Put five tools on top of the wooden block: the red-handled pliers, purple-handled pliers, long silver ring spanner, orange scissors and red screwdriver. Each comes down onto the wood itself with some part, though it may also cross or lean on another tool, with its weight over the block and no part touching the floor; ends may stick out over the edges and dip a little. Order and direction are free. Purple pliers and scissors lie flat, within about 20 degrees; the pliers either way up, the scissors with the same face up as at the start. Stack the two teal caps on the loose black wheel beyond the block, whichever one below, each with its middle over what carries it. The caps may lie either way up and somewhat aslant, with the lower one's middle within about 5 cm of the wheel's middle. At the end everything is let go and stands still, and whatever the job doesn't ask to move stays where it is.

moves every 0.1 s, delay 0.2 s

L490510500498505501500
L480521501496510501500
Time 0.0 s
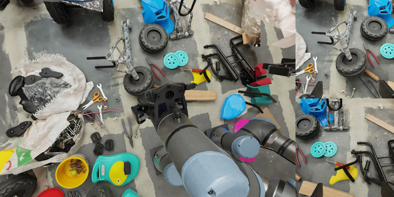C580 R643618296487589544596500527088 L522614259486588546596500528087

R496512503498496497463 L462540502492518502500
R491524506496491495463 L448555503489525503500
R484544512492484490463 L437568503487530504500
R477561516489478487490 L430576502485534505500
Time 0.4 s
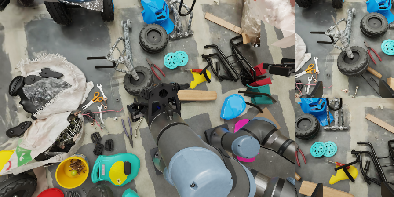C580 R642619296488589544596499528088 L518618260488589544598502521087

R473576520487473484477 L427582502485535505500
R470586522485470482492 L426585502485536505500
R468592523484469481500 L426587502485536505500
R467595523484468480500 L427589502485536505500
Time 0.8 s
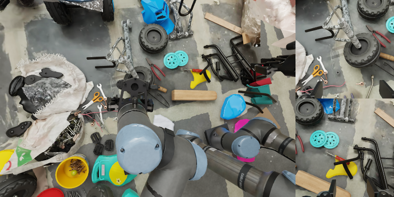C580 R638632300490593535590493544051 L502635260496593536600507494087

R468596523484468480500 L427590502485535505500
R468597522484468480500 L428590502485535505500
R469597522484468481500 L428590502485534505500
R469598522484468481500 L429590502485534505500
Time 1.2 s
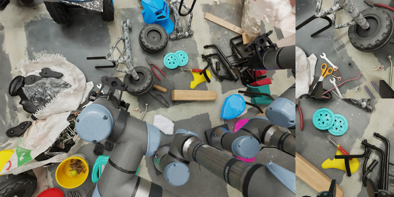C580 R630654306499598521573487567051 L484656261501597524593508464087

R470598522485469481500 L431590502485533505500
R470598522485469481500 L432589502486533504500
R470598522485470482500 L441580502487529504500
R470598522485470482500 L448570502489525503500
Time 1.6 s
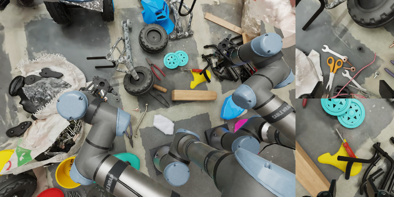C580 R621680312513599508548487587051 L465680261502600510577505436087

R471596521486471483500 L464550502492518502500
R472595521486472483500 L477532502495511501500
R476583518488475485500 L487518502497506501500
R479573516489479487500 L493509501499503501500
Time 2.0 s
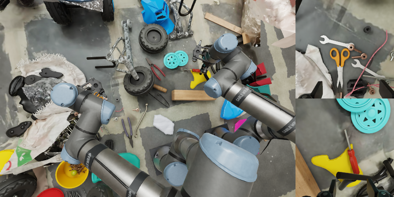C580 R614703317527596501523493597051 L454695261501600501563500422087

R485551511493485491500 L497504501
R490533507495490494500 L498502501
R494518504498495497500
R497509502499497499500
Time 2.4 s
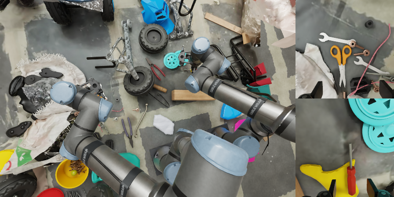C580 R610718320536593498508499600051 L452697261500600500561500421087

R498504502
R499502501
hold
hold
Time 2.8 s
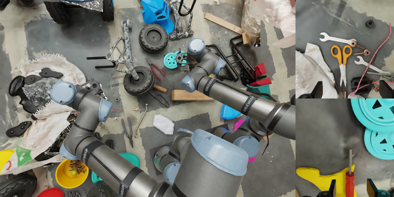C580 R609721321537593498505500600051 L452697261500600500561500421087

hold
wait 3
R503511501500501499472
R507521501500501499472
R510529501500502500472
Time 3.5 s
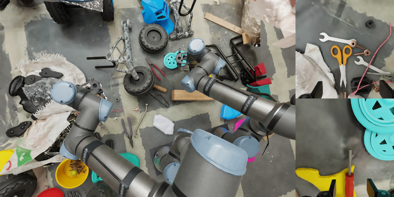C580 R609722321537593498504500600051 L452698261500600500561500421087

R512534501
R512532501500501500486
R512530500
R510524500
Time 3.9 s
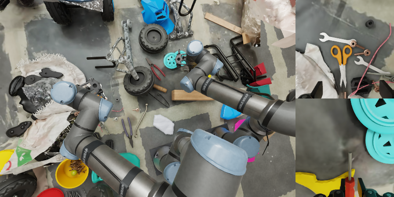C580 R611729321537593498506500600023 L452698261500600500561500421087

R508519500
R507515500
R506512500
R504508500
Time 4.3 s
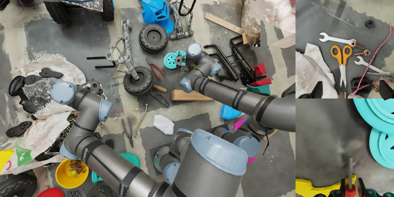C580 R613734321537593498506500600023 L452698261500600500561500421087

R503505500
R502503500
hold
hold
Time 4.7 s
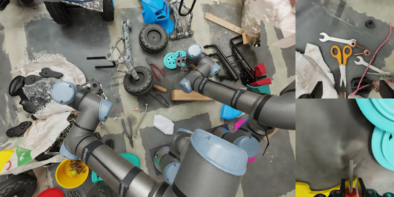C580 R614736321537593498505500600023 L452698261500600500561500421087

hold
hold
R500499500500500500478
R499499500500500500478
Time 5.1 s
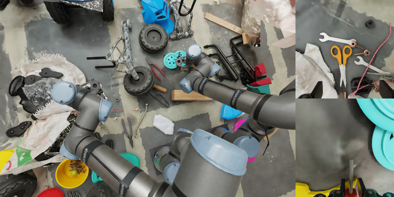C580 R614737321537593498506500600023 L452698261500600500561500421087

R499499500500500500478
hold
R499499500500500500492
R499499501500500500495
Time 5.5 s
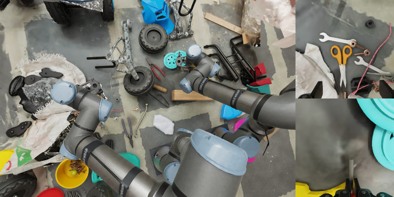C580 R615737321538593498506500600006 L452698261500600500561500421087

R499499501500500500495
R499499501500500500495
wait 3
R487493501
R475487502
R454472503
R438459504
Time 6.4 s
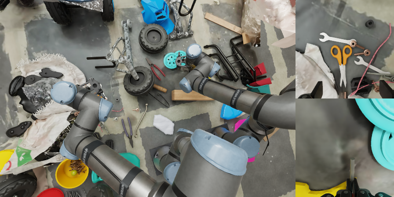C580 R614736321538593498506500600006 L452698261500600500561500421087

R439438503500502500495
R444421503500504500495
R474419499500514500495
R503422495500524500495
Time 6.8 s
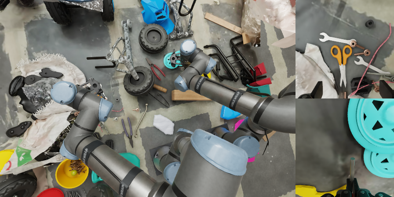C580 R601727322538593497506500600006 L452698261500600500561500421087

R533439491500538500495
R555455488500549500495
R573473477500554500495
R585486467500556500495
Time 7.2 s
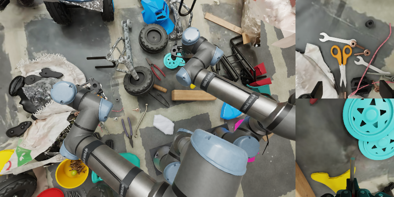C580 R599709321537593491524500597006 L452698261500600500561500421087

R584497459500557500495
R580504454500558500495
R572508453500560500495
R566510453500562500495
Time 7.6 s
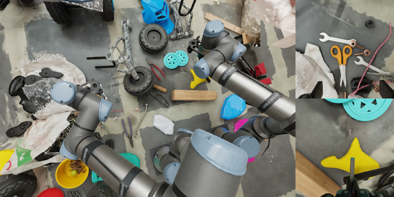C580 R621704314527593474569500572006 L452698261500600500561500421087

R563512451500564500495
R562514450500565500495
R562515447500565500495
R563516445500565500495
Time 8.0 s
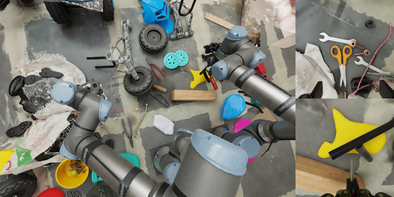C580 R635707304513593465594500535006 L452698261500600500561500421087

R557516449500558500495
R551514454500551500495
R536511467500535500495
R523507478500522500495
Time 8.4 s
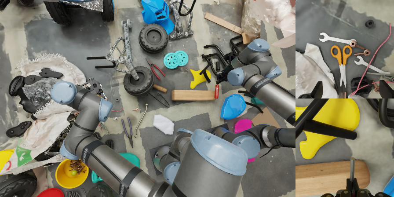C580 R650710292494593463599500483006 L452698261500600500561500421087

R512504487500512500495
R506502493500506500495
R503501497500503500495
R501501498
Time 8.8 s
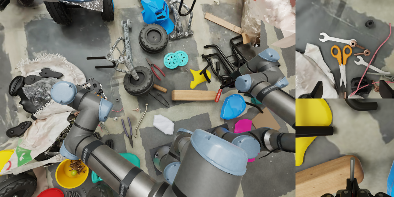C580 R657712285485593466592500461006 L452698261500600500561500421087

hold
hold
hold
R500509500
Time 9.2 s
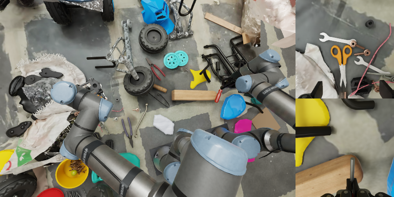C580 R657712285485593466591500459006 L452698261500600500561500421087

R500519501
R500524501
R500528501500501500495
R500524501
R500520500
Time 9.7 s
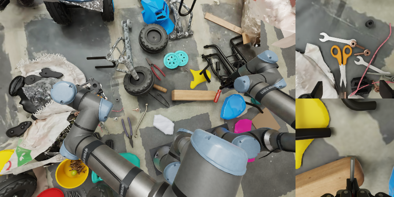C580 R657716285485593466591500459006 L452698261500600500561500421087

R500517500
R501514500
R501511500
R501507500
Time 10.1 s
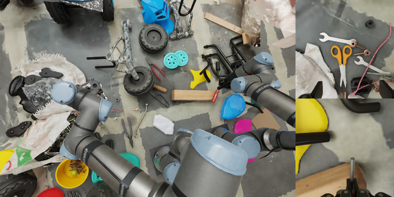C580 R657721285485593466591500458006 L452698261500600500561500421087

R500504499
R500502499
hold
R500501499500500500514
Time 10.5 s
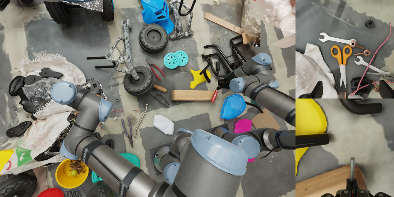C580 R657722285484593466591500458006 L452698261500600500561500421087

R500501500500500500507
R500501500500500500507
R500500500500500500507
hold
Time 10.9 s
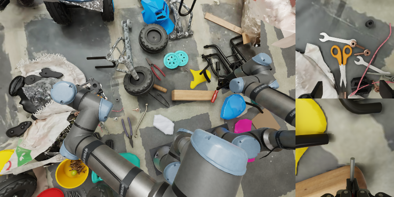C580 R657723285484593466591500458011 L452698261500600500561500421087

hold
hold
hold
R499487505
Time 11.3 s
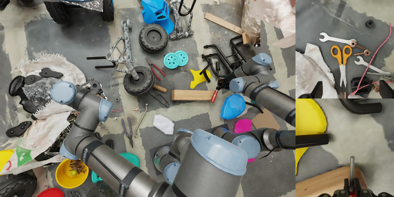C580 R657723285484593466591500458013 L452698261500600500561500421087

R498474509
R475468512506491501538
R451467513512483502538
R426475510517475503538
R408483507521470503538
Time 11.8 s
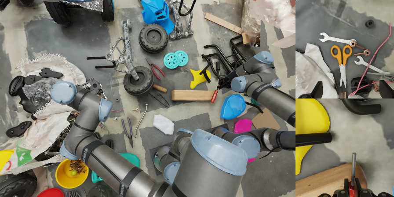C580 R655718287485593467591501459013 L452698261500600500561500421087

R398492508522468503524
R392497509522467503508
R390502514522468503500
R389506519521470503500
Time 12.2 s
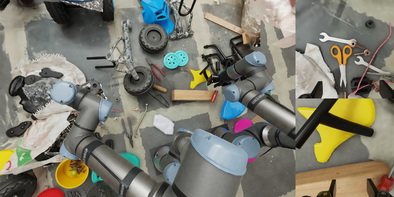C580 R636714289489597479598507482051 L452698261500600500561500421087

R390510526523468504500
R391513531524465504500
R392515537526462504500
R394517541527461504500
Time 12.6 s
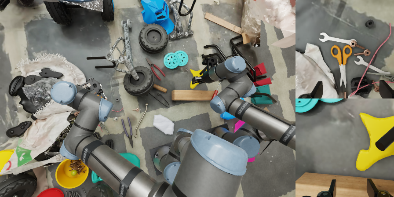C580 R610715294490599494599511510050 L452698261500600500561500421087

R397519543526462504500
R399520545526463504500
R412518541522468503500
R423517537519473503500
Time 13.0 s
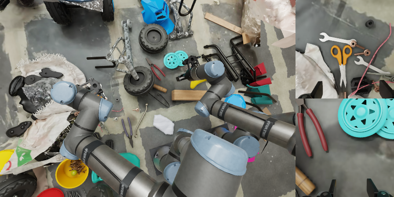C580 R584719303485598512590508543050 L452698261500600500561500421087

R446512527513481502500
R465508517509488501500
R481505510505494500500
R490502505503497500500
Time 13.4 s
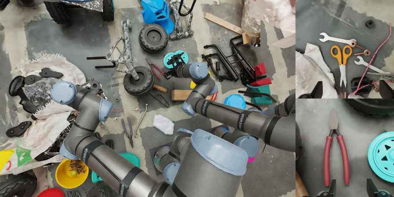C580 R566723312479595523578502563050 L452698261500600500561500421087

R495501502
R497501501
hold
hold
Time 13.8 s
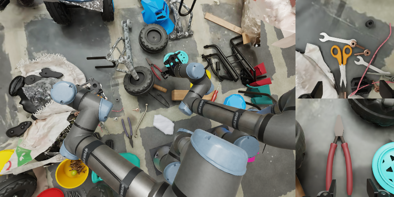C580 R562724313477594526575500566050 L452698261500600500561500421087

hold
hold
R496510504500499500481
R493520508500499500481
R491529510500499500481
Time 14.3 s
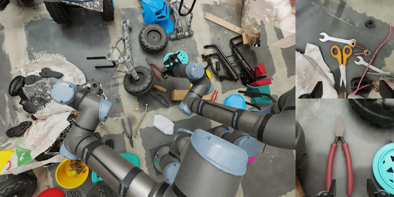C580 R562724314477594526575500566050 L452698261500600500561500421087

R490534512
R491533511500499500495
R492531510
R494525508
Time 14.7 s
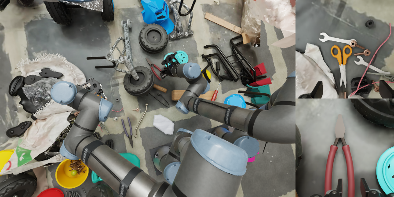C580 R560730315477594526574500567031 L452698261500600500561500421087

R496520506
R497515505
R498513504
R499509503
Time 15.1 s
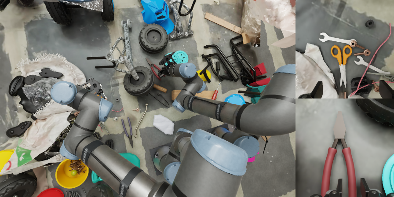C580 R558736317477594526574500567031 L452698261500600500561500421087

R499506502
R500503501
hold
hold
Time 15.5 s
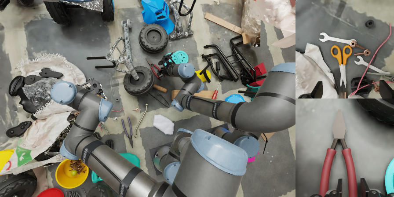C580 R558739318477594526574500568031 L452698261500600500561500421087

R501500501500500500474
R500499501500500500474
R500499501500500500474
hold
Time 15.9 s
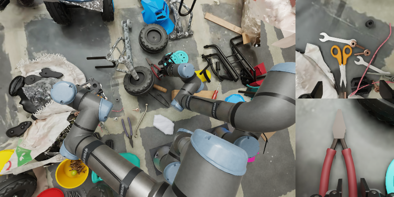C580 R558739318477594526574500568031 L452698261500600500561500421087

R501500500499500500488
R501500500499500500491
R501500500499500500491
R501500500500500500491
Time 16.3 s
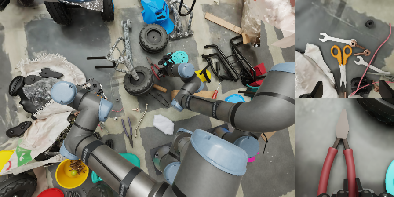C580 R557739318477594525574500568015 L452698261500600500561500421087

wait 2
R505487496
R509475493
R522458489500490500490
R532445487500479500490
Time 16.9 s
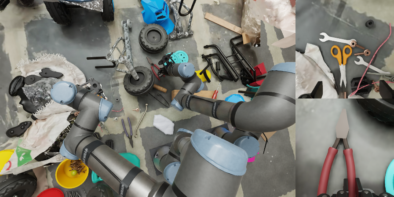C580 R558738318477594525574500568015 L452698261500600500561500421087

R547439486500465500490
R558437487500453500490
R566437486500446500490
R571438486500441501490
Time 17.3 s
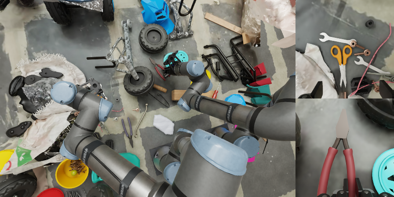C580 R567725315473594520559500581015 L452698261500600500561500421087

R574444482500439501490
R577449478500438501490
R578459471500438501490
R579468466500438502490
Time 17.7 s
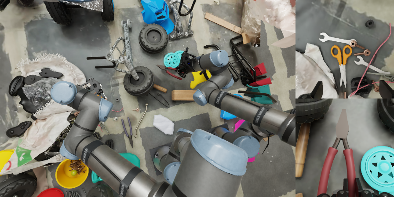C580 R582713313468594507520500598015 L452698261500600500561500421087

R572479463500438502490
R565487463499438502490
R559495462499438501490
R555500462499438501490
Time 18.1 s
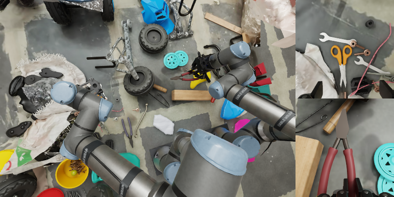C580 R602705304469594487462500593015 L452698261500600500561500421087

R554506460499438501490
R554510459500438501490
R554514457500438501490
R554518455499439501490
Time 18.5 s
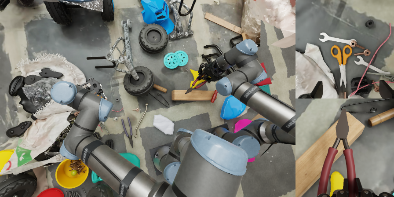C580 R614705296478594475425500567015 L452698261500600500561500421087

R548518459499446500490
R542517463499453500490
R529512474499467500490
R519508483500479500490
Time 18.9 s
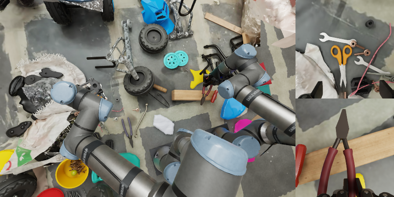C580 R628710285494594466402500518015 L452698261500600500561500421087

R510504490500489500490
R505501495500495500490
R502500497
hold
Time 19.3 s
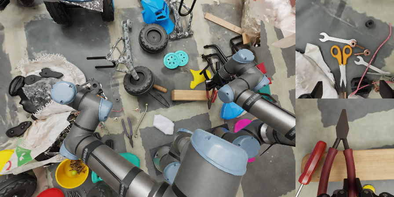C580 R632712282500594466400500501015 L452698261500600500561500421087

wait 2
R501509499500496500490
R501518498500492500490
R502524499500490500490
R502527499500489500490
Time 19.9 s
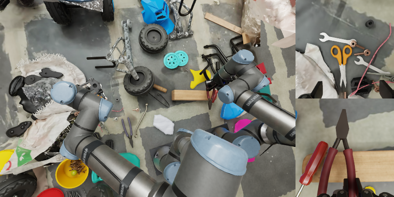C580 R633712281500594466400500499015 L452698261500600500561500421087

R501524499500492500490
R501520499500494500490
R500516499500497500490
R500514500
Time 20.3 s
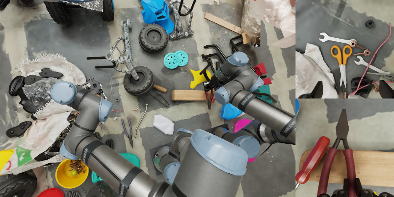C580 R633718281503594466400500491015 L452698261500600500561500421087

R500510500
R500507500
R500504500
R500502500
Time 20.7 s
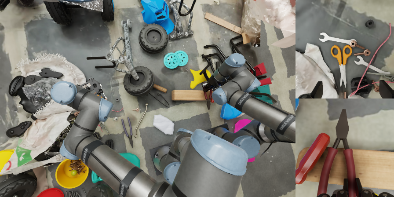C580 R633722281504594466401500489015 L452698261500600500561500421087

hold
hold
R500500500500500500514
R500499500500500500507
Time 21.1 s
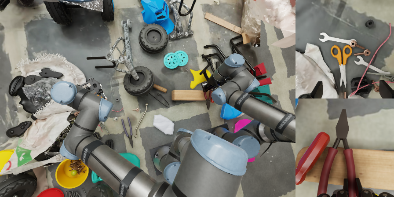C580 R633722281504594466401500489015 L452698261500600500561500421087

R500499500500500500507
R500499500500500500507
hold
hold
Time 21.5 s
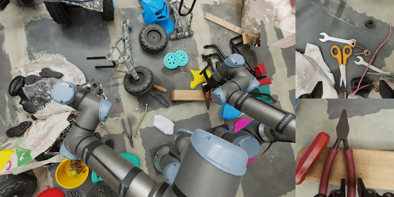C580 R633722281504594466401500489022 L452698261500600500561500421087

hold
hold
R498488505
R496477510
R485470520504509500511
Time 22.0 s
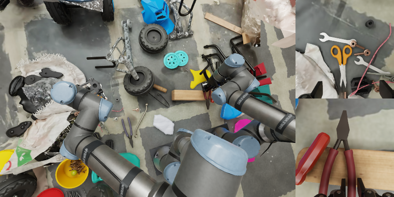C580 R633722281504594466401500489021 L452698261500600500561500421087

R475466528509518500511
R460472535515530500511
R448479540520539500511
R436489545523546500500
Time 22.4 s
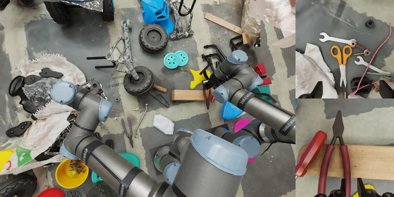C580 R630716285502595469400501495026 L452698261500600500561500421087

R428497549524549500500
R427504548525551501500
R427509547525551501500
R431514544525552501500
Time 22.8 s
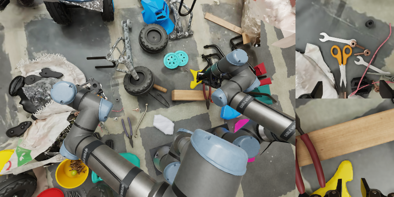C580 R616712295495599487405499530032 L452698261500600500561500421087

R434516542526552501500
R437519541525551501500
R439520540525550501500
R445519536522544501500
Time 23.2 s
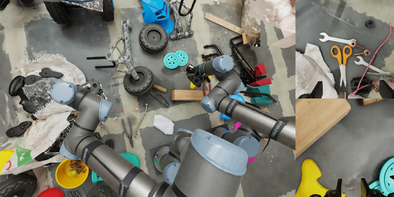C580 R599715307495599511426488566032 L452698261500600500561500421087

R451518532520539501500
R465513522514527501500
R478509514509517501500
R488506507505509501500
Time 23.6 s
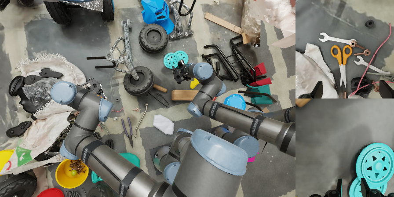C580 R586720315502595530455474585032 L452698261500600500561500421087

R494503504503505500500
R497502502
R499502501
hold
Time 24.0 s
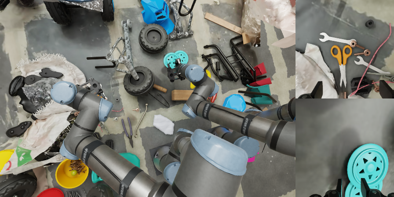C580 R582721318505593536465468588032 L452698261500600500561500421087

hold
hold
hold
R501512505
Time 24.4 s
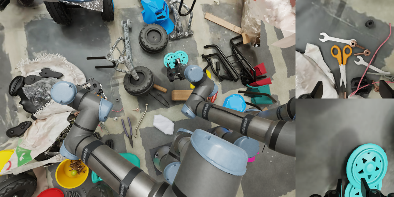C580 R582721318506593536465468588032 L452698261500600500561500421087

R502522509
R502529513
R503534516
R503533515
R503531514
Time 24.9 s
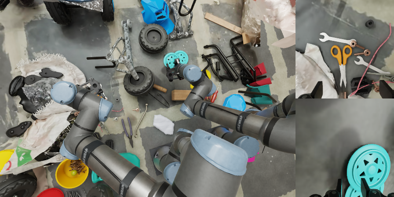C580 R582726320506593536465468588032 L452698261500600500561500421087

R502524511
R502519508
R501515506
R501512505
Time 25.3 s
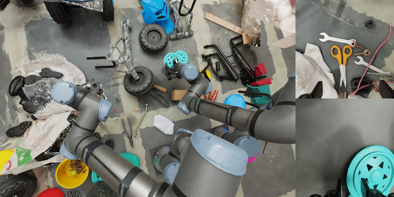C580 R582733323506593536465468588032 L452698261500600500561500421087

R501509504
R501506503
R501503502
hold
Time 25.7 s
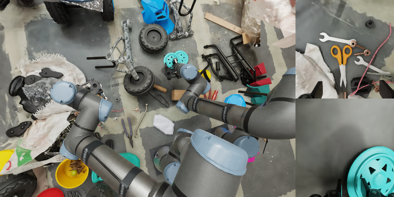C580 R583736324506593536465468588032 L452698261500600500561500421087

hold
R500500501499501501480
R500500500499501501480
R500500500500500500480
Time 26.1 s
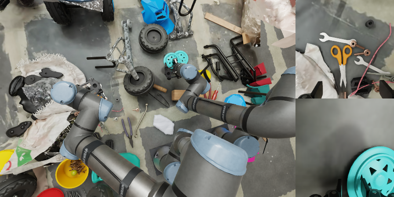C580 R583737324506593536465468588032 L452698261500600500561500421087

hold
R500500500500500500493
R500500500500500500495
R500500500500500500495
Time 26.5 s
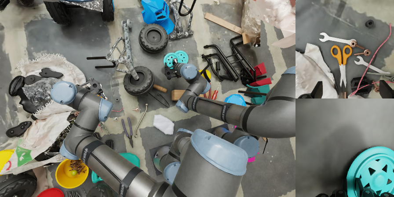C580 R583737324506593536466468588017 L452698261500600500561500421087

R500500500500500500495
R498486496500500500483
R497473493
R489451499499500501490
R481433506499500503490
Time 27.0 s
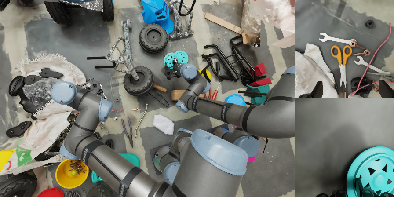C580 R582735324506593536466468588017 L452698261500600500561500421087

R468427524499500504490
R458426539499500505490
R447439556498500507490
R440453567497500508490
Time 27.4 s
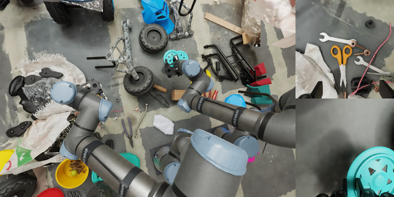C580 R578723326504593535466468589017 L452698261500600500561500421087

R435469574497500510490
R433482577497500511490
R440491570497500510490
R447497562497500509490
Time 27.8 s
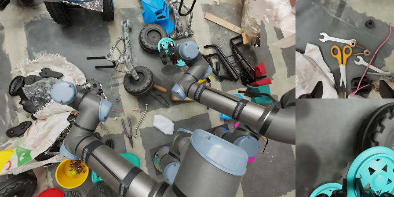C580 R564711340498594533469468589017 L452698261500600500561500421087

R463500544498500506490
R477501528499500504486
R488501515499500502490
R494501507
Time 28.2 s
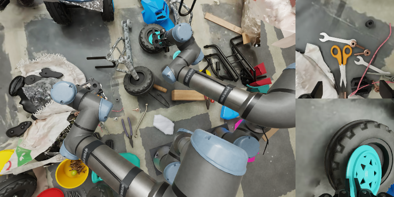C580 R551709355491595531471468590005 L452698261500600500561500421087

R500500500
R500500500
hold
hold
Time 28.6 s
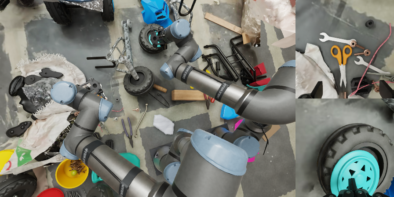C580 R548709358490595531471468590001 L452698261500600500561500421087

R507499492496500496532
R512497484491500492532
R514502482490500491532
R513506483490500492532
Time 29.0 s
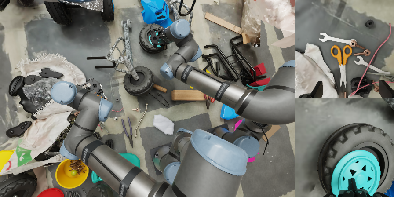C580 R549710357491595530471469591001 L452698261500600500561500421087

R510511489492500494518
R506514495495500496500
R503515499497500498500
R502515501
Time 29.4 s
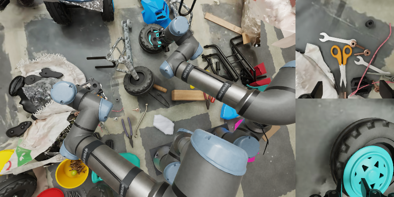C580 R552711353498597522469478593033 L452698261500600500561500421087

R501513502
R500511502
R500508502
R500505501
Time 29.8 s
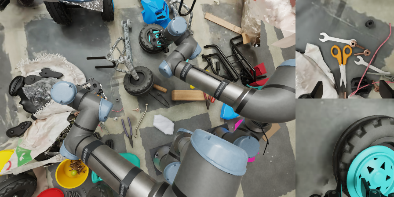C580 R553714353499598520469481593033 L452698261500600500561500421087

R500503501
hold
R500501501500500500479
R500501500500500500479
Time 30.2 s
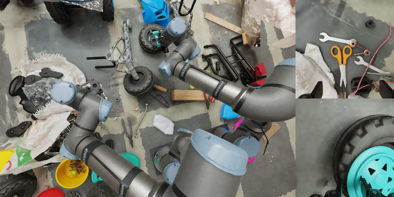C580 R553716353499598520469481593033 L452698261500600500561500421087

R500500500500500500479
hold
R500500500500500500493
hold
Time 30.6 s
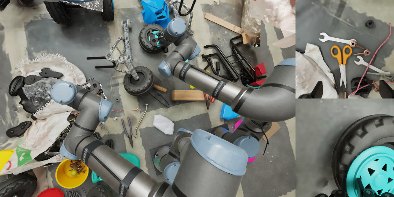C580 R553716353499598520469480593015 L452698261500600500561500421087

hold
hold
R500499500500500500529
R500497500500500500529
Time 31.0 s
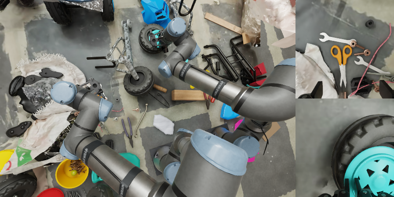C580 R553716353499598520469480593012 L452698261500600500561500421087

R500496500504500501529
R500495501508500502528
R500495501512499504514
R499496501514499505500
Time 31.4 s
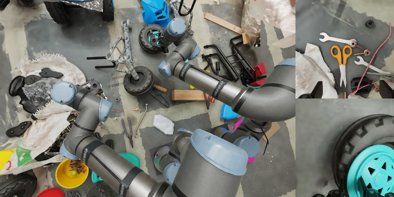C580 R553716353499598521469480593033 L452698261500600500561500421087

R499498501511499504500
R499500500508500503500
R499500500505500502500
hold
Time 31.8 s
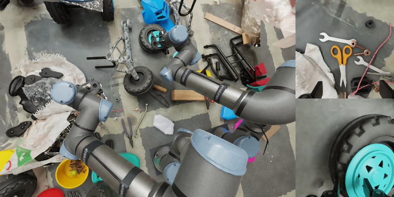C580 R553716354496595530469470590040 L452698261500600500561500421087

R499498500
R499498500
R499497500
R499497500
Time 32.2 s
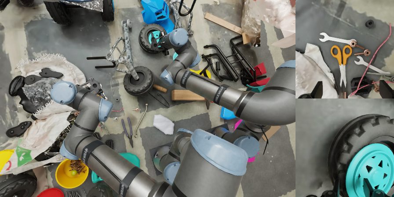C580 R553716354495594533470467589040 L452698261500600500561500421087

R498497500
R498498500
R496498500
R494497500
R494497500
R495498500
R497499499500500500472
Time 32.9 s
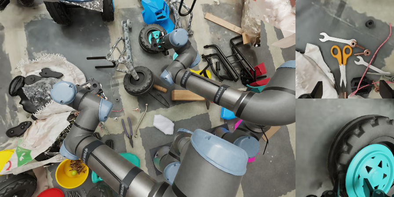C580 R553716354495594533470467589040 L452698261500600500561500421087

R498499499500500500472
R498499500500500500472
hold
R498499500500500500486
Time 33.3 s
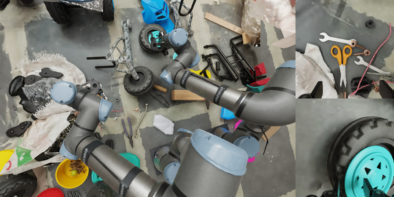C580 R552716353495594533470467589033 L452698261500600500561500421087

hold
hold
R499499500500500500526
R499499500500500500526
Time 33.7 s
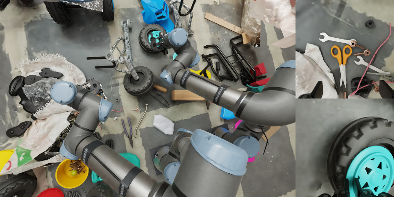C580 R552716353495594533470467589012 L452698261500600500561500421087

R499500501500500500526
R499500501500500500526
R499502502500500500513
R500503502
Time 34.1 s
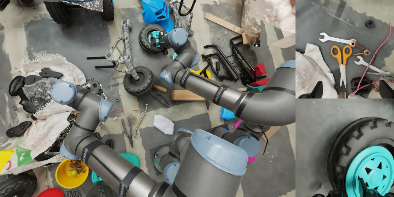C580 R552716354495594533470467589032 L452698261500600500561500421087

R500503502
R500503501
R500502501
hold
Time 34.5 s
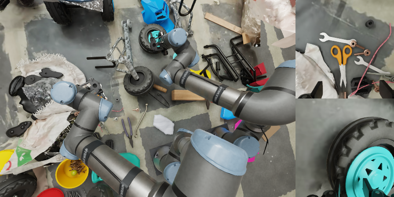C580 R551716354495594533470467590039 L452698261500600500561500421087

hold
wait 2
R500500501500500500473
R500500500500500500473
R500500500500500500473
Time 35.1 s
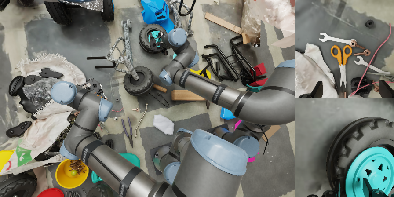C580 R551717354495594533470467589039 L452698261500600500561500421087

hold
R500500500500500500488
R500500500500500500494
R500500500500500500494
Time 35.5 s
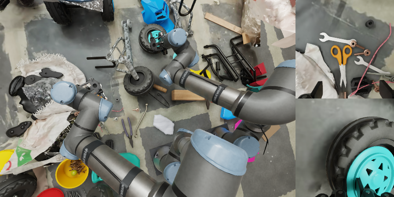C580 R551717354495594533470467589018 L452698261500600500561500421087

R500500500500500500494
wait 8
R498492502501500502483
R496485504502500504490
R489486510503500506490
R484487515504500507490
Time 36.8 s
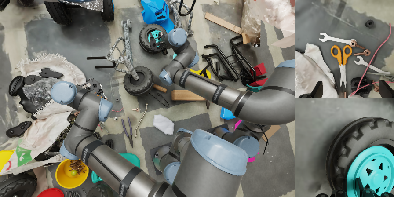C580 R551716354494594533470467589018 L452698261500600500561500421087

R484494514504500506490
R486500512503500505490
R491506508502500503490
R494509505
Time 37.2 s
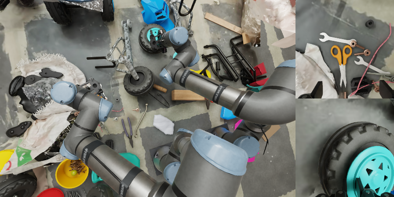C580 R548714357490593535472463589018 L452698261500600500561500421087

R497507503
R498505502
R499502501
hold
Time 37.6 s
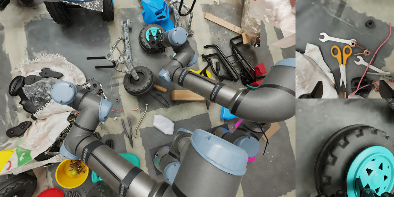C580 R547716358488592536472462588018 L452698261500600500561500421087

hold
hold
R499500501500500500514
R499499501500500500511
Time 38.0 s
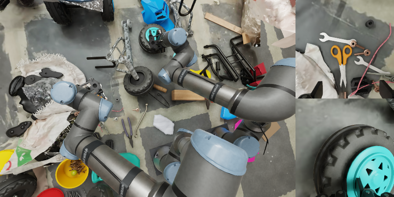C580 R547716358488592537472462588018 L452698261500600500561500421087

R499499501500500500511
R500499500500500500511
R500500500500500500505
hold
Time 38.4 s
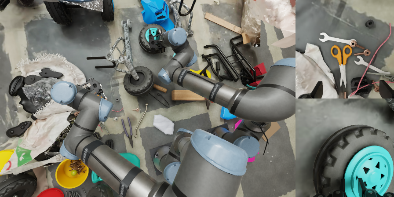C580 R546716358488592537472461588026 L452698261500600500561500421087

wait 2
R504488494
R508475487
R529471473500504500500
R547470461499507500500
R566483451499510499500
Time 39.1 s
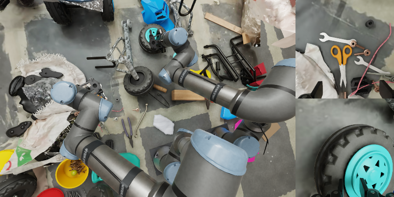C580 R548714357488592537473462588028 L452698261500600500561500421087

R579496445499512499500
R587511443499513499500
R591522443499514500500
R591531444499515500500
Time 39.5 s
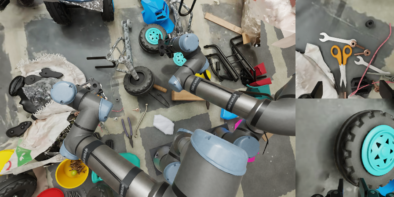C580 R564710345492593537480463591028 L452698261500600500561500421087

R589536446499515500500
R578535452499513500500
R568533459499511500500
R548523471499508500500
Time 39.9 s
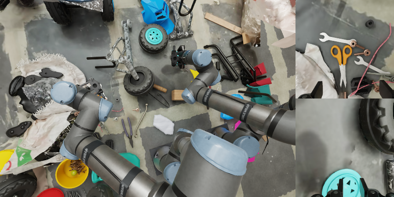C580 R583716333496593536489463592028 L452698261500600500561500421087

R530514482500505500500
R517507490500503500500
R508503495
R504501498
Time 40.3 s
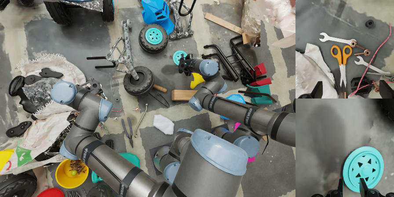C580 R597723325499593536497464593028 L452698261500600500561500421087

hold
hold
hold
hold
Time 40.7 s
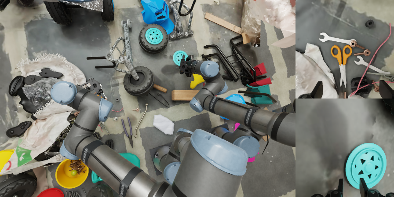C580 R598724325499593536497464593028 L452698261500600500561500421087

hold
R499510504
R499522508
R498531511
R498536514
R498535513
R499532512
R499525509
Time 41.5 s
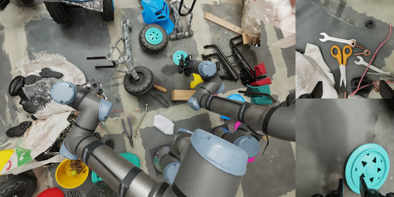C580 R597730328499593536497464593028 L452698261500600500561500421087

R499520507
R499516505
R500513504
R500510503
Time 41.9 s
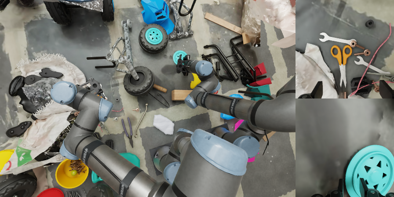C580 R597736330499593536497464593028 L452698261500600500561500421087

R500507502
R499504501
R499503500
R499502500
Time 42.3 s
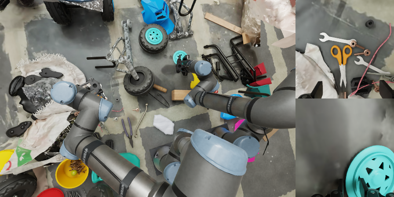C580 R597738330499593536497464593028 L452698261500600500561500421087

hold
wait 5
R500501500500500500483
R500500500500500500483
R500500500500500500483
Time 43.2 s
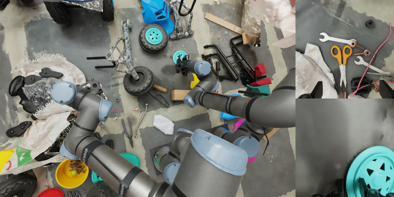C580 R597739330499593536497464593028 L452698261500600500561500421087

hold
R500500500500500500493
R500500500500500500493
R500500500500500500493
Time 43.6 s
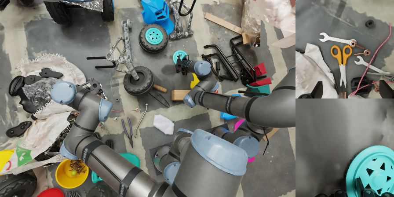C580 R597739331499593536497464593019 L452698261500600500561500421087

R496488502500500500481
R492477504
R479459511
R467445518
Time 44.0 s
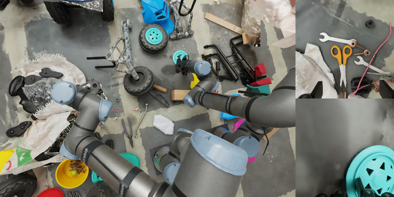C580 R597738331499593536497464593019 L452698261500600500561500421087

R456434524
R448426527
R438431532499500500490
R429438536
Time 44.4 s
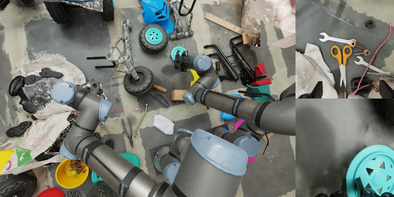C580 R590727334499593536497464593019 L452698261500600500561500421087

R421451540499500501490
R416462543
R414475544499500502490
R413483544
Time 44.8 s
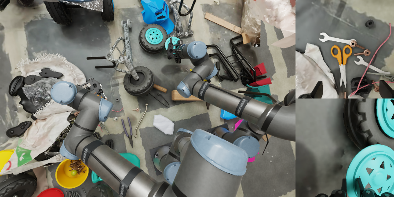C580 R574712343499594535497465594019 L452698261500600500561500421087

R422490539498500502490
R432494534
R452497524
R470499515
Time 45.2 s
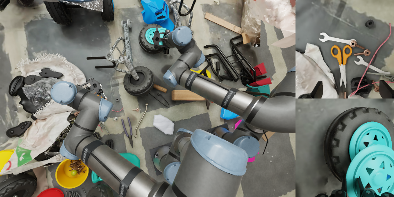C580 R553707353497594534498466594019 L452698261500600500561500421087

R483499508
R492500504
R496500501
hold
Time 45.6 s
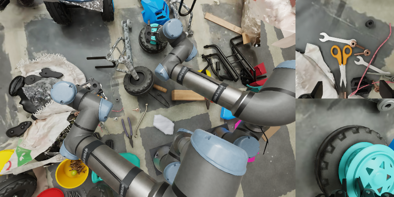C580 R544707358497594533498467594019 L452698261500600500561500421087

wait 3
R500507500
R500515500
R500518500
R500519500
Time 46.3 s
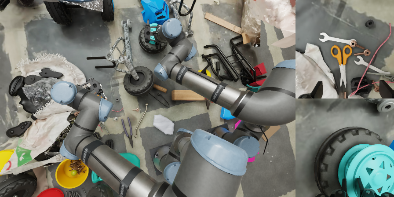C580 R543708358497594533498467594019 L452698261500600500561500421087

R500517500
R500515500
R501513500
R501512500
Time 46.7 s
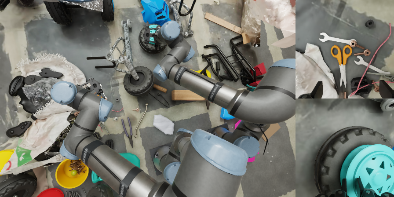C580 R543711358497594533498467594019 L452698261500600500561500421087

R501509500
R501506500
R501503500
hold
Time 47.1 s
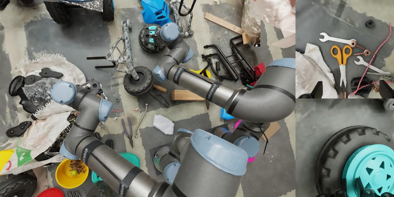C580 R543714358497594533498467594019 L452698261500600500561500421087

hold
hold
R501501500500500500514
R500500500500500500510
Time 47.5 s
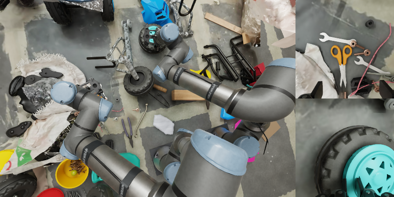C580 R543715358496594533498467594019 L452698261500600500561500421087

R500500500500500500510
R500500500500500500510
hold
hold
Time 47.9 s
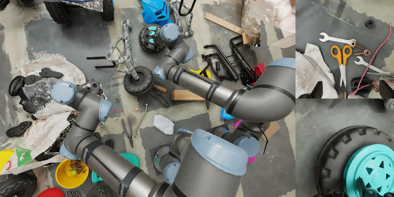C580 R543715358496594533498467594027 L452698261500600500561500421087

hold
hold
R502487496 L499487501500500500462
R505475492 L497475501500500500462
R524461490 L492501503500500500462
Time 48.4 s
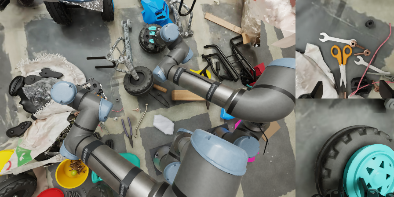C580 R543715358496594533498467594028 L452698261500600500561500421087

R541450490 L488529505
R562449493 L486561506500500500480
R579451497 L485584506500499500495
R590455500 L489586504
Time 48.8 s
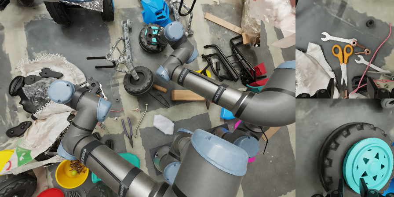C580 R548707356496594533498467594028 L451697262500600500561500421052

R596458501 L491580503
R600461502 L494558502
R602463502 L497538501
R603465503 L499521500
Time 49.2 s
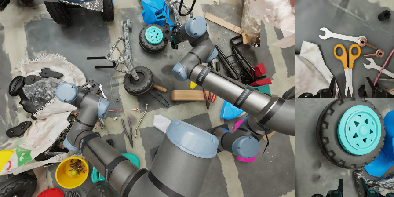C580 R571695356496594533498467594028 L447719264500600500562500421049

R604467503 L500511500
R605469503 L500506499
R605471503 L500503499
R605473502 L500502499
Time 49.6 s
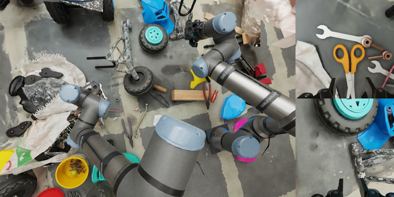C580 R596687357496594533498467594028 L447723264500600500562500421049

R606474502
R606476502
R606477502
R605478502
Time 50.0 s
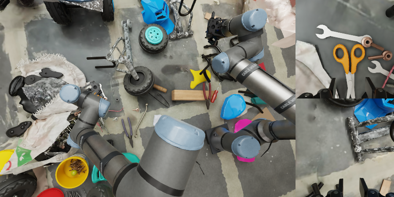C580 R618682358496594533498467594028 L447724264500600500562500421049

R603479502
R591482502
R579484502
R556488502
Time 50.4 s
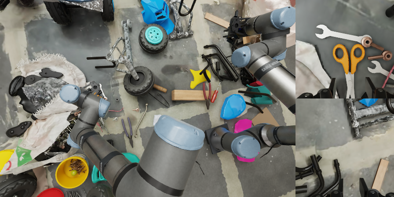C580 R643677359496594533498467594028 L447724264500600500562500421049

R536492501
R520494501
R510496500
R505497500
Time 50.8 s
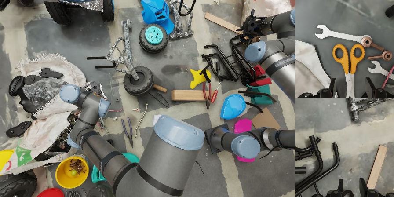C580 R659674360496594533498467594028 L447724264500600500562500421049

R502497500
R501498500
R500498500
R500498500
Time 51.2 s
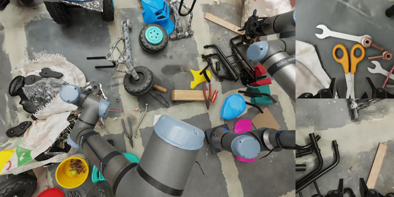C580 R660674360496594533498467594028 L447724264500600500562500421049

R500498500 L501512500
R500498500 L501524499
R500498500 L501533499
L501538499
L501536499
L501533499
L501527499
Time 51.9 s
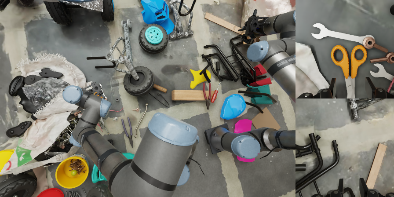C580 R660674360496594533498466594028 L447730263500600500562500421049

L501521499
L500516499
L500514499
L500510500
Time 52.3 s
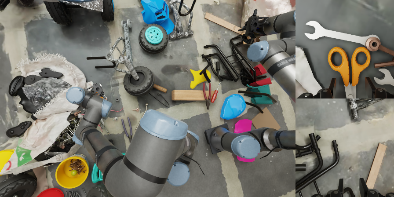C580 R660673360496594533498466594028 L447737263500600500562500421049

L500507500
L500504500
L500502500
hold
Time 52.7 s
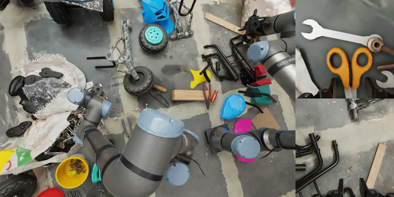C580 R660673360496594533498466594028 L447740263500600500562500421049

L500501500500500500468
L501500500500500500468
L500500500500500500468
hold
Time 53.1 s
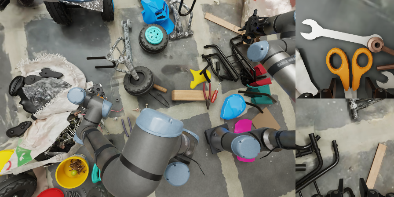C580 R660673360496594533498466594028 L447740263500600500562500421049

L501500500500500500477
L501500500500500500477
L501494500500500500460
L501489500500500500460
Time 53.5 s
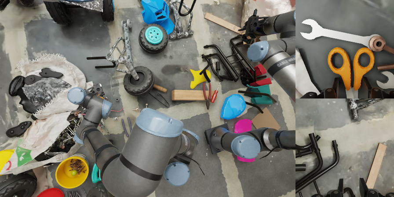C580 R660674360496594533498466594028 L447740263500600500562500421041

L501483500500500500460
L500478500
L500482500
L499486501
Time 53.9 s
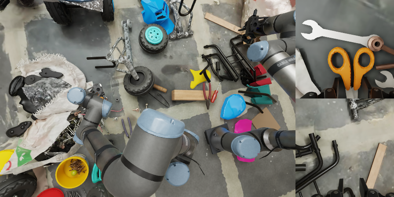C580 R660674360496594533498466594028 L447739263500600500562500421040

L499491501
L499494501
L499496501
L499496501
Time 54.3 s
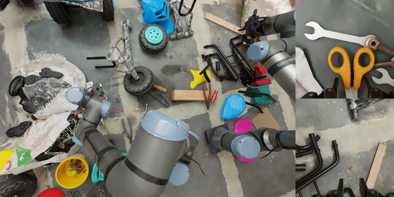C580 R660674360496594533498466594028 L447736263500600500562500421040

L499497501
L499497501
L499497501
L499498501
L501485500
L504472500
L523461496500506500490
L543454492500511500490
L566458488500517500490
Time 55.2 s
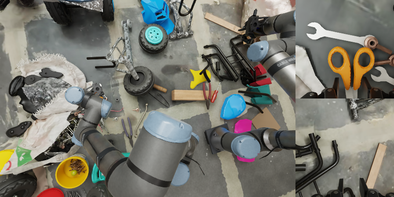C580 R660674360496594533498466594028 L448731263500600500562500421040

L583463485500521500490
L594468483500524500490
L600472481500525500490
L603474481500526500490
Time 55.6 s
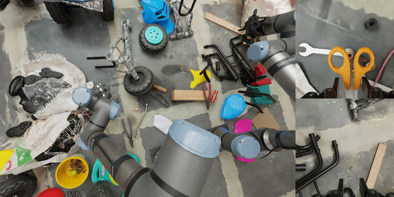C580 R660674360496594533498466594028 L461722261500600500552500415040

L604476480500526500490
L605477481500526500490
L605478481500526500490
L606479484500526500490
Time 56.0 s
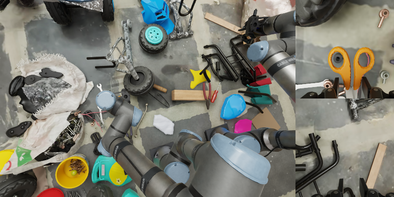C580 R660674360496594533498466594028 L485716257500600500533500406040

L607481486500527500490
L607484491500528500490
L608487495500528500490
L608490501500529500490
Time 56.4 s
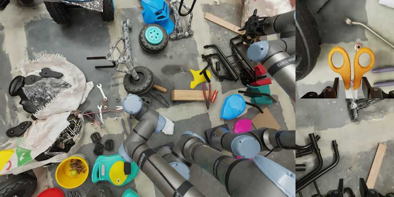C580 R660674360496594533498466594028 L510710253500600500512500401040

L608493506500529500490
L607497513500528500490
L606500518500526500490
L605505525500525500490
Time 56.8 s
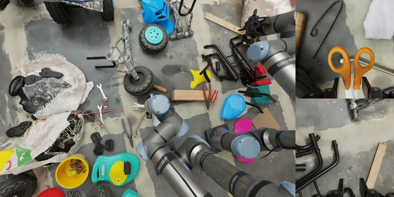C580 R660674360496594533498466594028 L536708254500600500488500401039

L603508531500524500490
L598512538500524500490
L594515543500523500490
L582516541500520500490
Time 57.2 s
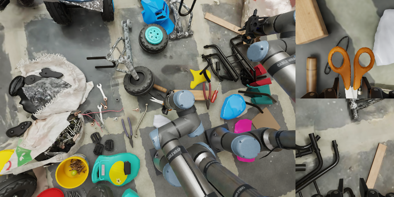C580 R660674360496594533498466594028 L561708260500600500467500406039

L570515538500517500490
L549512528500512500490
L531508518500508500490
L518504510500504500490
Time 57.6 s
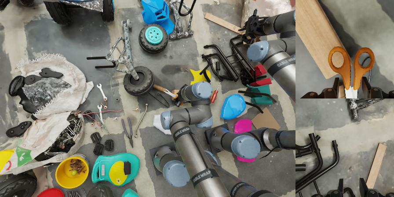C580 R660674360496594533498466594028 L581712270500600500451500413039

L509502505
L504501503
L502500501
hold
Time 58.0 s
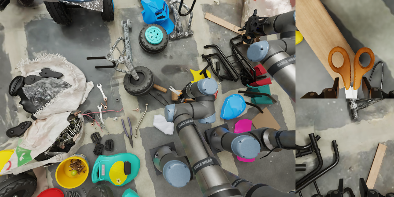C580 R660674360496594533498466594028 L586713273500600500447500415039

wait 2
L500509501
L500518502
L499524502
L499528501
L499525501
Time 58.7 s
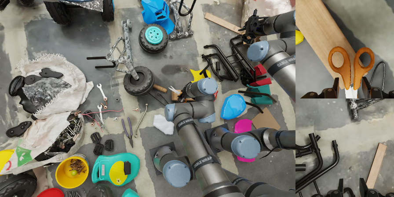C580 R660674360496594533498466594028 L587715274500600500447500415039

L499521500
L499517500
L499515499
L499511499
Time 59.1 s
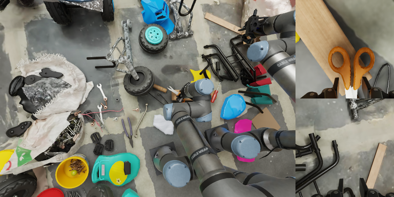C580 R660674360496594533498466594028 L587721274500600500447500415039

L499507499
L499504499
L500503499
L500502499
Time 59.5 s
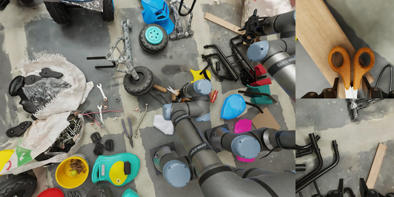C580 R660674360496594533498466594028 L587723274500600500447500415039

hold
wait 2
L500501499500501500514
L500500499500501500507
L500500499500501500507
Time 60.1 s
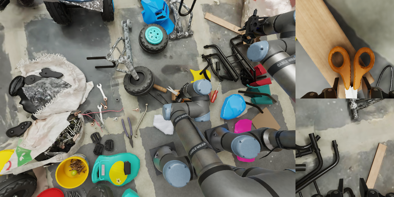C580 R660674360496594533498466594028 L587724274500600500447500415039

L500500500500501500507
hold
hold
hold
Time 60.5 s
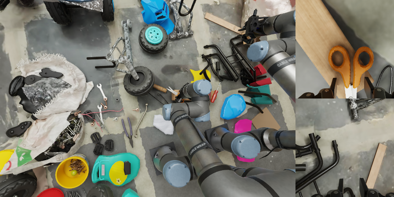C580 R660674360496594533498466594028 L587724274500600500446500416046

L497485499
L495472497
L475465484500505500527
L455463473500511500527
L435472460500516500527
L421481449500520500526
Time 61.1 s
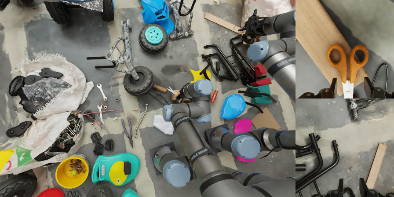C580 R660674360496594533498466594028 L585719273500600500445500417046

L413491444500521500510
L409497440500521500500
L408503439500520500500
L407507438500519500500
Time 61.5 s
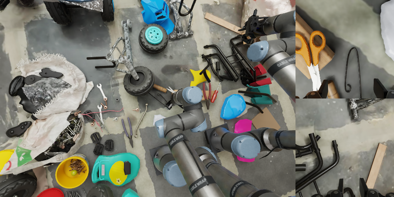C580 R660674360496594533498466594028 L564714260500600500431500427073

L408511438500521500500
L408513438500523500500
L408516439500525500500
L408517439500526500500
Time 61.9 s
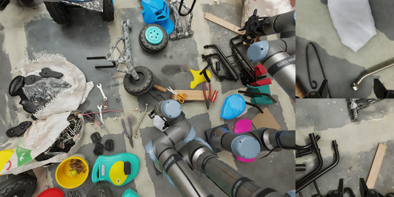C580 R660674360496594533498466594028 L544715247500600500421500438073

L409519439500525500500
L410521440500524500500
L421520446500521500500
L431518453500518500500
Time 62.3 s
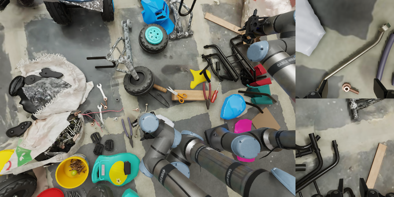C580 R660674360496594533498466594028 L522719233500600500410500456073

L452513466500512500500
L468508478500508500500
L482504488500504500500
L490501494
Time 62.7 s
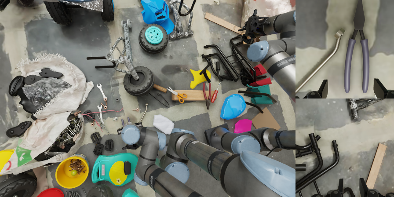C580 R660674360496594533498466594028 L505723221500600500404500471073

L495500497
L497500499
L498500500
hold
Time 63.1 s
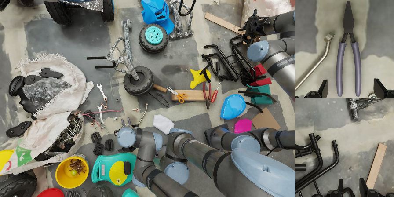C580 R660674360496594533498466594028 L502724219500600500404500473073

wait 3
L499510501
L499522502
L500531503
L502537503
L502536502
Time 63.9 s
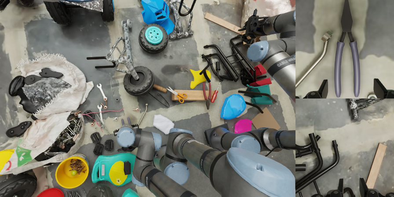C580 R660674360496594533498466594028 L501726219500600500404500473073

L502533501
L502527500
L502521500
L502516500
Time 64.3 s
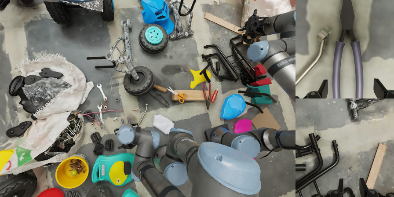C580 R660674360496594533498466594028 L501735220500600500404500473073

L502514500
L502510500
L502506500
L502504499
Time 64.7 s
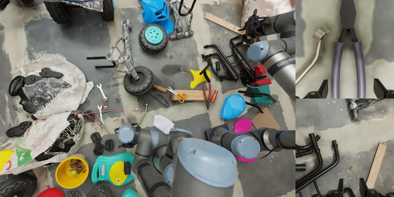C580 R660674360496594533498466594028 L501739220500600500404500473073

L502502499
L502501499
hold
hold
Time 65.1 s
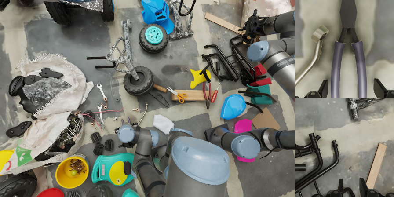C580 R660674360496594533498466594028 L502740220500600500404500473073

L501500499500501500474
L501500499500501500474
L501500499500501500474
hold
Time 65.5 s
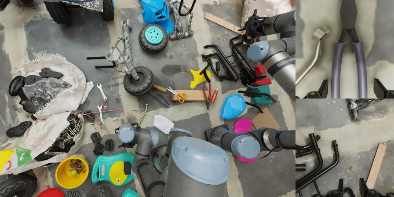C580 R660674360496594533498466594028 L502740220500600500404500474072

L501500500500500500491
L501500500500500500491
L499487506500500500460
L497474511500500500460
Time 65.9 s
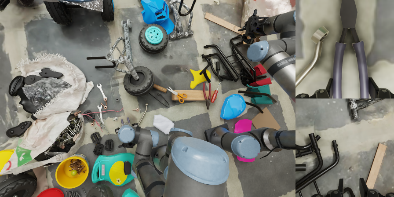C580 R660674360496594533498466594028 L502740220500600500403500474056

L510464523500490500460
L523458532500480500490
L549460536500465500490
L569464537500453500490
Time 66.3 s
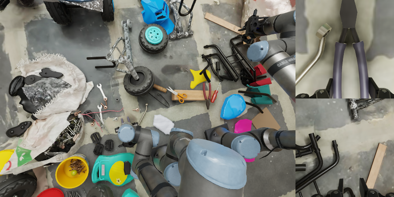C580 R660674360496594533498466594028 L503734223500600500404500470056

L585468536500444500490
L596472534500439500490
L603475533500437500490
L608476533500435500490
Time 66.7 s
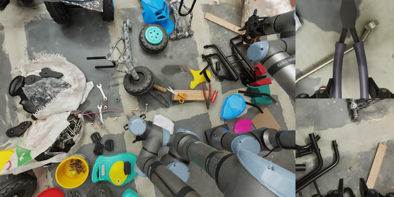C580 R660674360496594533498466594028 L516727231500600500419500442056

L614477534500434500490
L620478536500433500490
L623480537500432500490
L626480538500430500490
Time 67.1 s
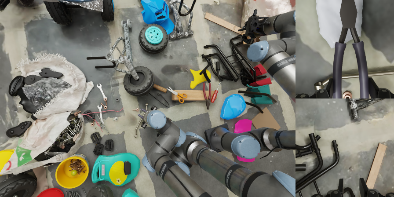C580 R660674360496594533498466594028 L536722239500600500451500413056

L627482538500425500490
L627483538500421500490
L630485538500416500490
L633486538500411500490
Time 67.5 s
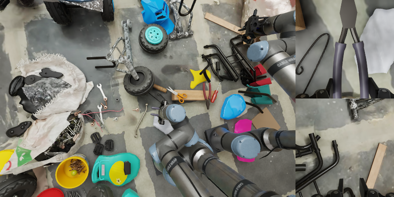C580 R660674360496594533498466594028 L556719245500600500489500401056

L637487539500407500490
L642488540500404500490
L648489541500401500490
L653490542500399500490
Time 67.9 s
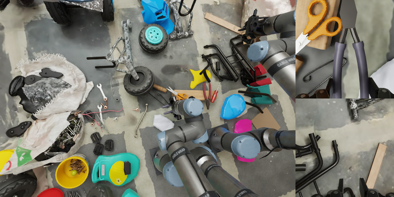C580 R660674360496594533498466594028 L574716252500600500531500405056

L648492540500403500490
L644493537500408500490
L625495531500421500490
L606496524500435500490
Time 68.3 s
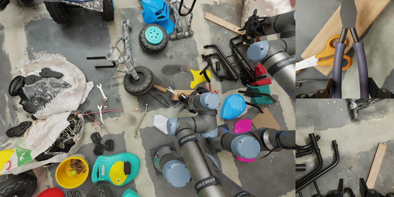C580 R660674360496594533498466594028 L592715259500600500570500428056

L585498517500448500490
L564499511500462500490
L543499506500475500490
L524499503500486500490
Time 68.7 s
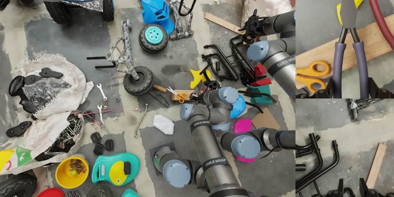C580 R660674360496594533498466594028 L615714265500600500596500472056

L513499501500493500490
L506500501500497500490
L503500500
L502500500
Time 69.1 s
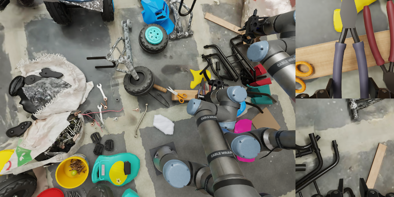C580 R660674360496594533498466594028 L620713266500600500598500482056

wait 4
L501509501
L500518501
L500524501
L500527500
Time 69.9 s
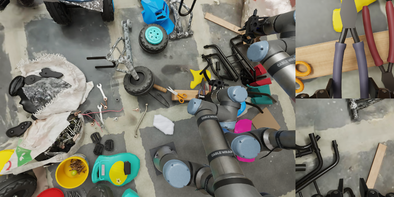C580 R660674360496594533498466594028 L621714266500600500599500483056

L500524499
L499520499
L499517499
L499515499
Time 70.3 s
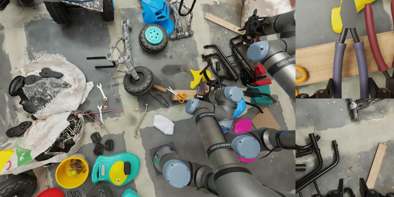C580 R660674360496594533498466594028 L621720266500600500599500483056

L499511499
L499507499
L499504499
L499502499
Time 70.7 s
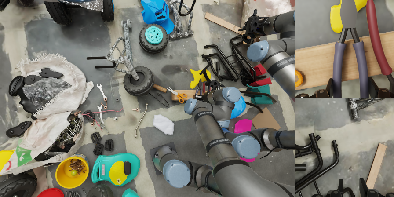C580 R660674360496594533498466594028 L621723266500600500599500483056

L499501499
hold
hold
L499501499500500500514
L499500499500500500507
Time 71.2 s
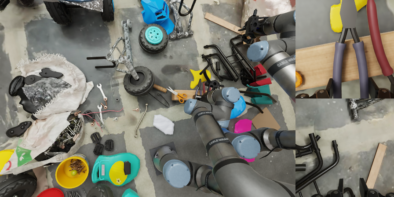C580 R660674360496594533498466594028 L621724266500600500599500483056

L500500500500500500507
L500500500500500500507
hold
hold
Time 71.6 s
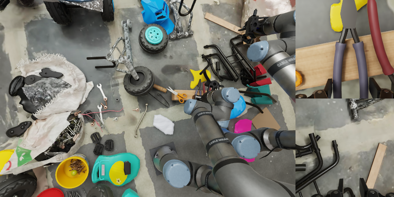C580 R660674360496594533498466594028 L621724266500600500599500483064

hold
L497486499
L494471498
L472465490500502500486
L451462483500504500486
L428471474500507500486
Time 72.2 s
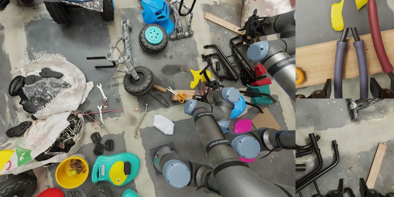C580 R660674360496594533498466594028 L620722265500600500599500483063

L412480466500508500490
L403489462500509500500
L398496460500509500500
L396501459500509500500
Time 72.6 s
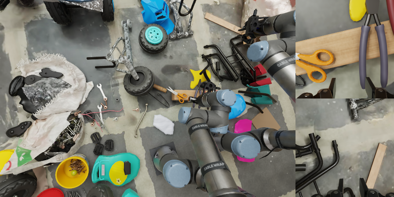C580 R660674360496594533498466594028 L605714260500600500598500478049

L396505458500508500500
L396509458500509500500
L396512458500509500500
L396515458500510500500
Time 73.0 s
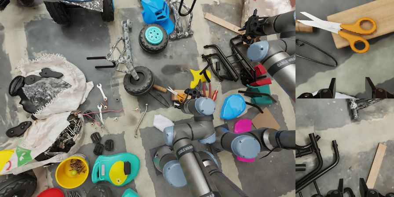C580 R660674360496594533498466594028 L580713251500600500596500471049

L396517458500511500500
L398518459500510500500
L399519459500510500500
L411518463500509500500
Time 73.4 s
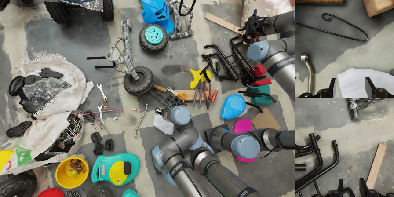C580 R660674360496594533498466594028 L551717240500600500593500462049

L422517467500508500500
L446512476500505500500
L465508484500503500500
L481504491
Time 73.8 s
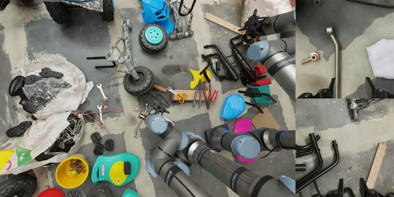C580 R660674360496594533498466594028 L532721233500600500590500456049

L491502496
L496501498
L498500499
hold
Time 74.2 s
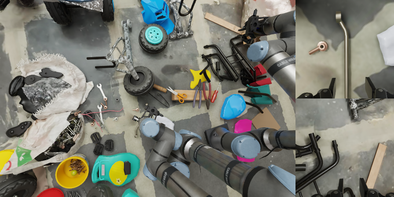C580 R660674360496594533498466594028 L526722230500600500589500455049

hold
hold
L499511501500500500478
L499523503500500500478
L499532504500500500478
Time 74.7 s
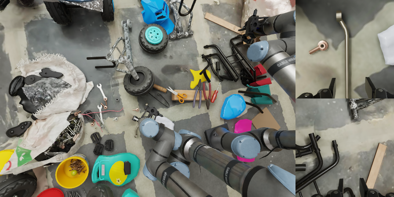C580 R660674360496594533498466594028 L526723229500600500589500455049

L499537504
L500536503500500500494
L500533502
L501527501
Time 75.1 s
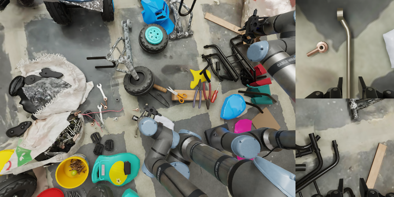C580 R660674360496594533498466594028 L525729230500600500589500455027

L501521500
L501516500
L501513500
L501509500
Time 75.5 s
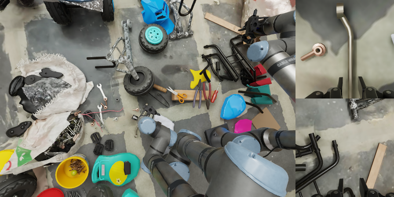C580 R660674360496594533498466594028 L525736230500600500589500455027

L501506500
L501504500
L501502500
hold
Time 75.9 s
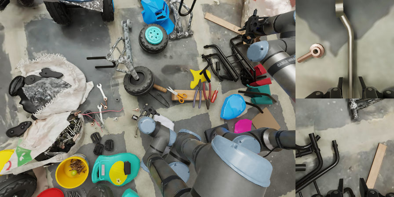C580 R660674360496594533498466594028 L525738230500600500589500455027

hold
L500500500500500500473
L500500501500500500473
L500500501500500500473
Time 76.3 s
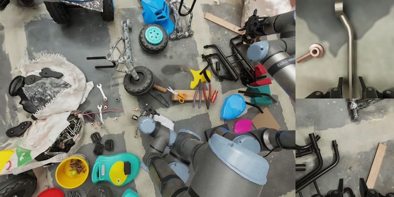C580 R660674360496594533498466594028 L525739230500600500589500455027

L500500501500500500474
L500499500500500500490
L500499500500500500491
L500499500500500500491
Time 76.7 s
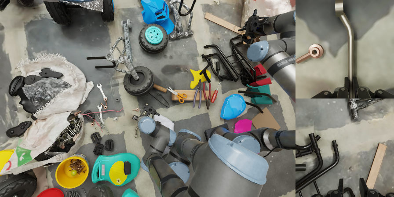C580 R660674360496594533498466594028 L525739230500600500589500455010

L500485500
L500470500
L511451507
L521435513
L545439524
L565447534
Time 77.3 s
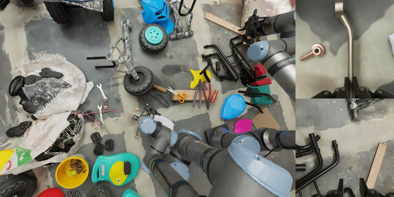C580 R660674360496594533498466594028 L527731231500600500589499455009

L581458541
L591467546
L596474549
L599479550
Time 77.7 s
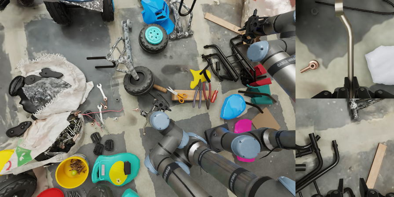C580 R660674360496594533498466594028 L539720238500600500589500455009

L601484551
L602488551
L603492551
L603495551
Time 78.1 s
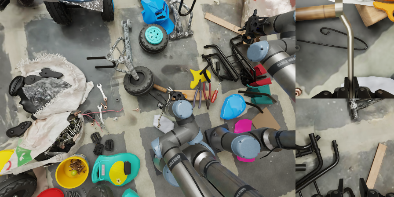C580 R660674360496594533498466594028 L562715251500600500589500455009

L602498551
L601499551
L590501545
L579502540
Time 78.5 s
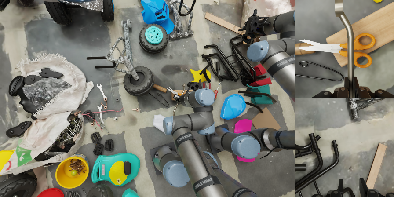C580 R660674360496594533498466594028 L586713263500600500589500455009

L556502527
L536501517
L521500509
L511500505
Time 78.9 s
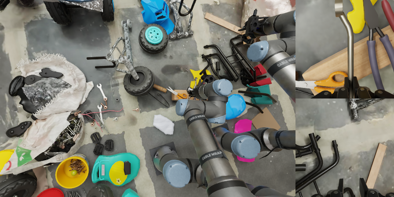C580 R660674360496594533498466594028 L606714274500600500589500455010

L505500503
L503500502
hold
hold
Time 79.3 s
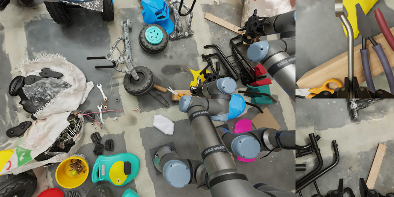C580 R660674360496594533498466594028 L608714275500600500589500455010

hold
L501508501
L500517501
L500523501
L500527499
L500524499
L500520499
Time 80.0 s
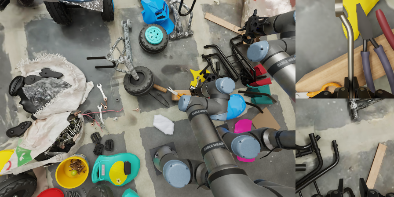C580 R660674360496594533498466594028 L609717275500600500589500455010

L500517499
L500514499
L500510499
L500507499
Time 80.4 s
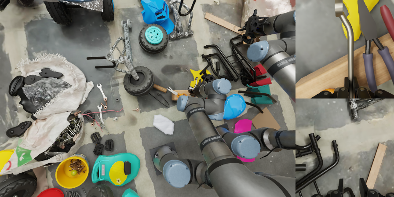C580 R660674360496594533498466594028 L609722275500600500589500455010

L500504499
L500503499
L500502499
hold
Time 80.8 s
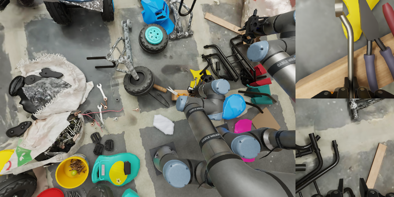C580 R660674360496594533498466594028 L609724275500600500589500455010

hold
L500500499500499500514
L500500499500499500507
L500500499500500500507
L500499499500500500507
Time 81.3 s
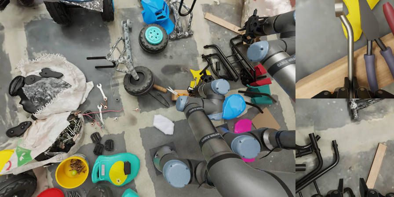C580 R660674360496594533498466594028 L609724275500600500589500455010

hold
hold
hold
L500487500
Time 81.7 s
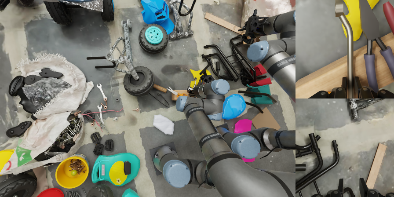C580 R660674360496594533498466594028 L609724275500600500589500455016

L500476500
L498456497
L497439494
L493425486500500500540
L489417479500500500540
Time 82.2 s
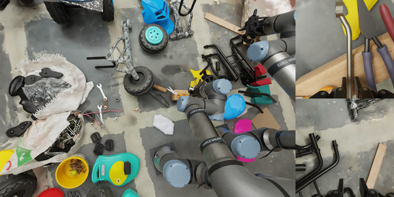C580 R660674360496594533498466594028 L609718274500600500589500455016

L486413471500500500540
L483412465500500500540
L481415461500500500540
L480419457501500500538
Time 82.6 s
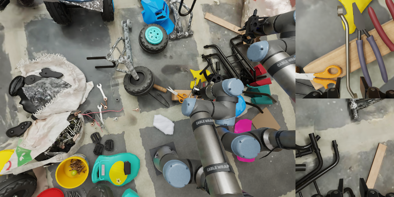C580 R660674360496594533498466594028 L607700270500600499589500455041

L481431460501500500530
L483442463501500500529
L487460474500499500514
L491474483
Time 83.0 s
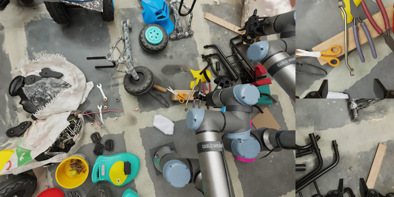C580 R660674360496594533498466594028 L602681260500600500589500455080

L495486491
L497492496
L499496499
L499498500
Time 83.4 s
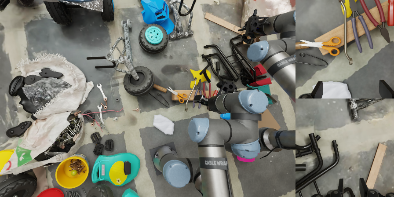C580 R660674360496594533498466594028 L600674255500600499589500455087

L499498501
L499499501
L499499501
hold
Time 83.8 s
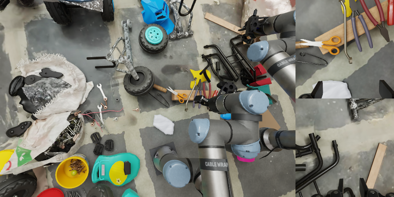C580 R660674360496594533498466594028 L600673254500600499589500455087

hold
hold
hold
hold
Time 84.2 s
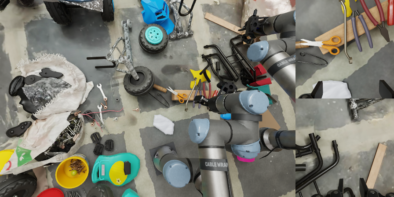C580 R660674360496594533498466594028 L600673254500600499589500455087

hold
hold
hold
hold
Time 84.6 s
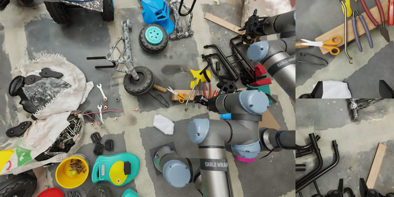C580 R660674360496594533498466594028 L600673255500600499590500455087

hold
hold
hold
hold
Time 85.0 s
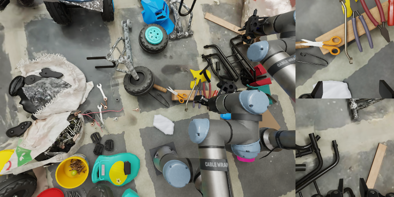C580 R660674360496594533498466594028 L600673255500600500590500455087

done
